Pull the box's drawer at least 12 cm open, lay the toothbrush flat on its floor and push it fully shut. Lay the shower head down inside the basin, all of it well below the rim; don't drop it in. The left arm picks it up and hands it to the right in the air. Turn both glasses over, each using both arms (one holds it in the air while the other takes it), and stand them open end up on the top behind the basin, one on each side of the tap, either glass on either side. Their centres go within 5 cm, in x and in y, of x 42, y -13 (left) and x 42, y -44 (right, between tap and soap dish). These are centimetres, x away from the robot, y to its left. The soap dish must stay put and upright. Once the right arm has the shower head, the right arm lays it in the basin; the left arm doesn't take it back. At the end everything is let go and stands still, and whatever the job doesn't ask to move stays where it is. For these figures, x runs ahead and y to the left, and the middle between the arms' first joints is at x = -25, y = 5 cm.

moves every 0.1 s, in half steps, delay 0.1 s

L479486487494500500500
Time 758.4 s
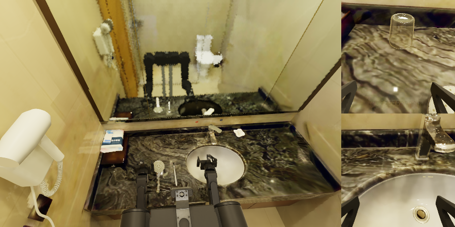C546 R561767391497533594600500504099e577782275 L446772383494537593600498507099e441782266

L458466475490500499500
L434444471494498506500
L426440469494496506500
L434446470492498503500
L434444471494498506500
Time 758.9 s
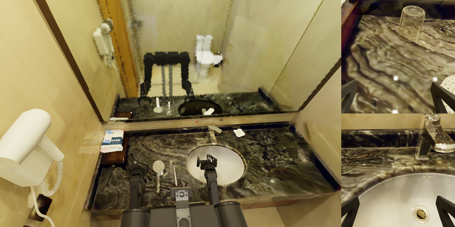C546 R561767391497533594600500504099e577782275 L437768376497549587600496506099e433780265

L430448471494498506500
L430452471492498503500
L426464469492498505500
L426472469492498505500
L426490463490498505500
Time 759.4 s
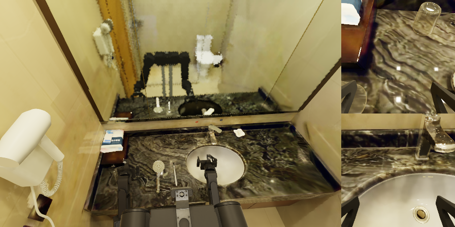C546 R561767391497533594600500504099e577782275 L422761368497558581600496506099e420774262

L428504461488498505500
L433516459486496505500e443458454
L442514470488498503500e449460460
L450516473488498503500
L465510486494496502500
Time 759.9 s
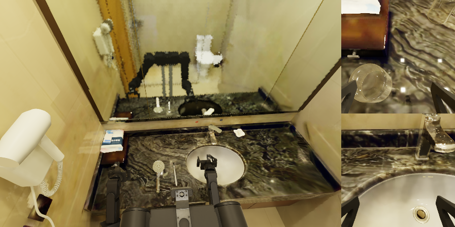C546 R561767391497533594600500504099e577782275 L409761361497565576600498506099e408766254

L475508486496498502500
L475506486494500502500e471472480
L469506484494498504500e465468480
L471504488494500506500
L483508489
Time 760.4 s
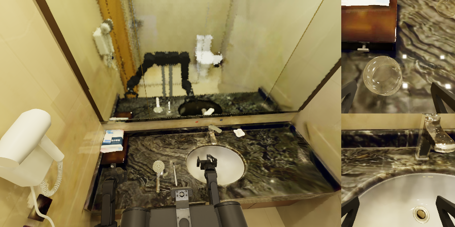C546 R561767391497533594600500504099e577782275 L404763358496568573600499506099e404762250

L479506491496498502500
L477504488
L477502490496498502500e479478489
L480502493e481480491
L486500495
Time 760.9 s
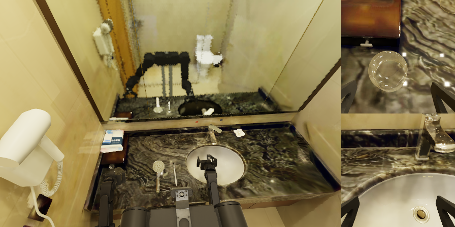C546 R561767391497533594600500504099e577782275 L401765356496570572600499506099e402760248

L496500498
hold
hold
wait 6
L497518512500500500495
L494534524500500500495
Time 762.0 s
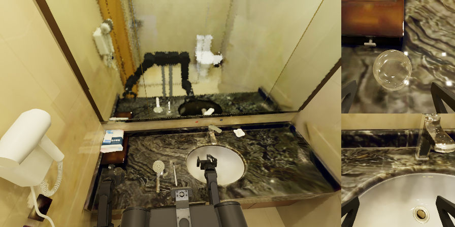C546 R561767391497533594600500504099e577782275 L400765356495570571600500507098e401759248

L495530518
L501528520
L502522526
L502528526
L505520518
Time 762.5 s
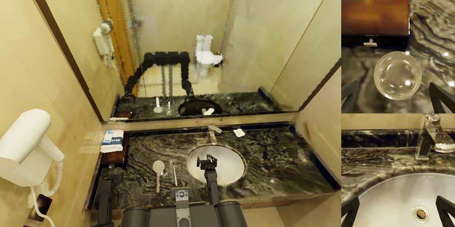C546 R561767391497533594600500504099e577782275 L397771359494571571600501507094e400759249

L507516517
L509514517
L509516519
L511518517
L511518519
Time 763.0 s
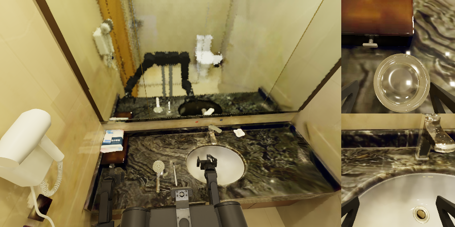C546 R561767391497533594600500504099e577782275 L396775361494571570600501507094e400759251

L511516517
L511514517
L513508513
L513506511
L513502509
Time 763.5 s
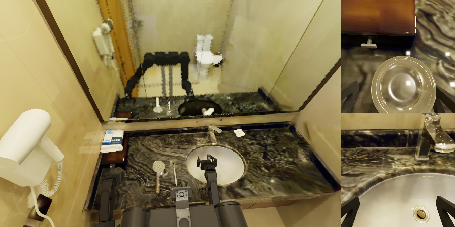C546 R561767391497533594600500504099e577782275 L396777362494571570600501507094e401760252

L513502509
L513502509
L513502509
L512502507
L506502504
hold
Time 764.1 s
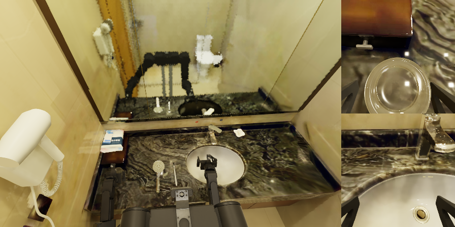C546 R561767391497533594600500504099e577782275 L397778363495570571600500507094e402761252

hold
hold
hold
L500500500500500500463
L500500500500500500463
L500500500500500500478
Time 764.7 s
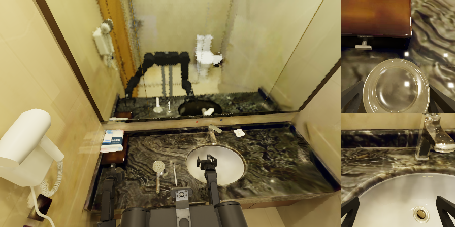C546 R561767391497533594600500504099e577782275 L397778364495570571600500507080e402761253

L498500500500500500489
L500500500500500500489
L498500500500500500489
R478494497495496514500 L500472500
R457488491490490525500 L502444500
R447480490492490532500 L522432507505500488490
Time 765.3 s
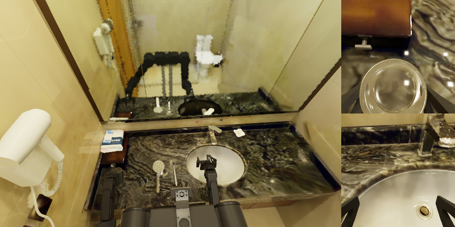C546 R559769390493537593600506506099e576782275 L398777363496572569600499508070e402762254

R446466492494490532500 L541426517511500481490
R446468492492490532500 L553434524516498477490
R452468493494490532500 L567450523516498471490
R452470493494490534500e485502517 L571466519512496467490
R456472493492492532500e491500517 L571466519512496465490e528524524
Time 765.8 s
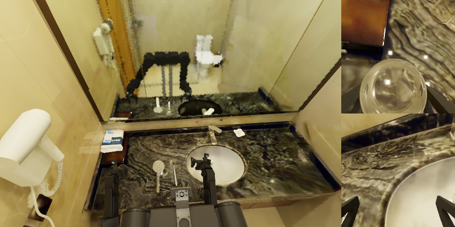C546 R545766387472542586593536513099e569783277 L410769366510570571597476510070e407766260

R452470493492488528500 L573462521512498465490e526518524
R448468493494488530500 L573466517510500469490
R448470493494490534500 L577466519514500465490
R450474493492490534500e489500515 L577466517514500465490
R456474493492490532500e501498518 L573468517510498465490e545522521
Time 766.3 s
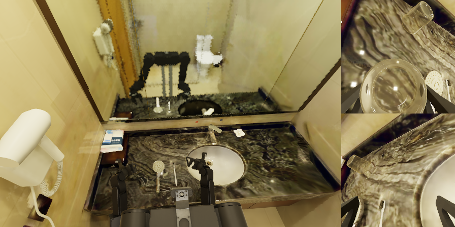C546 R533763385452540578577562515099e564784280 L426765371528559576583446512070e418773266

R455474491492488526500 L573466519513498463490e545520523
R457476491492490528500 L571464517512498467490
R448472493492488534500e489500513 L571468515511496463490
R450476493490490533500e497498514 L575464515513498463490
R454480493492488526500 L573466515512498465490
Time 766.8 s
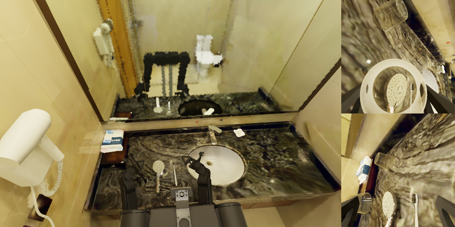C546 R522759382435531569554583513099e560784283 L443761375541543580559420512070e433780270

R455482491492488528500 L571466515512498465490
R450482493490490531500e489500509 L571466515513498463490
R448484495486490533500e493498512 L569466515513496463490
R450492493488486527500 L567468515510496465490
R456492495488488525500 L563472514508498466490e548502503
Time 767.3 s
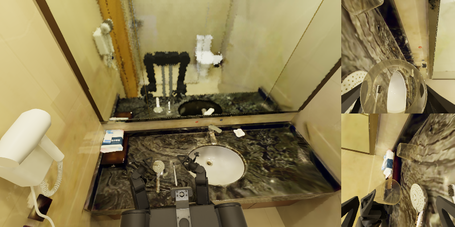C546 R510753379422517560528596510099e558783284 L461757379549522585530405508070e453783274

R456494497488492525500e495500508 L553474514508498472490e524500500
R464492498491494521500e513500511 L542486507505500484490
R482508497496494504500 L522492499503500488490
R486504501496496506500 L524494500503500488490e493500489
R482502499495494508500e521500511 L520494499503500490490e479500489
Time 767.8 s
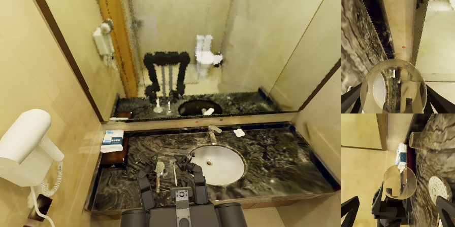C546 R503751378416507555511599504099e557783285 L471752383549508587509401503070e462784275

R480500499495494510500e527498514 L522502495500504496490
R486506499496494502500 L508506495500500496490
R488506501496498504500 L508500495502498494490e477500486
R484500501498498506500 L514498495503500492490e471500488
R482500499495496508500e523498514 L515504493500504500490
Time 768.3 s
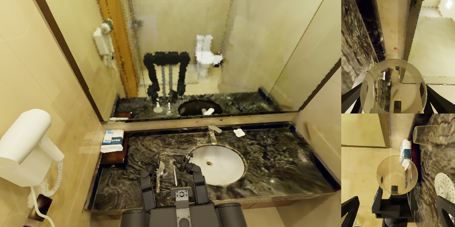C546 R500750378415503552505600502099e560783286 L476750384549501587500400501070e461784274

R482500499495496508500e529498514 L502504496500500498490
R492510499 L500502494
R500510504 L500502494e477500490
R500506504 L499502492e477500490
R502506504 L497504490
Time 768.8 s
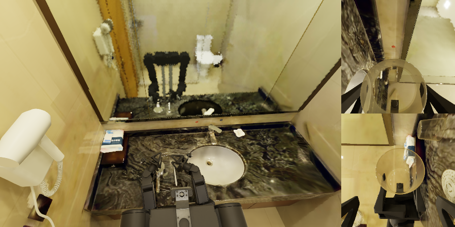C546 R497749377414499550500600501099e562783288 L479750385549499587497400500070e459784274

R502506504 L491506491
R500506504 L491504491
R500504504 L492500493
L494496496
L496494498
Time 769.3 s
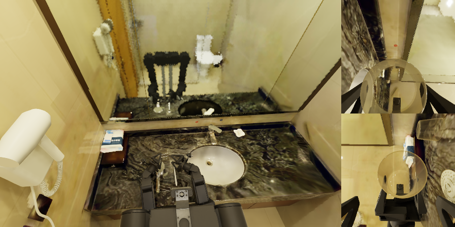C546 R497750377414500550500600500099e562783288 L478752384550501587499400501070e457784273

L498496498
hold
hold
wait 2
R483502511
R466502522
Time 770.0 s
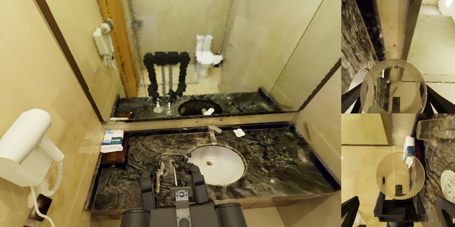C546 R497750378414500551500600500099e562783289 L478751384550500587499400501070e457784273

R454502525
R455498519e498494536
R461500513e510494533
R478504505
R488506505
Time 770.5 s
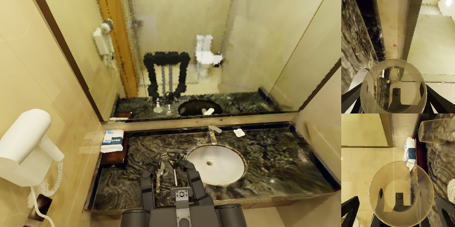C546 R489750383414500551500600500099e561782296 L478751384550500587499400501070e457784273

R484504505
R480500507e510494523
R480498507e516494525
R482502503
R490504503
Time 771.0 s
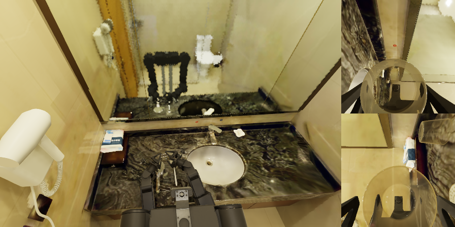C546 R486750385414500551500600500099e563781300 L478751384550500587499400501069e457784273

R486502499
R486498501e509496515
R488496499500498502467e511496515
R494500498500496498467
R500502498500500500481
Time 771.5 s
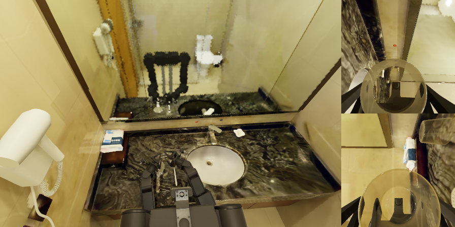C546 R484750386414500550500600500082e564780302 L478751384550500587499400501069e457784273

R498498498500500502490
R498500498500500500490
R498500498500500500490
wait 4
L500502502500500500531
L500502502500500500531
L500502502498500500522
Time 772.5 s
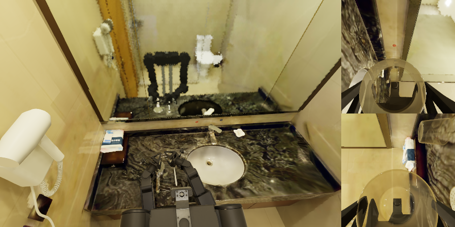C546 R484751386414501551500600500077e565780303 L478751384550500587499400500086e457784273

hold
hold
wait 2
R528504496502500494490 L486502477
R555510494505500486490 L469502452500500502500
R578512503510502475490 L456508467505504518500e430494467
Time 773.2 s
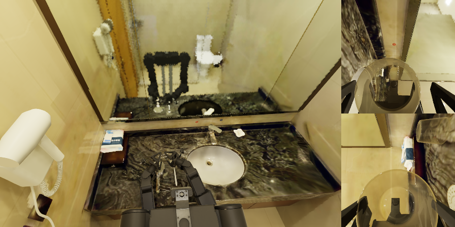C546 R486753386413503549503600499077e567779303 L478750381551500586499400500099e455783273

R580506509512502469490 L448516499508508533500e402490497
R577506515512502467490 L458514531507514539500
R571494519516500467490 L469514548508512535500
R569490521518500467490 L479516551508514535500
R567498519516498467490 L477522547504514534500
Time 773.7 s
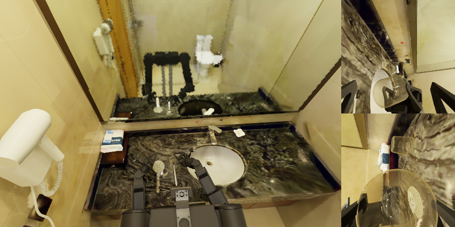C546 R505760389418525551532595504077e586775306 L467751383557507582526404490099e436780274

R565502524514498465490 L475522548504514536500
R564500532515500463490 L477518549508514537500
R557500542515500463490 L477520547508514535500
R555506550513500461490e537458543 L475524544504512534500
R552510560511502461490e529456548 L475522546504512536500
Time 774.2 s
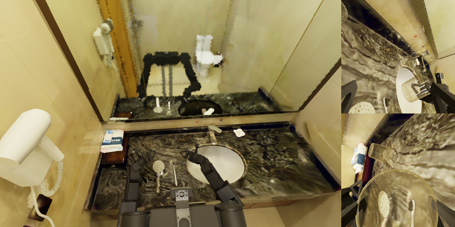C546 R520763395429545554561578515077e601765314 L461755393562520575552418478099e420773285

R550512565511504463490 L475516546506514536500
R545510569511502461490 L473516546506512534500
R543510571511502463490 L471520544506512536500
R537506575511502463490 L473522544506512536500
R535508577509502462490 L473520546506512534500
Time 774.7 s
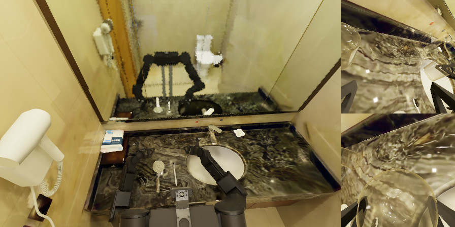C546 R530766409447561559583552522077e605754326 L456758403562535570572441465099e409764296

R533504580508504464490 L471518546506512534500
R535504583510504467490 L469520546506512536500
R531506580510504467490 L467518546506512536500
R531506580508506464490 L467518548504510534500
R513500549503502480490 L478512531501504520500
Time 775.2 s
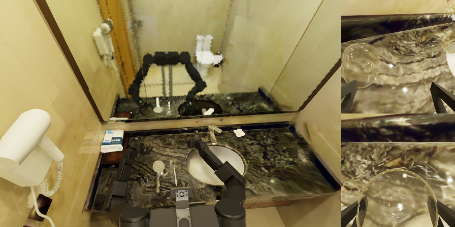C546 R537769426466569564594524524077e604744337 L451761411558547566581467452099e403754306

R505498542505500486490e474488524 L480512529501504518500
R511504545505502482490e474490522 L482516527505508522500
R513504551503506484490 L478510533503506520500
R509492539505502490490 L481502521501502512500
R504498526504502496490 L485506517501502512500
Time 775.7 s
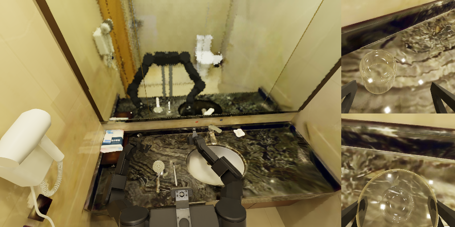C546 R541772437480572567597505524077e598739344 L446763419553556564582485445099e401747314

R503508520 L487510517501504514500
R499510520502502496490 L487506519501504510500
R497506520 L487502517501502508500
R497500520 L487506513501500510500
R499496520 L489506513501502510500
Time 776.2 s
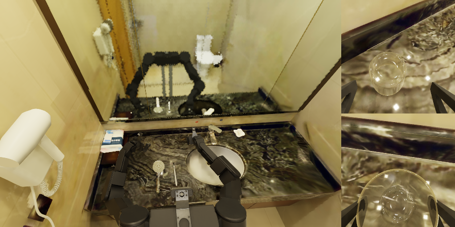C546 R541775440482572567597502524077e596739346 L444764422550558564581493442099e401744317

R501500518502502498490 L491502513501502508500
R501504516 L487500515501500508500
R499502510 L491500507
R500502506 L496502506
R500502504 L496500504
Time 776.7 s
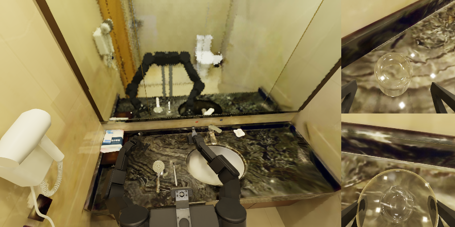C546 R541776443483571569597501524077e595738347 L443765424548560564581499441099e401742319

R500502504 L496500504
R500502504 L498500504
R500502504 L498498504
L496500502
L498500502
hold
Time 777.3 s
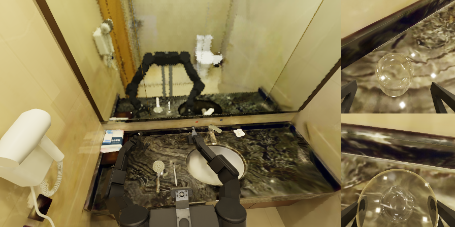C546 R541776443483571569597501523077e594738348 L442765424547561564581499441099e401742319

hold
hold
hold
R500502500500500500521 L507516509500500500495
R500502498500500500521 L515532517500500500495
R505484482500500500516 L523542520
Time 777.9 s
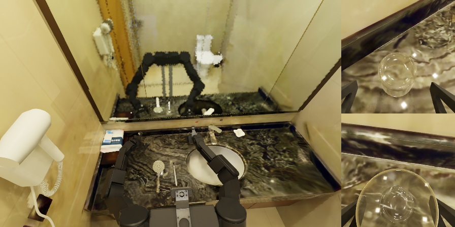C546 R541776443483571569597501523081e594738348 L442765425546560565581500442097e401742319

R506468470 L535540518
R502452470506496500500 L543532517498504496500
R505470478 L535518510
R503478480 L528514508
R503478478 L528512508
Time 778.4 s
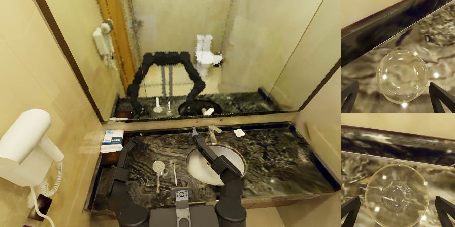C546 R542771439484571569597500523097e598737346 L442773429545561565582501443094e404742323

R503476478 L532514508
R507478482 L534514508
R505482484 L534512508
R505482484 L532510508
R505482484 L532510506
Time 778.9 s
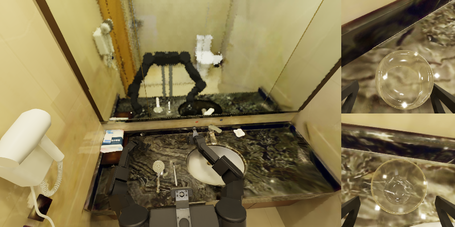C546 R542768436484571568597500523097e600737345 L443776430545561565582501443094e405742324

R505482484 L532510506
R505486488 L530508504
R505490492 L530504504
R504494494 L528500502
R504494494 L528500502
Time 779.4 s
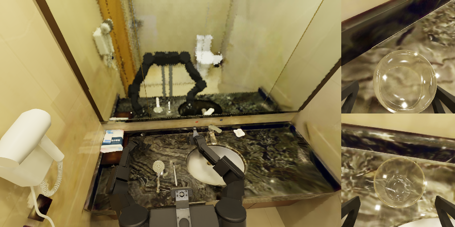C546 R542766434484571568597500523097e601737344 L444777431545562565582500443094e406742325

R504494494 L528500502
R504492494 L528500502
R504494496 L522500501
R502494498 L512500501
hold
hold
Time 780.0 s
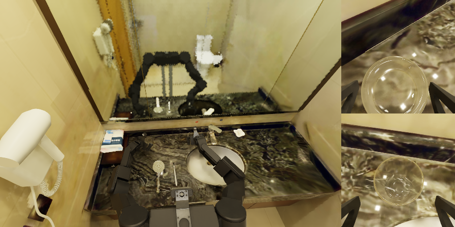C546 R543765434483570569597500524097e602737344 L447778431547561564581499442094e407742326

hold
hold
L502500500500500500464
L502500500500500500464
L502500500500500500478
L500500500500500500486
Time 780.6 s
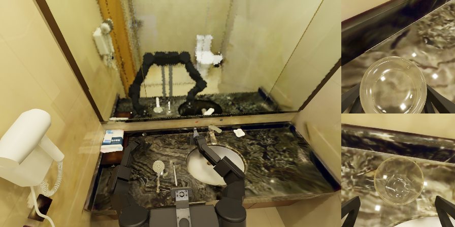C546 R543765433483570569597500524097e602738343 L447778431547561564581499441072e407742326

L500500500500500500486
L500500500500500500486
R495496484497502514500 L502470498
R490492467496502526500 L502442496498500498490
R485490457498502532500 L515436479499498488490
R485488459498504532500 L522432469501492478490
R481484459498502532500 L531448452500492472490
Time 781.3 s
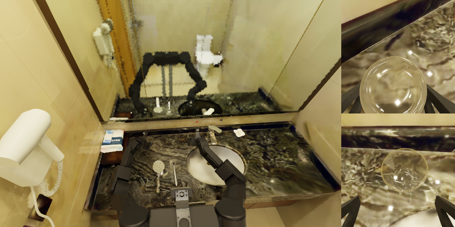C546 R542765428474569568596517520097e605742338 L451771429548562561582492443072e407744324

R481482461498502532500 L534476438494492472490
R485484461498502532500 L536482438494492472490
R484484463498504532500 L542470441498492470490
R484486463498504532500 L548466443498492468490
R478484462500502532500 L552464441496492466490
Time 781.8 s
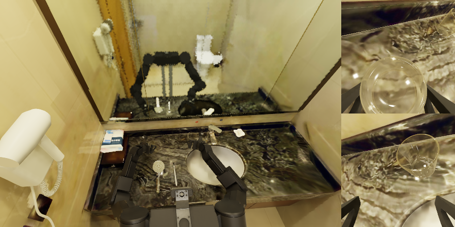C546 R539762418458561567589543516097e606751329 L460768415557555561582467453072e409755312

R479484460498502532500 L548468441496492468490
R473484460498502534500 L546470441496492468490
R472482462500502534500e471550456 L546470441496492468490e546554447
R474486462498502534500e467550454 L546470439496490468490e552552445
R472486462496502536500 L548468441494490464490
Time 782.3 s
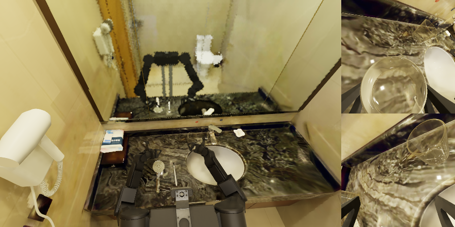C546 R537759409447550568575565511097e604760318 L472764402565544562573442464072e418767301

R476484462498502534500 L544468441494490466490
R478482462500504534500 L542468445496488466490
R479486460498504534500 L546468443496490464490
R477484460496502534500 L550472445492490463490
R478482462498502534500 L547470451492488463490
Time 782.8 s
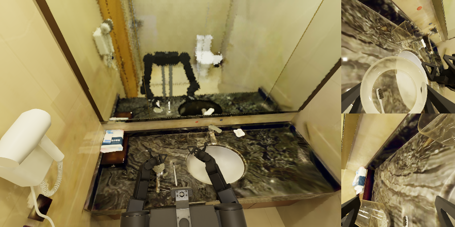C546 R534757400437535569554584507097e598770305 L485761388570529565555420477072e432777288

R480482465500504534500 L549466459493488461490
R480486463498504534500 L551468463493488461490
R479484460496504534500 L549470481492486463490
R483482461498504534500 L551472493491488461490
R482482463498504532500 L543474513492490465490
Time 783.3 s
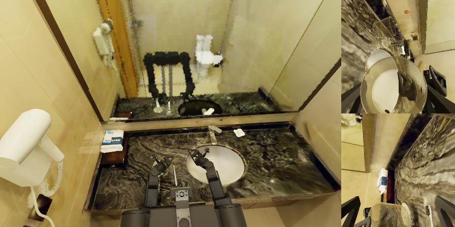C546 R531754391432518571529596503097e589777293 L499756382569514571528404491072e452783280

R486488469496504528500e445522452 L532482526494490474490e529498518
R486486475498502524500 L520494529493492480490e500496524
R487490485501500516500 L509500519
R491494487499500512500 L509496517498500496490
R493492489499502512500 L507490518498496494490e482496523
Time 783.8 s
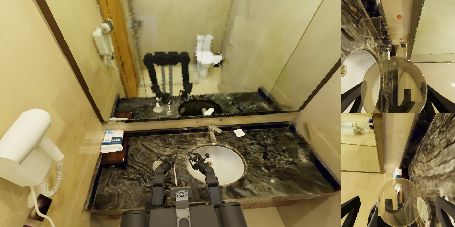C546 R529752384431508572512599501097e580781283 L506754386566505575509400499072e461783282

R489490487499502512500 L513486519501498492490e478496527
R487492487499500512500 L515486511502502498490
R491492489499500512500 L501498512500498498490
R493494491499500510500 L501496514500498496490e475496518
R493494491499500510500 L503490514500498494490e470496522
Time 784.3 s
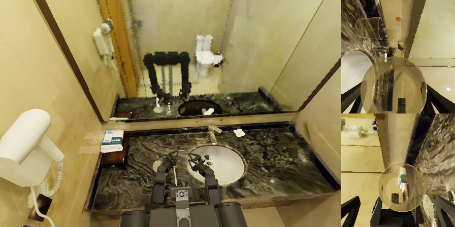C546 R528751382431504573505600500097e577782280 L509753390564502577501400502072e461782285

R491492491499500510500 L505492512502500500490
R492494495499502508500 L495498508
R492494497 L494500504e482498507
R494496500 L494494502e482498507
R494496500 L494496502
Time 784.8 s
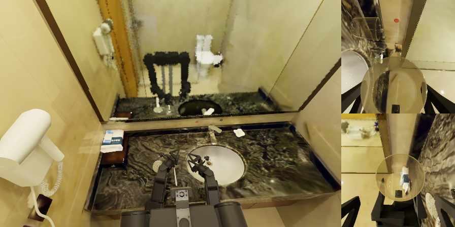C546 R527751381432502573502600500097e575783278 L511752391563501577498400503072e459782288

R494496500 L490496503
R494496500 L488496503
R496496500 L492496501
L496496500
L498494500
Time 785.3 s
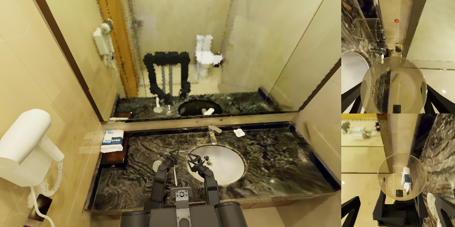C546 R527750380432501573501600500097e574783278 L510752392563501577499400502072e457782288

L498496500
L500496500
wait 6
R485502515
R472504532
R476508526
R476516528
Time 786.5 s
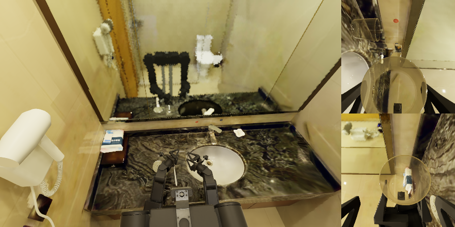C546 R525748383432498574499600501097e572783280 L510752392564501577499400501072e457782289

R478520529
R472520530
R481514521
R485518517e511496519
R485518517e515496519
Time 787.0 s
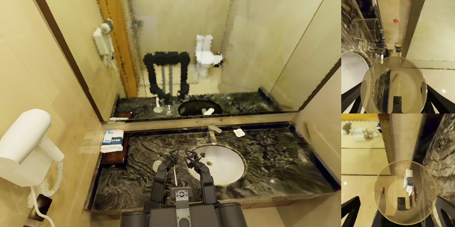C546 R521749387433498574499600501097e570783285 L510751392563501577499400501072e457782289

R481516517498496496500
R489518517
R491520517
R491518515
R491516513
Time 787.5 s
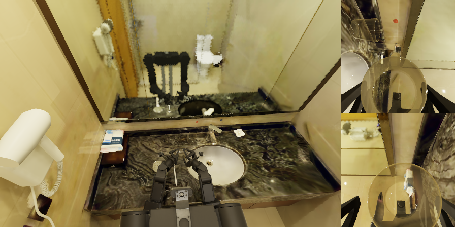C546 R518750390432498574498600501097e570783288 L510751392563501577499400501072e457782289

R491516513
R495516512496498498469
R497516508496498498469e515496509
R498510506498500498482e516498507
R496508504498498498487 L500506500
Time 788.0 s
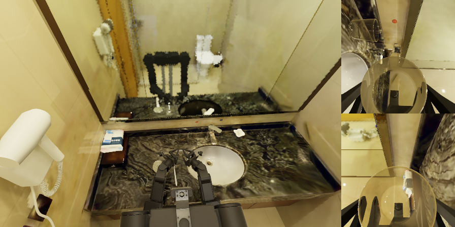C546 R517751391433499574499600500080e570782289 L510751392563500577499400501072e457782289

R496508504498498496487 L500506500
R498508504498498498487 L500504500
R498504502 L500506498
R500508502 L502504498
R500506502 L502506498
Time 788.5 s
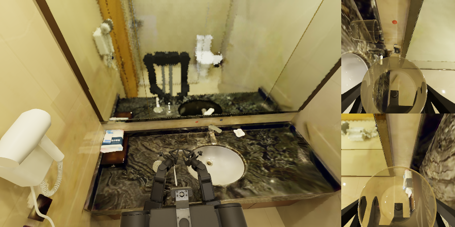C546 R517751392432499573499600500080e571782290 L510751392563500578499400501072e457782289

R500506502 L502504498
L502504498
L502502496
L502502496
hold
L502498498500502500528
L502498498500502500528
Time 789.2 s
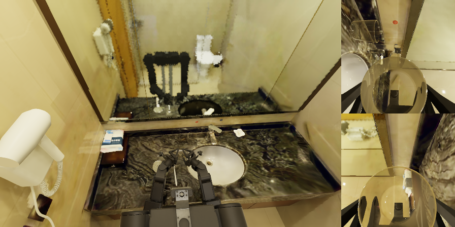C546 R517751392432500573499600500080e572782290 L510751392563500577499400501075e457782289

L498498502500498500522
R502484498 L494502504
R502484498 L496500504
R500484496 L496502502
R500486496 L496502502
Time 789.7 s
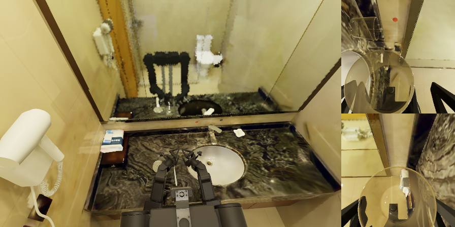C546 R517754392431502573500600497080e572782290 L511751391564500577499400501099e457782288

R519490489504502496490 L477502480502498502500
R537498480502502494490 L459500457
R553506484501500490490 L449512454511502513471
R563516492499502484490 L448520472520504525471e412494470
R560514498497502484490 L456526495524506532483e410488496
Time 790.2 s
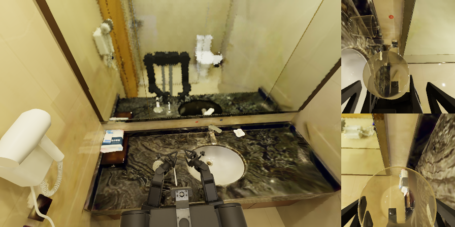C546 R523753390431504573505600500080e577781289 L505750385566497575503400493078e451782283

R558510498499502484490 L470530502526508534500
R558508500501502484490 L486532505522508530500
R558510502499500484490 L483532509522508532500
R558512502499502484490 L477526510524508532500
R560510504499502482490 L477526510524508530500
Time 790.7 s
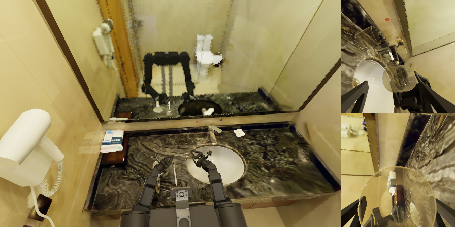C546 R535755390432513572517598499080e588778288 L499752384570496571525408470068e435779283

R558512504499502482490 L481528509524510530500
R562512504499502482490e538484495 L483528507524512530500
R562512504499502484490 L482526507524512528500
R562516506497504484490 L482526505524512528500
R566524506495504482490 L484526503524514528500
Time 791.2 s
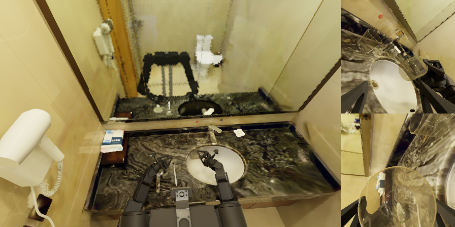C546 R548756391434522572533595501080e600774288 L495756384579496562541430442068e422774287

R566524506495504482490 L484522501524516526500
R566528506495504484490 L484520503526516526500
R566528506495504484490 L484522503524516526500
R570530507493504482490 L486522501524516524500
R570530507493504482490 L486520501524516524500
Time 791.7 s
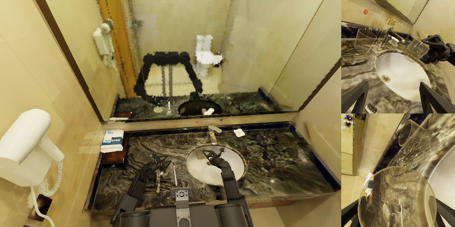C546 R561756392438531572546589502080e610768287 L493758381588499548542457420068e413768292

R572528509495504482490 L486520501524516524500
R570528509495504484490 L486516501526518524500
R572530509493506482490 L486514499525518522500
R572528509493506482490 L486514501524518524500
R571526511495504482490 L488514497525518522500
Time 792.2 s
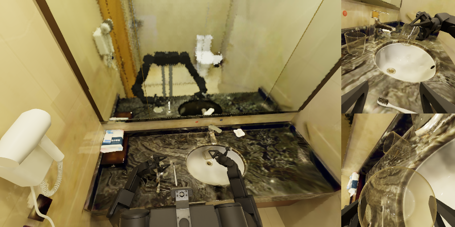C546 R572759393443539572558581502080e618762287 L492761379594504533534484407068e409763298

R571526513495506482490e524478498 L488512499525518522500e496484526
R573528513493506482490e522480499 L488510497525520522500
R569524515495506484490 L488504501525518518500
R573522519495506482490 L487496507527518518500
R573518521495506480490 L490496505527518518500
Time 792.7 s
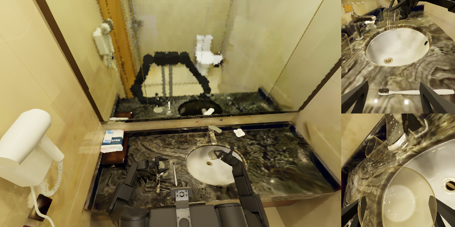C546 R586763396451550571572570501080e624756287 L491766374597519514511514402068e407758305

R569518525495506480490 L492494503525518518500
R564518526495504480490 L494492500525520516500e480464533
R562520528495504480490 L494492498527522518500e472450536
R564518530495504480490 L491500487526526526500
R562518532495504482490 L489502483524526524500
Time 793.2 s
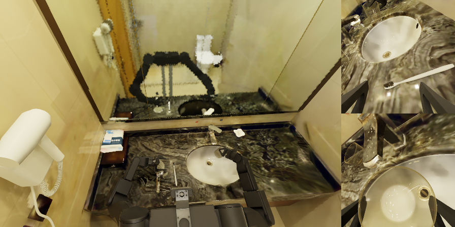C546 R599765401461558572583556501080e629749291 L489767374594533503490536407068e404751312

R562518536497506482490 L495504484525528522500
R559518540497506480490 L493502483524528524500e470432536
R555518540495506480490 L489502485522526524500e470428534
R553514544495506482490 L483506483522528528500
R549514545495506482490 L485508483520526525500
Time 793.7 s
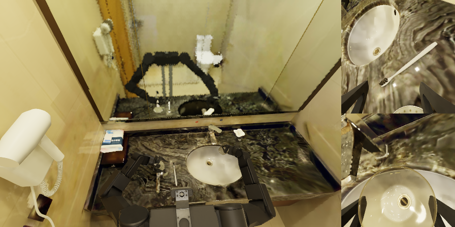C546 R608767411471564571592540501080e631744299 L487768370585552490461549422068e399738320

R545514549497506482490 L489506481518528525500
R541514549497506484490 L485506483516528527500
R535514550495506486490 L481504485516528527500
R529516552497506486490 L479504485514528527500
R523516552497504488490 L477506482512528529500
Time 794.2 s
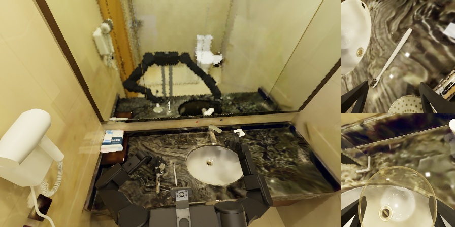C546 R616767423484568572597524499080e630739310 L484771365568571480433547442068e398726328

R521520550495504488490 L479506485510528531500
R527520550495506486490 L479504485508528531500e513430541
R525518552497504488490 L481504485508530531500e521428544
R523520550497504488490 L481504485506530532500
R527522550495506488490 L489504483504530530500
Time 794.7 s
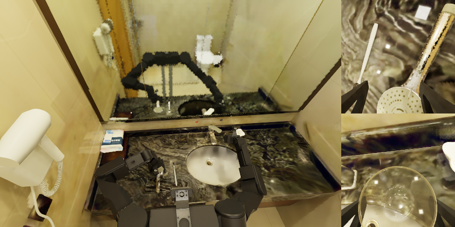C546 R619767436493569572600510500080e626735323 L477773361541587472412529463068e400711336

R520522527494506494490 L505502488505522516500
R516524523496506496490 L503500490503518516500
R516528523496504494490 L495502490503518518500
R516524527496506494490 L498500494505520518500
R511518517496504498490 L504498496503514510500
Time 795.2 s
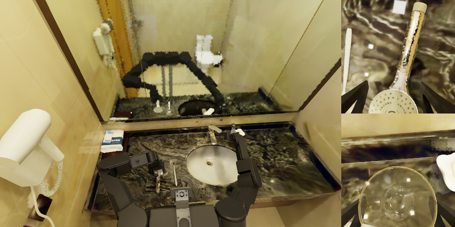C546 R621769444499570572600502499080e621731331 L474774358520593469403514479068e405702342

R509524509 L502500496503512510500e525470520
R514526505 L500500498503512510500e525468520
R512528505 L502496498503514510500
R506526506 L504498498503512510500
R506524506498504498490 L502500494501512510500
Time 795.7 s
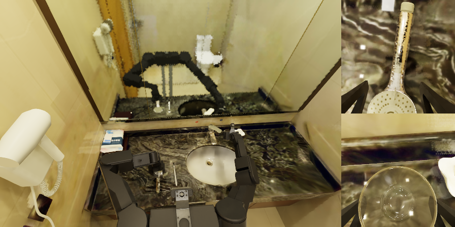C546 R622772447500570571600501499080e619730335 L472774357509595469401505486068e409696346

R508522507 L502500498503512510500
R506522504 L502498500503510508500
R508516501 L506498500502506504500
R508510499 L508496503
R508508499 L508496503
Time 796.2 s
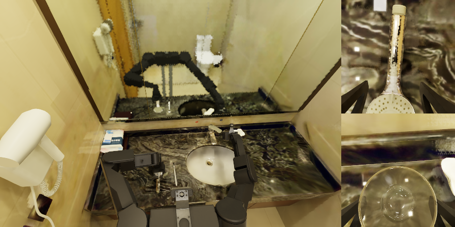C546 R622775449501570571600500499080e617729337 L472775356503595469400500491068e412694348

R508508499 L508496503
R506508498 L508496503
R504508498 L506498502
R502506498
R502506498
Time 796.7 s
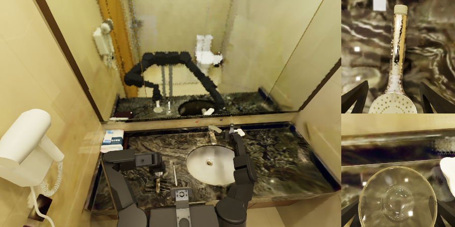C546 R622775449501570571600500498080e617729337 L472774356502595469400500493068e413693348

R500506498
R500506498
R500506498
R500506498
R500506498
R500506498
R500506498
R500506498
R500506498498500500518 L500518494500502500481
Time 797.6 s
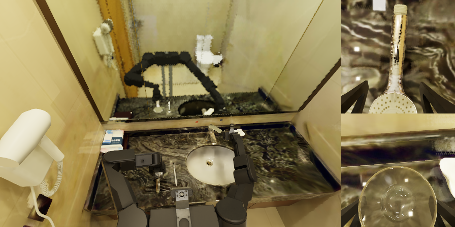C546 R622775449501570571600500498080e617729337 L472774356502595470400500493068e413694348

R500504498498500500518 L499538486500502500481
R499484484500500500514 L500548476498502500490
R498466472 L500550470
R492452471506496500500 L500540474
R503454484506498500500 L499524484
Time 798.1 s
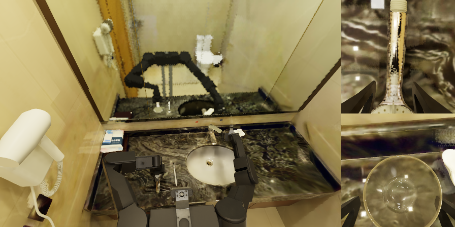C546 R621776445502573568600500497096e618731335 L472781355501596471400499494048e413698348

R501456490508496501500 L499522484
R497464490506498500500 L499524486e502508500
R501468484 L499526484e504508500
R503468486 L497520486
R503466488 L500514494
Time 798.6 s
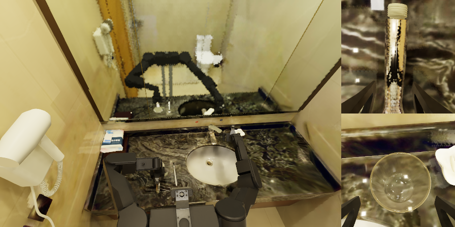C546 R621771441502572569600500497096e622732330 L472785352501596471400499495048e414700348

R503468490 L501516490
R503470490 L501520488
R503472488 L501522488
R503476492 L501516490
R502480496 L501512492
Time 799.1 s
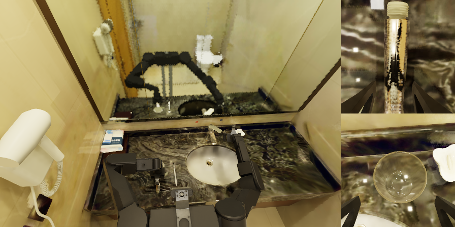C546 R621768439502572570600500497096e624732328 L472786351501596471400500495048e414701348

R502482498 L499510492
R502482498 L499510492
R504484498 L499512492
R504484498 L500508494
R504488498 L498504500
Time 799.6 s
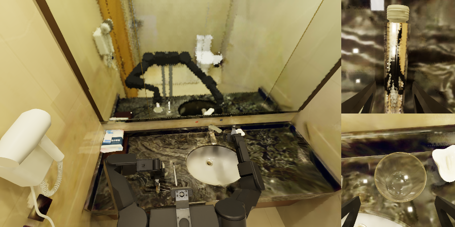C546 R621767439502571570600500497096e624732327 L473787350501595470400500495048e414702348

R500492498
hold
hold
hold
hold
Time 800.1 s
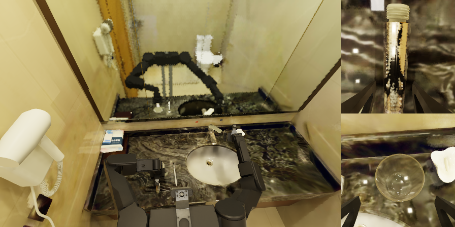C546 R622766439502571571600500498096e625732326 L472788351501595470400500495048e414703348

L500500500500502500462
L500500500500502500462
L498500500500500500476
L500500500500500500487
L500500500500500500487
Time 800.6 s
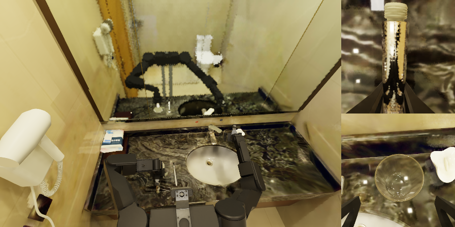C546 R622765439502571571600500498096e625732326 L472788351501595470400500495024e414702348

L500498500500500500487
R493500489497496516474 L500478500
R485498479494494532474 L500458500
R494496474494496534486 L507444511502500494490
R492496473494494536500 L517438519505502488490
R488498473494494536500 L526446528503502478490
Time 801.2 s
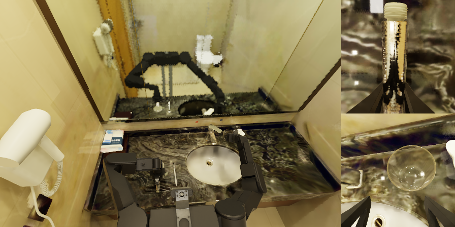C546 R618765434482572567597523502069e626733323 L473783350501595468400500496024e414700348

R490502473494496536500 L530452532504500472490
R480502467494496536500 L525462540504496474490
R472502462492496536500 L529464540502496472490e481488489
R457498459492494534500 L529468544504496470490
R442488462496492532500 L525466546504496470490
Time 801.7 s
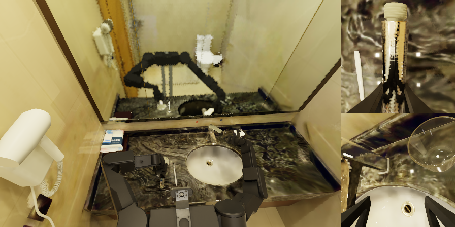C546 R611764426455565561584554504070e627738318 L483776354522592466403523500024e411697347

R432484461498492530500 L525468546502494472490
R430488461498492528500 L525474542502494472490
R420488463498492526500 L528478536500496470490
R420490463498492524500 L526478532498496470490
R420486463500492524500 L524476536500496470490
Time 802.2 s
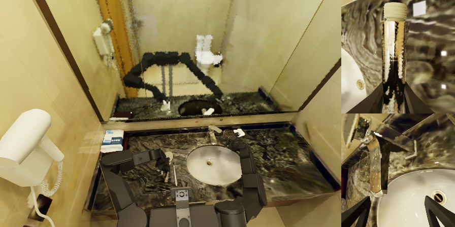C546 R598761415437554556567574504070e626745310 L492770362544583466412547501024e409699345

R424486463499492522500 L524474538500496470490
R424486463499492522500 L524476538500494472490
R424484463501494522500 L526478538500496472490
R424486463501494520500 L530476534500498470490
R422488463499494520500 L532474534500498470490
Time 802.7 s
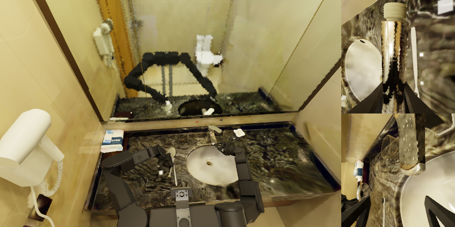C546 R582758406426542552551586505070e623752304 L499765369563570465426567501024e409705344

R426484463499494520500 L540472533498500468490
R426484461501494520500 L544472533500500468490
R426484463501494520500 L542474533500498470490
R424486461499494520500 L538474531498500470490
R426484463499494520500 L540472533500500470490
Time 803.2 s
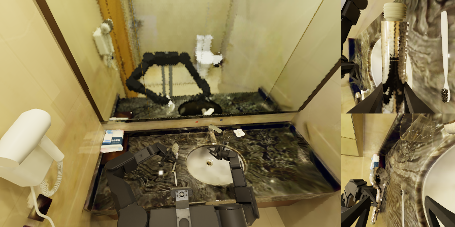C546 R566755397418530548536593504070e616760298 L507761375578551464445584500024e412712345

R428484461499494520500e449542483 L542472535500498470490
R428484463499496520500e445544482 L542470533498500468490
R426482463501496522500 L540472535498500468490
R430484461501496520500 L542472535500498468490
R432484461499496520500 L540472535500498470490
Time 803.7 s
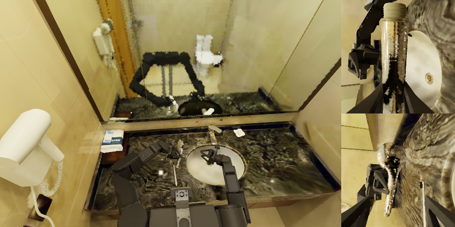C546 R550752388412517545520598502070e607769294 L516756382588530462468595500024e419720347

R434484464499496518500 L538472533498500472490
R442486468499496516500 L534474530498498474490
R452488473499496514500 L526478526499498478490
R469494486499498508500 L515484517501498488490
R471496488500496506500 L515484515499498490490
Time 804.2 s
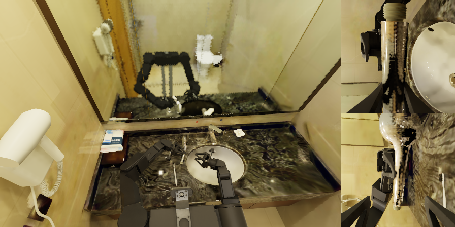C546 R539749381410507543508600501070e598774289 L523752387591512461486599500024e428726349

R471496488499496508500 L515480513501500486490
R469496486499498508500 L519478513501500486490
R471498486497498508500 L517484509499500488490
R475496488500498506500 L513482509499498490490
R475496490500498506500 L511484511499498490490e514494507
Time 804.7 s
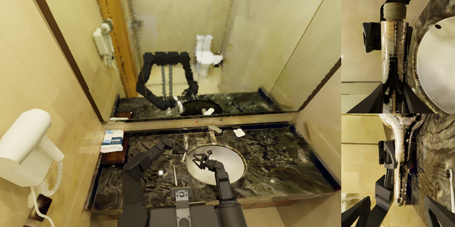C546 R535748378410503543504600501070e595776288 L525750389592506461493600499024e432727350

R475498490500496506500 L511482509501500488490e515492509
R475496490500496506500 L514494507
R482498493 L512488505
R486498495 L510482503
R488500497 L506482502
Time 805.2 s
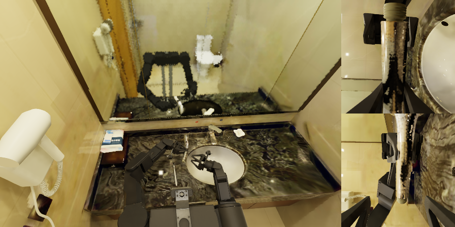C546 R532747377409501542501600501070e593777287 L526750391592501462498600498024e435727350

R490500497 L506482502
R488500497 L506482502
R488500497 L506482502
R492500499 L506484502
L504488502
L502494500
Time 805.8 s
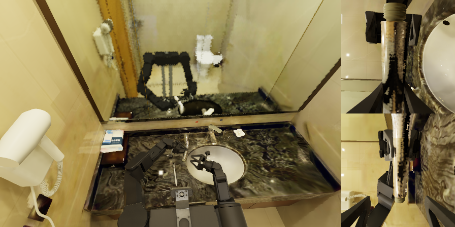C546 R531747376409500541500600500070e592777287 L527748391592501462498600499024e435727351

hold
hold
R479502509500500500486
R463504518500500500486
R457504519500500500492
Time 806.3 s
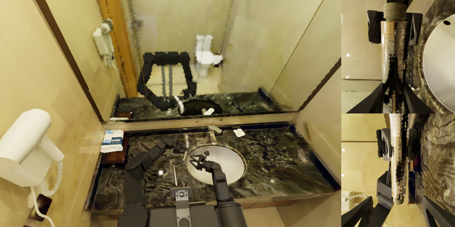C546 R528748376409500541500600500059e591777288 L527748391592501462499600499024e435726351

R479500517
R487506515
R487510517
R483508519
R485508519
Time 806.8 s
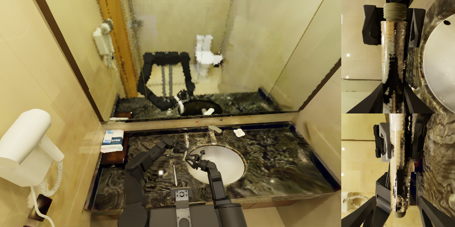C546 R522747378409499541500600501054e587778291 L527748391592501462499600499024e435726351

R489508517
R489508515
R493506514
R493508514
R493508516
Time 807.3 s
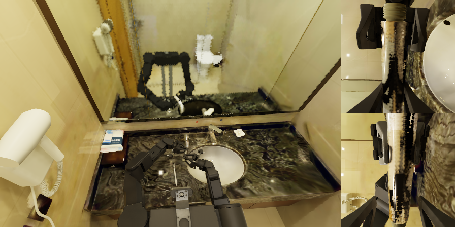C546 R519748379409499540500600501054e585779293 L527748391592501462499600499024e435726351

R495508514498500500460
R499506512498500500460
R503508510498502498470
R503504508498502498487
R503504508498502500487
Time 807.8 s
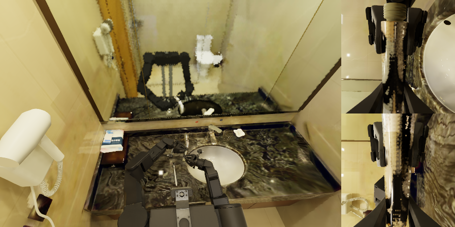C546 R518748380409499540499600500025e584779293 L527748391592501462499600499024e435726351

R503502508500502500488
R503504508
R504504506
R504504506
R502502504
R502502504
R502502502
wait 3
L500500500500500498536
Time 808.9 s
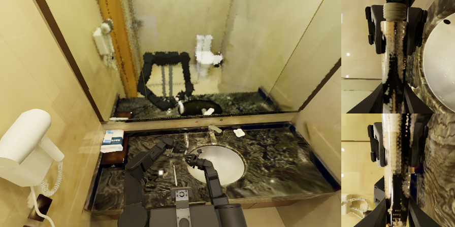C546 R517748381409499540499600500024e584779294 L527748392593501462499600499024e435726351

L502500498500500498537
R498498496 L502504500498500500527
R498488494 L502504498498500500507
R498490494
R500492496
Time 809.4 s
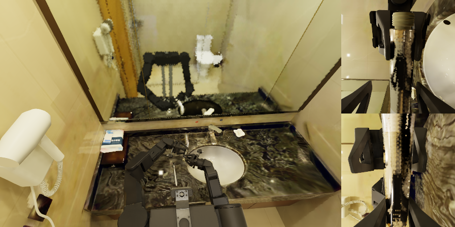C546 R518750382409501542500600498024e585778294 L527748392592501462499600499059e435726351

R500492496
R517498491502496496490 L475502510496498500500
R535502486504494494490 L449500521492496501500
R551514493507494486490 L450502521480486505500
R552526497507494480490 L452506521470476506500
R546536501506492476490 L461502507468480504500
R546544505504490476490 L480500493468484502500
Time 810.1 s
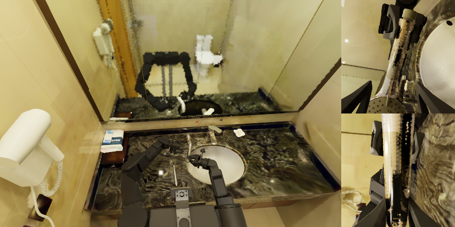C546 R525750379406506535508599506024e593775294 L520748395596497471497598481059e429726349

R545548509504490476490 L487506489468484504500
R543546509504490474490 L481504491468482504500
R543538509504490474490 L474504494468482504500
R545536511506490474490 L476504492468482504500
R543536511506490476490 L480504495468482504500
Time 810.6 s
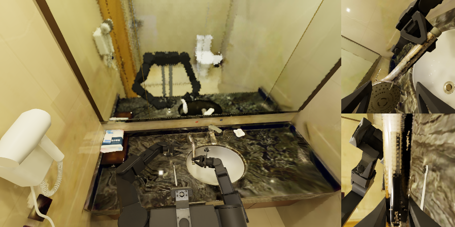C546 R535758379406523525527595515024e605769295 L519748395599494488499588452059e421728345

R542538509504490476490 L480502493468482504500
R543538509504490476490 L478502495468482504500
R545536509506490476490 L476502492468482504500
R545536511506492474490e551452517 L478506495468482504500
R543536509506492474490e555448520 L478504495468482504500
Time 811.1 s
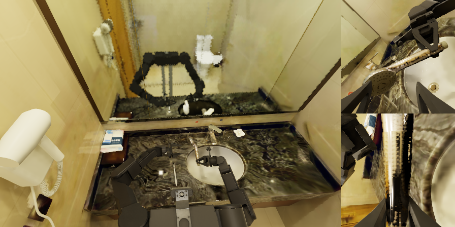C546 R544765379410539517543587526024e614762298 L517749395600498506506568427059e415730340

R548538507504488472490 L480506497468480504500
R544536507504490476490 L478504495468482504500
R543534511505492478490 L476506492468482506500
R546534507506490476490e539452517 L476506494468482506500
R547534509506492474490e541446521 L474504494468482502500
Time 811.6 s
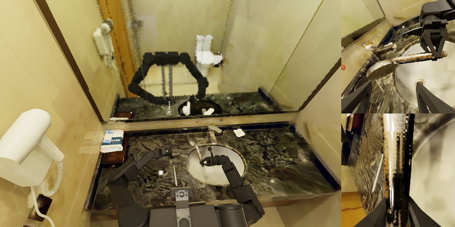C546 R552772379417555511555574539024e622754301 L515749394597506523518542411059e410732335

R554534508506490472490 L472506494470480502500
R547534509506492476490 L468508492470478500500
R545532509506492476490 L465508488470480498500
R548532507506492476490e525456516 L463508485468480496500
R549530509506492476490e527452518 L459508487470478494500e473528454
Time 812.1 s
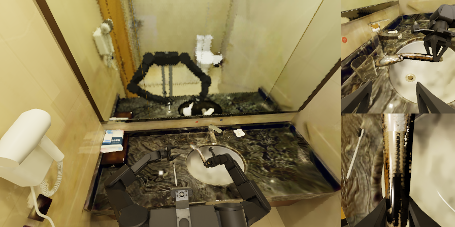C546 R561779380429570507563559551024e628745305 L510750393592515536534514407059e406736329

R556532508506492472490 L457508485472478492500e473530448
R550534507506492476490 L455508485471476490500
R546530507506492476490 L451508483473476490500
R552532507506492476490e513468513 L447506482475476488500
R552528507508492476490e515466511 L445510480477476486500
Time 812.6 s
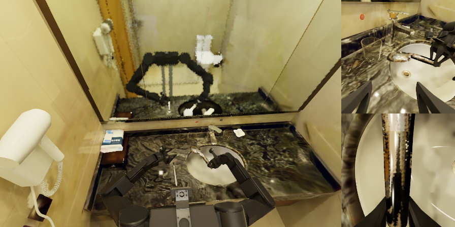C546 R570786380444583506567541562024e632738308 L502752391584519550553485416059e401742319

R560530508506492472490 L443512480477474486500
R552530505505492478490 L443510478477474484500
R551530509508492476490 L445508476479474483500
R556534506506494476490 L443508478481472483500
R554532506505494478490 L443508478481474483500
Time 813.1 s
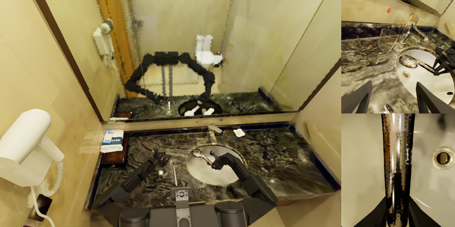C546 R580793381461592507565522573024e634734310 L490755388573519565566460437059e396746306

R554534508507494478490 L441506478481474483500
R552534507505494480490 L439508480481472483500e490520435
R550538505503496482490 L441508478483472483500e494522435
R548540505505498484490 L445508478481472481500
R542544503503498488490 L449504479481474481500
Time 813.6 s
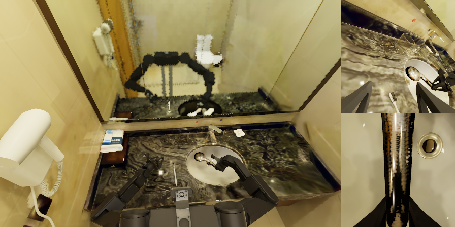C546 R590801382476596511561506579024e634733310 L476758384559521578570438464059e393751293

R538548501501500490490 L447500480483474481500
R534552500499502490490 L445504480483472481500
R526554498498502494490 L445506480483472483500
R514558497 L447504478483474481500
R516560495 L447502480483474481500
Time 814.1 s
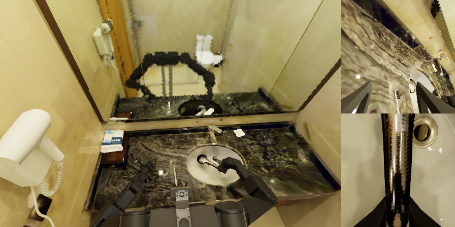C546 R597811383483598514558499581024e633734311 L463760380542527587563422494059e394754281

R518558495496504498490 L451504483485474481500
R518552495496504498490 L463500483487478483500e525528460
R512542495 L471502484489482485500e524528468
R512534497 L479496489495486488500
R510528499 L479500491495490492500
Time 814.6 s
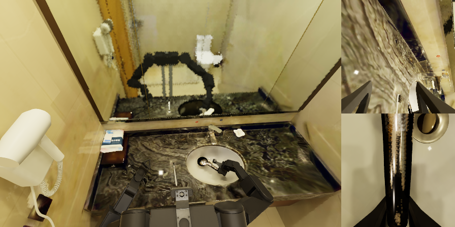C546 R599821383483598513559499581024e630738313 L452762377529534590550415516059e397758273

R510524499 L482502493495492492500
R508520501 L484502493494492494500
R508518503 L487502491494492494500
R508518503 L487500491496492494500
R508516503 L487502491496492494500
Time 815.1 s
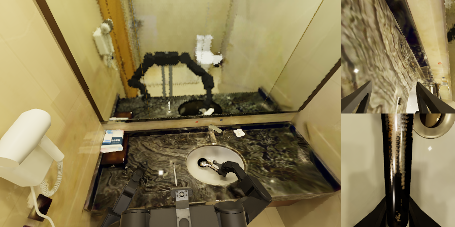C546 R600825382483598513559500581024e629739314 L448762376524537590545414524059e398760270

R508512503 L492504493496494496500
R506508502 L498502496
R504506502
R504504502
R504504502
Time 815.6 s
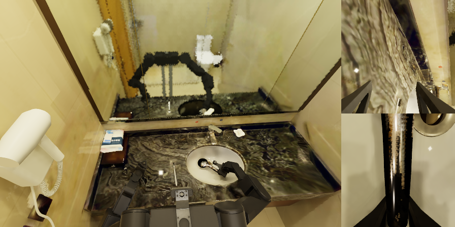C546 R600826382483598513559500581024e628739314 L446763375522538590542413527059e399761269

R504504502
R502504502
hold
hold
hold
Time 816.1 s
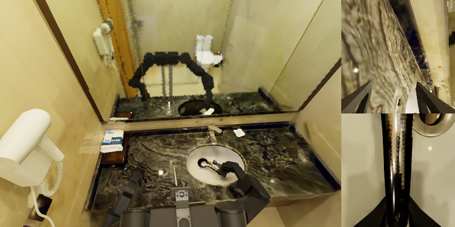C546 R600826383483598513559500581024e628739314 L446763375522538590542413527059e399761269

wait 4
L496496504502500500500e500500498
L481486513510500503500e500502496
L462474526518498507500e502502494
L440470534519494513500e505504492
L423468539523494520500e507506492
L413464536524498526500e509506491
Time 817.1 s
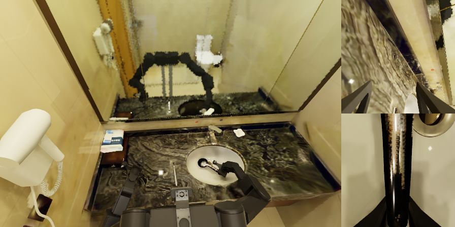C546 R600826383483598513559500581024e628739315 L442756378521528594546413515059e400761268

L406474530522498534500e509506487
L400488521515498541500e509508485
L399506511507498547500e511508485
L396520503499498550500e513508485
L396542493488500553500e513510485
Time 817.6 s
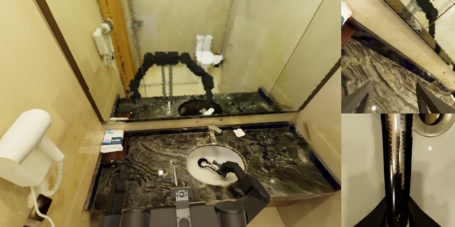C546 R600826383483598513559500581024e628739315 L419747384517515597578438496059e402763264

L395560485481498551500e513510485
L393578475471496548500e513508485
L398586465463496544500e513508487
L405586458461496537500e513508489
L415582454464496532500e511506491
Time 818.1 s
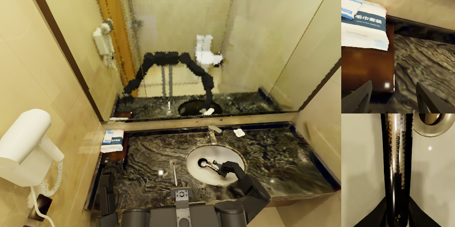C546 R600826383483598513559500581024e628739315 L396761378506542591598481502059e405765261

L429574455466496524500e509506491
L446558464473496514500e506504494
L465536478483496507500e504502498
L483518491494498502500e502502500
L494510498
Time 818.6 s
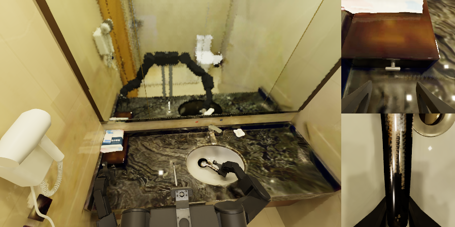C546 R600826383483598513559500581024e628739315 L384774369496560580600499506059e407767259

L496508500
L496508500
L496506500
L496506500
L498504500
hold
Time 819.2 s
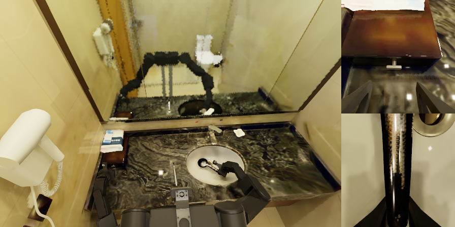C546 R600826383483598513559500581024e628739315 L383775369496561579600499506059e408767259

hold
hold
hold
R500500500500500500527 L499510516500500502491
R500500500500500500527 L498522530500500500491
R500476500500500500520 L502528536500500498495
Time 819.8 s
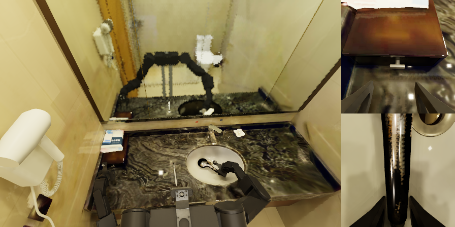C546 R600827383483598513559500581038e628739314 L381776370494561579600500507053e408767260

R500458500 L508524537
R496446506 L510520529
R503458508 L507510520
R503464508 L509506519
R498466504 L509506521
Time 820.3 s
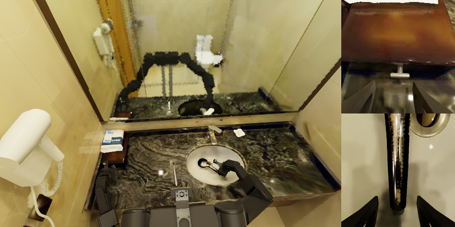C546 R600821382484598511559500580049e630737313 L381781375494561579600500508050e408767264

R497462508 L509506521
R502466506 L509506519
R502470504 L507504517
R500470506 L509504517
R502470504 L509502517
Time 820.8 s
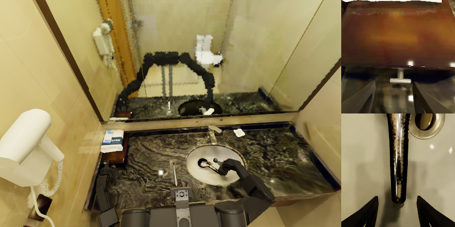C546 R600817382484598511559501581049e631736313 L380783377494561579600500508050e408767266

R502470504 L509502517
R502476506 L509500515
R500482506 L509498513
R500486504 L509498511
R500486504 L509496509
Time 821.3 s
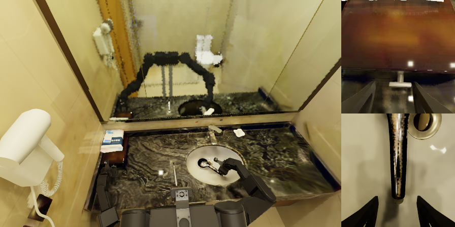C546 R600814382484598511559500581049e632735312 L380784378494561579600500508050e408767267

R500486504 L509496509
R500486504 L509494511
R502490504 L507494509
R502494502 L504496504
hold
hold
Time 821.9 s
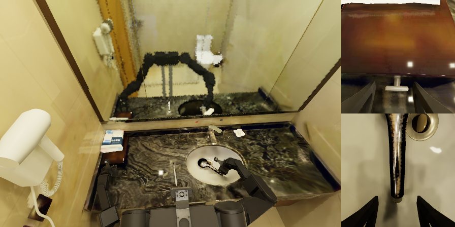C546 R600813383484598512559500581049e633734312 L381784379494561579600500507050e408767268

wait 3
L500500500500500500469
L500500500500500500469
L500500500500500500482
L498500500500500500492
L498500500500500500492
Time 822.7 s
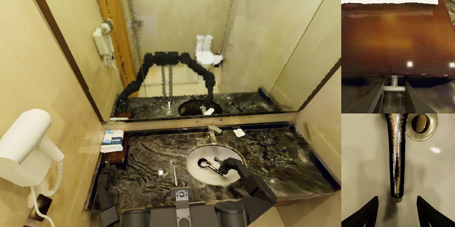C546 R600812383484598512559500581049e633734311 L382784379495561579600500507027e408767267

L498500500500500500492
R500482500500500500540 L500500474
R500464500500500500540 L501500448
R502452502502500500537 L505506426
R500452502502498500518 L503506422
R498454502500498500507 L503506426
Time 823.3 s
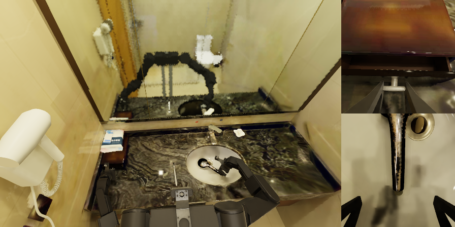C546 R601806382483598511560501580096e635731310 L382784371495561579600500506027e409767260

R496452504 L503504424
R497448508 L503506424
R500450506 L503506424
R500450506 L503504424
R498450506 L503506424
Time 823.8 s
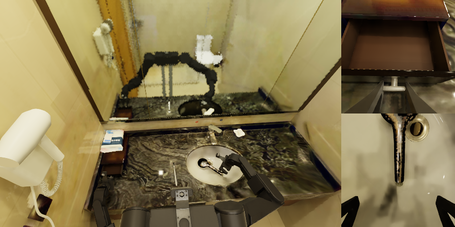C546 R600795382483598510559502580099e638727309 L383784355495561579600500506027e412766245

R498468506 L501504450
R498472506 L503506456
R498472502 L503504454
R498466506 L502506446
R502478506 L500506464
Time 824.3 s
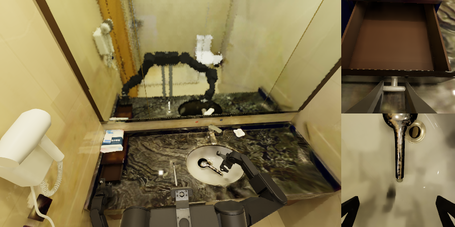C546 R600787382483598511559501581099e639723308 L384784345495560580600500506027e415764235

R500484504 L500504470
R498486502 L500504468
R500482504 L500504466
R500482504e506478504 L500504472
R500484504e506476504 L500504474
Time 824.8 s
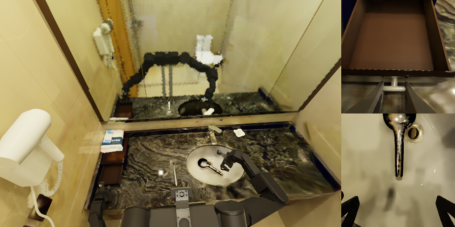C546 R600783382483598511559501580099e640722308 L385784340495560580600500506027e417763230

R504488500 L500504472
R498494498 L500504472
R496496500 L500504476
R498496500 L499504482
L499504486
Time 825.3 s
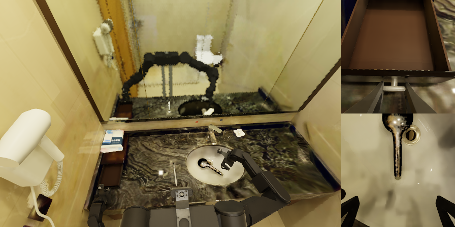C546 R600780383483598512559500580099e641719308 L385784336495560580600500506027e418762227

L499504486
L499504488
L499504490
L498504494
L500504494
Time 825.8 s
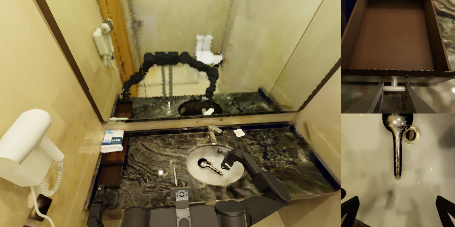C546 R600780383483598512559500580099e641718308 L385784335495561579600500506027e418761227

hold
hold
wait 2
L500502500498500500518
L500502500498500500518
L500498504502500500513
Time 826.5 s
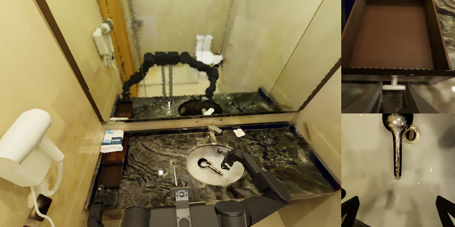C546 R600780383483598512559500581099e641718308 L385785334495562578600500506037e418761226

L500496506
L500496504
L500496504
L500496504
L500468498
L501440492
L521434487502500504500
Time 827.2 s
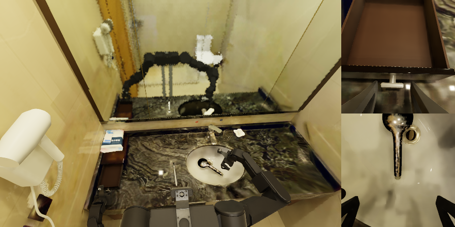C546 R600780383483598512559500581099e641718308 L386785334496563578600497507044e419761226

L540448479500500506500
L563470486
L575488493502498502500
L578496503
L587494514
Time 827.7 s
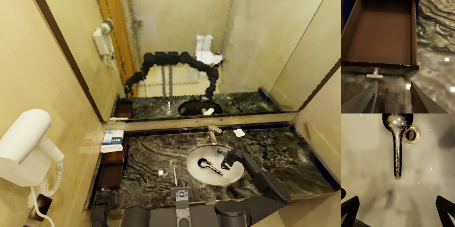C546 R600780383483598512559500581099e641718308 L396776330492563577599500511044e426763222

L583492522
L582490526
L582488530504502498500
L582488530
L582488532504504498500
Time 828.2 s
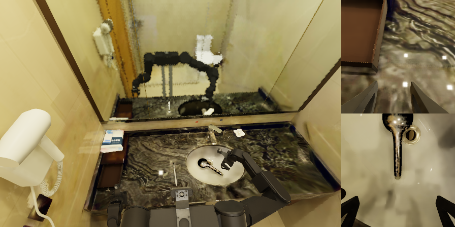C546 R600780383483598512559500581099e641718308 L414777333491565576599500511044e439769224

L582488530504504498500
L580488529
L580488529506502496500
L580488531506502496500
L580490531
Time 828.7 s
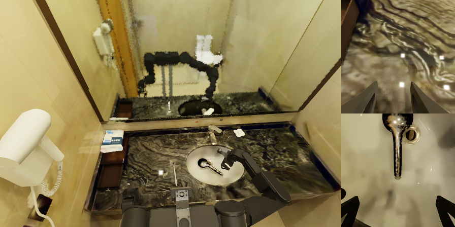C546 R600780383483598512559500581099e641718308 L432778338492565576599501511044e453774230

L580488531e536512524
L578488529e523510522
L580488529
L582492528502502498500
L582490532e526510528
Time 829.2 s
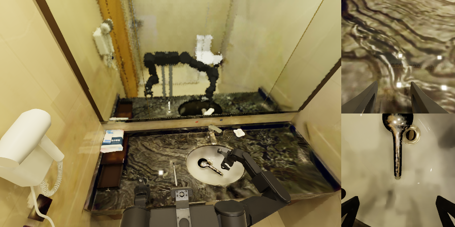C546 R600780383483598512559500581099e641718308 L448778343491565575599501510044e463777234

L582490532504502494500e506510526
Re500500500 L551494521504508502500e477508516
L545500519
Re500500500 L527500514e477508518
L549500521e488510527
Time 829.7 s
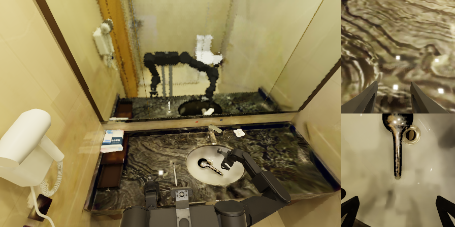C546 R600780383483598512559500581099e641718308 L463776348490564576599500513044e468778239

Re500500500 L535498518502506502500e474510526
L547502521
Re500500500 L529500514500504504500e476510524
L547500519e488510533
Re500500500 L535496516502506502500e476510530
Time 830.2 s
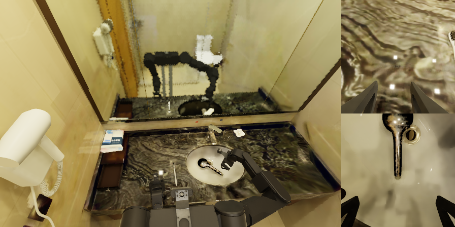C546 R600780383483598512559500581099e641718308 L472776351491564576599499513044e467780244

L545504519500506502500
Re500500500 L527502514500504504500e476508528
L545504517e487510539
Re500500500 L533498516504506504500e476508534
L545504519502506504500
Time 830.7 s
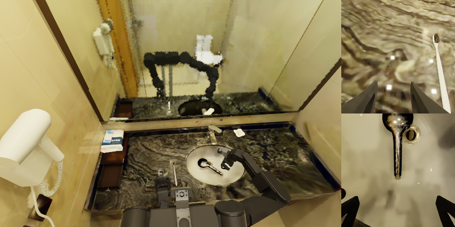C546 R600780383483598512559500581099e641718308 L481776354492564576599498513044e467782251

Re500500500 L527504512e480508535
L545504517e491508545
L555498524
L555504522
L551504517e503504550
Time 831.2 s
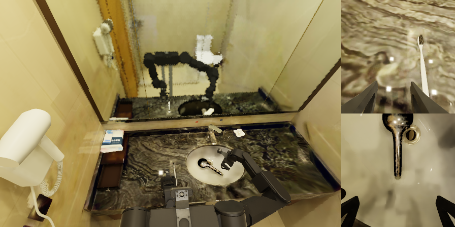C546 R600780383483598512559500581099e641718308 L491777357491564577599500511044e466783258

L535500512498502500500e480506553
L525496516504506506500
L511504509502500506500
L520510505e482502535
L522504507e477502543
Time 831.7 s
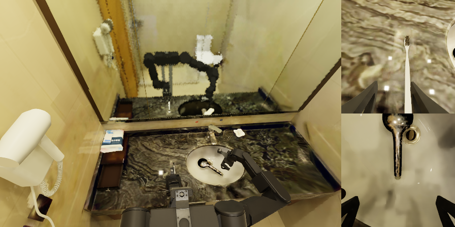C546 R600780383483598512559500581099e641718308 L498777359491565576599498513044e468783265

L519494515504506506500
L505506508502502506500
L508508507
L514504507e482500533
L508500507e476500536
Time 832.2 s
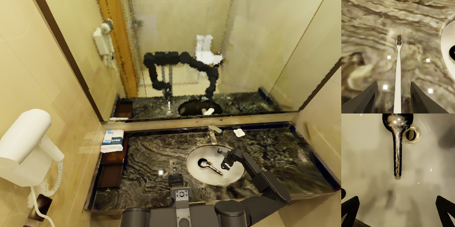C546 R600780383483598512559500581099e641718308 L503778360492565575599497513044e467784270

L503496508504506506500
L490506501500502506500
L492506501
L492504501
L492504501
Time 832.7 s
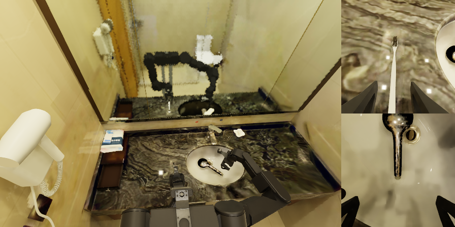C546 R600780383483598512559500581099e641718308 L504777361493565576599497512044e466784274

L494504502
hold
hold
hold
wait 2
L499518510500500500486
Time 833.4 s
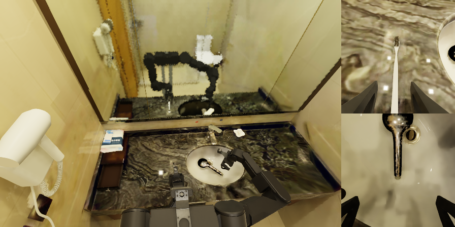C546 R600780383483598512559500581099e641718308 L503777361492564576599499511044e465784274

L499534518500500500486
L495542520498498502492
L493528512e476500522
L495520510e474498526
L497516514
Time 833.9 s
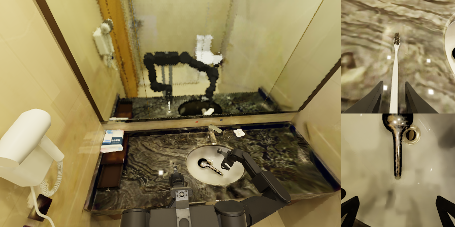C546 R600780383483598512559500581099e641718308 L503783364491565576599499512029e462784276

L502520506
L502520504
L500518504e481498519
L498516506e478496525
L499512510
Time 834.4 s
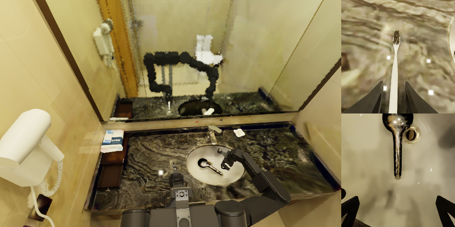C546 R600780383483598512559500581099e641718308 L503787366491564576599499512029e459783280

L502512506
L502510500
hold
hold
hold
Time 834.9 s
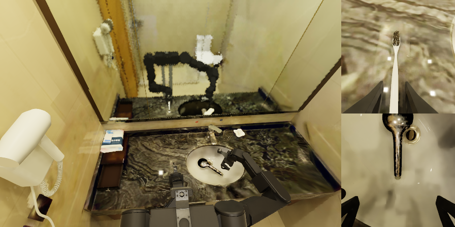C546 R600780383483598512559500581099e641718308 L503789367491564576599499512029e457783282

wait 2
L502502500500500500471
L500502500500500500471
L500502500500500500485
L498502500498500500492
L498502498498500500492
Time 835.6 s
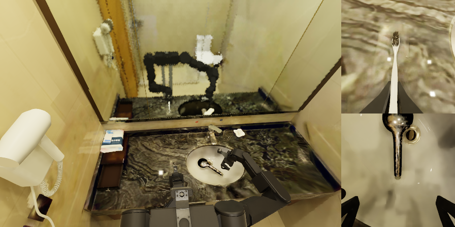C546 R600780383483598512559500581099e641718308 L503789367492564577599499511009e457783282

L500502498500500500492
L500472498
L498442500
L482430505504494498492
L465422512508488495492
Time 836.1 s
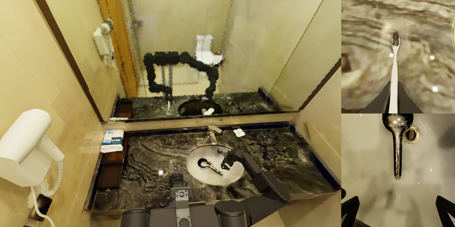C546 R600780383483598512559500581099e641718308 L502786366489567574599503512009e457783283

L445440510508484495492
L431454511508482497492
L423472509506480498492
L415478510506478500492e489502479
L417478508506478498492e498504476
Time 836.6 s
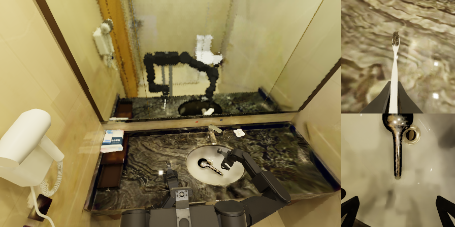C546 R600780383483598512559500581099e641718308 L489778368481566573597501524009e454783284

L422482501504476496492
L428488495502478498492
L424488499502480498492
L416488500502478500492e497502478
L414484502504478500492e505502478
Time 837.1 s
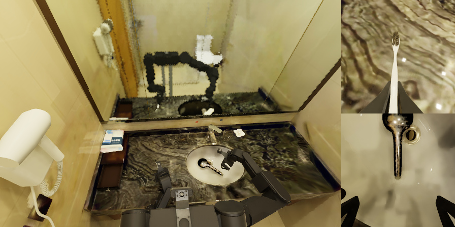C546 R600780383483598512559500581099e641718308 L470776369468565569591501541009e452783281

L422488495502476496492
L432488493502480496492
L432488497504482496492
L424484499504482498492e499500492
L416482498504484502492e497500492
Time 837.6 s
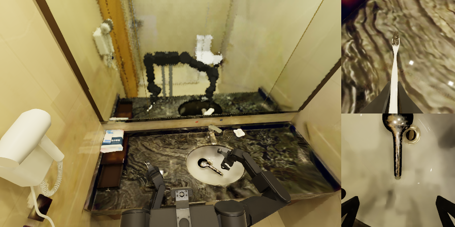C546 R600780383483598512559500581099e641718308 L452776369458566562584501555009e449783279

L420480497504484498492
L426480495502488498492
L418476496504488500492
L414470496506490502492e482498497
L420472495504492500492e492498493
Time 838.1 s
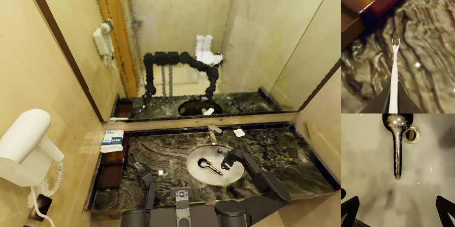C546 R600780383483598512559500581099e641718308 L434776368453567557578502563009e443782277

L423474489504492498492
L426474493502498500492
L415470488502500502492
L415466486504502502492e455488485
L421466483502506502492e457488479
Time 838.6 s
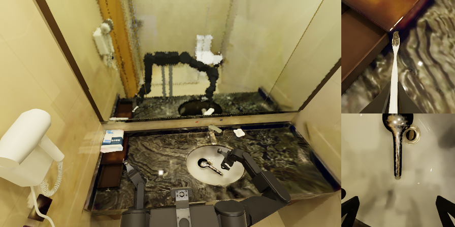C546 R600780383483598512559500581099e641718308 L418774367455570555577501563009e435780275

L421474477500506498492
L416472472500510504492
L418476466498514504492
L424480463496516502492
L420476467496516504492
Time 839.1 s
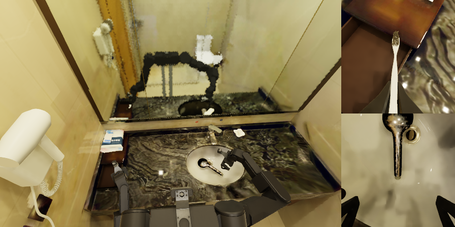C546 R600780383483598512559500581099e641718308 L400770363466574559586498551009e418774267

L418478466494516504492
L420484467494516502492e414432442
L426508471490512499492e423432449
L430526473484512503492
L459546489484506497492
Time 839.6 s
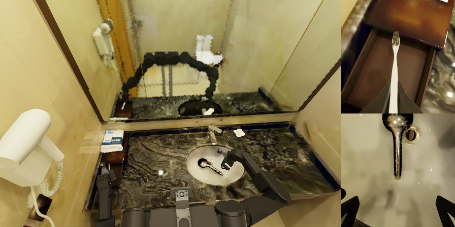C546 R600780383483598512559500581099e641718308 L384767357479577560594499535009e400760256

L476558494484500497492
L495554514486500497492e481484515
L502546530490500497492e476484530
L501522548
L496504554
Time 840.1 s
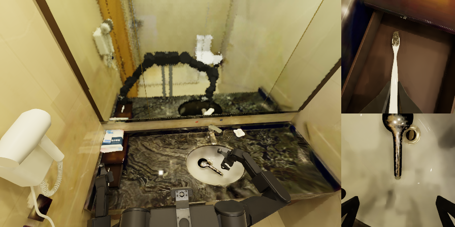C546 R600780383483598512559500581099e641718308 L379779358481584551594500535009e395756257

L499500544504502502492
L500512524514502507492
L503522512521502509492
L512532501520500505492
L519538491508500499492
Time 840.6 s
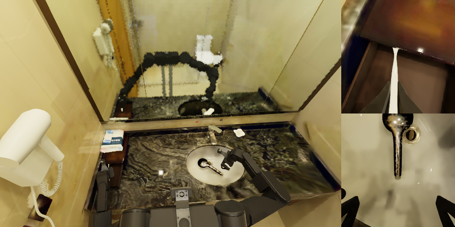C546 R600780383483598512559500581099e641718308 L377779368478576560594501534009e395756263

L511526493508500501492
L504514498514500505492
L507524492514498503492
L513532491512498501492
L511530491512500501492
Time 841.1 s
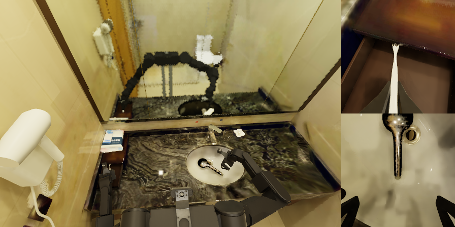C546 R600780383483598512559500581099e641718308 L378784368475567570594500533009e399760258

L509520493508500501492
L505516490
L506508494
L506506494
L506506494
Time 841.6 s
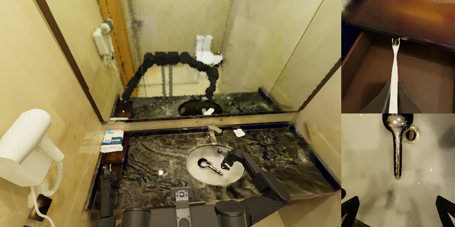C546 R600780383483598512559500581099e641718308 L378786368475564572594500533009e402762256

L508506495
L508506497
L506504498
L506506496
L506504498
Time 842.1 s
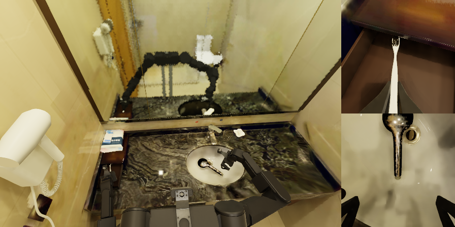C546 R600780383483598512559500581099e641718308 L378787368474563573594499534009e402762256

L504504498
hold
hold
L502502500498500500517
L502502500500500500517
L500500500500500500514
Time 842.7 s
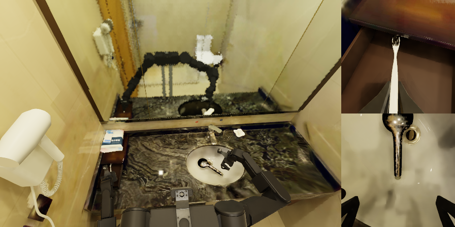C546 R600780383483598512559500581099e641718308 L379787367474564573594499534016e403762256

hold
hold
hold
hold
L501470492
L499442484
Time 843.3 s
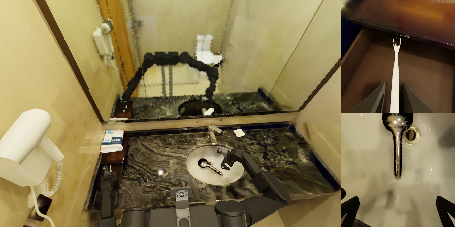C546 R600780383483598512559500581099e641718308 L379787367474564572594499534023e403762255

L506430470504500502483
L504418464510496507483
L511434453509494509493
L522452445509494509505
L532474438510494505505
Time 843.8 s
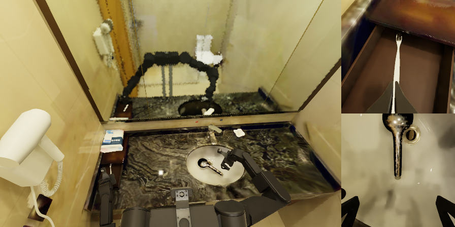C546 R600780383483598512559500581099e641718308 L382777357471564571593500538002e405761247

L538484436510492503500
L534484436508492503500
L534478438510492505500
L530482438510490507500
L534488438510492503500
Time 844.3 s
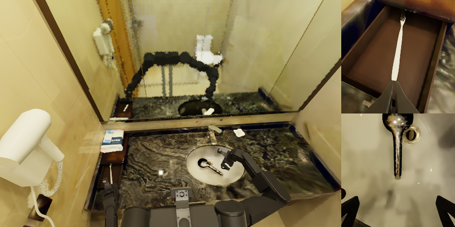C546 R600780383483598512559500581099e641718308 L390776340465561571590500544004e415762231

L523514453508494503500
L512536471506496502500e552504467
L503542510
L494542536
L487514569
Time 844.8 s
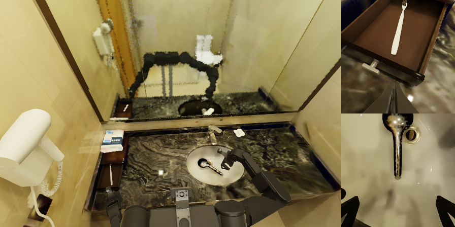C546 R600780383483598512559500581099e641718308 L395782332462558572588499547004e427763221

L496494590
L494488592
L492486592
L488486591
L488486591
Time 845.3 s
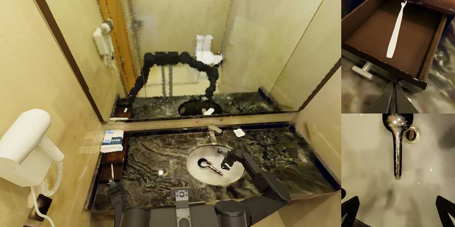C546 R600780383483598512559500581099e641718308 L394785349461558571587498549004e425771240

L488486589
L486486587
L488484557
L487484551
L486484553
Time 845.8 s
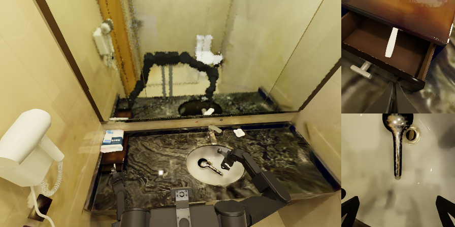C546 R600780383483598512559500581099e641718308 L393786365462558572588497548004e422774256

L486482561
L485478543504500506500
L486480533502500506500
L486480533
L485478537504500506500
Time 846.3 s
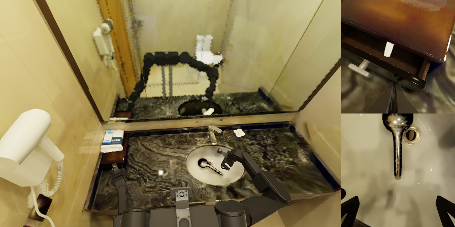C546 R600780383483598512559500581099e641718308 L393787373462559571587498549004e421775264

L486476533504500506500
L486478529504500504500
L486478529504500504500
L486478527504500506500
L486478527504502506500
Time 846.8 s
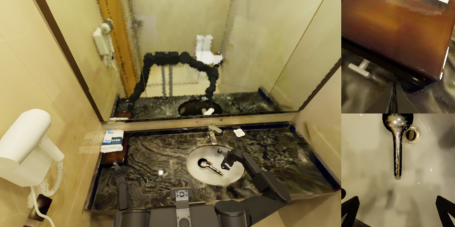C546 R600780383483598512559500581099e641718308 L393787378462559571587498549004e421775269

L487478521504502504500
L485478515504500504500
L485478513504500506500
L487478513504500506500
L487476513504500504500
L487476513504500504500
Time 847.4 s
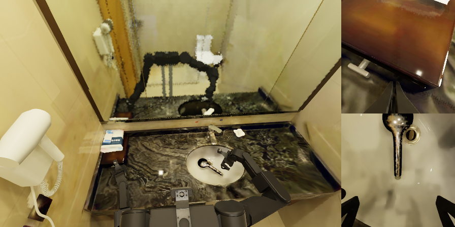C546 R600780383483598512559500581099e641718308 L392787379462559571587498548004e420775270

L487478509504500504500
L494486506
L498492504
L498492504
L498492504
L498494502
L498496502
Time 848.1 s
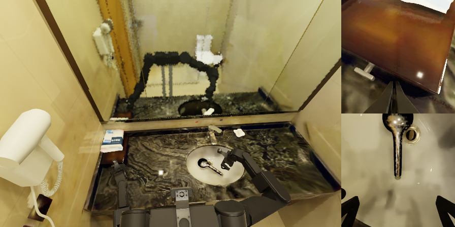C546 R600780383483598512559500581099e641718308 L391785381461558571587499548004e419774271

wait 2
L505474486
L510452471
L512430471504502502540
L512432473502500502540
L504438472500498502540
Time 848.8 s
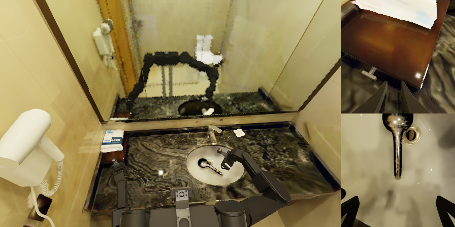C546 R600780383483598512559500581099e641718308 L393774379462558572588499547028e417773272

L503434478500500500522
L499456486502500500510
L496476494
L499504492
L499510490
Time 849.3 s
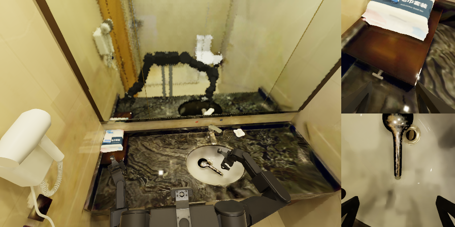C546 R600780383483598512559500581099e641718308 L394764376461557573588500547058e414772272

L499510490
L499510490
L500508494
L502510494
L502510494
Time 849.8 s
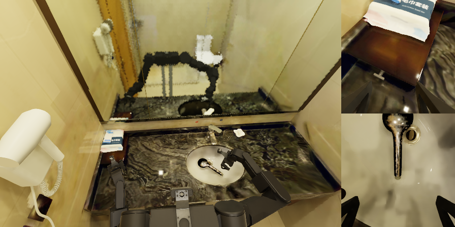C546 R600780383483598512559500581099e641718308 L393763376461557572588500548058e414772272

L502508494
L504504498
hold
hold
hold
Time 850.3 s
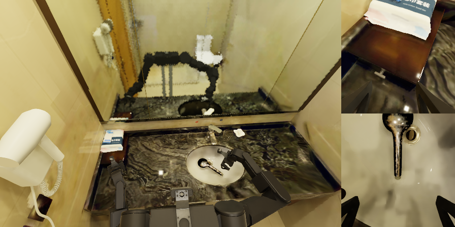C546 R600780383483598512559500581099e641718308 L393764375461557572588500548058e414772271

hold
hold
hold
hold
hold
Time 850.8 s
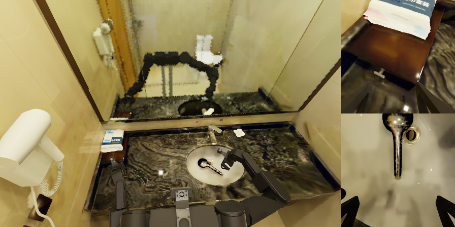C546 R600780383483598512559500581099e641718308 L393764375461557572588499548058e415772271

hold
hold
hold
hold
hold
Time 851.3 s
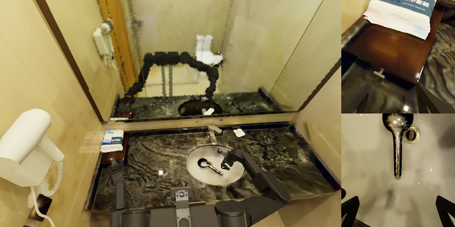C546 R600780383483598512559500581099e641718308 L393764375461557572588499548058e415772271

done
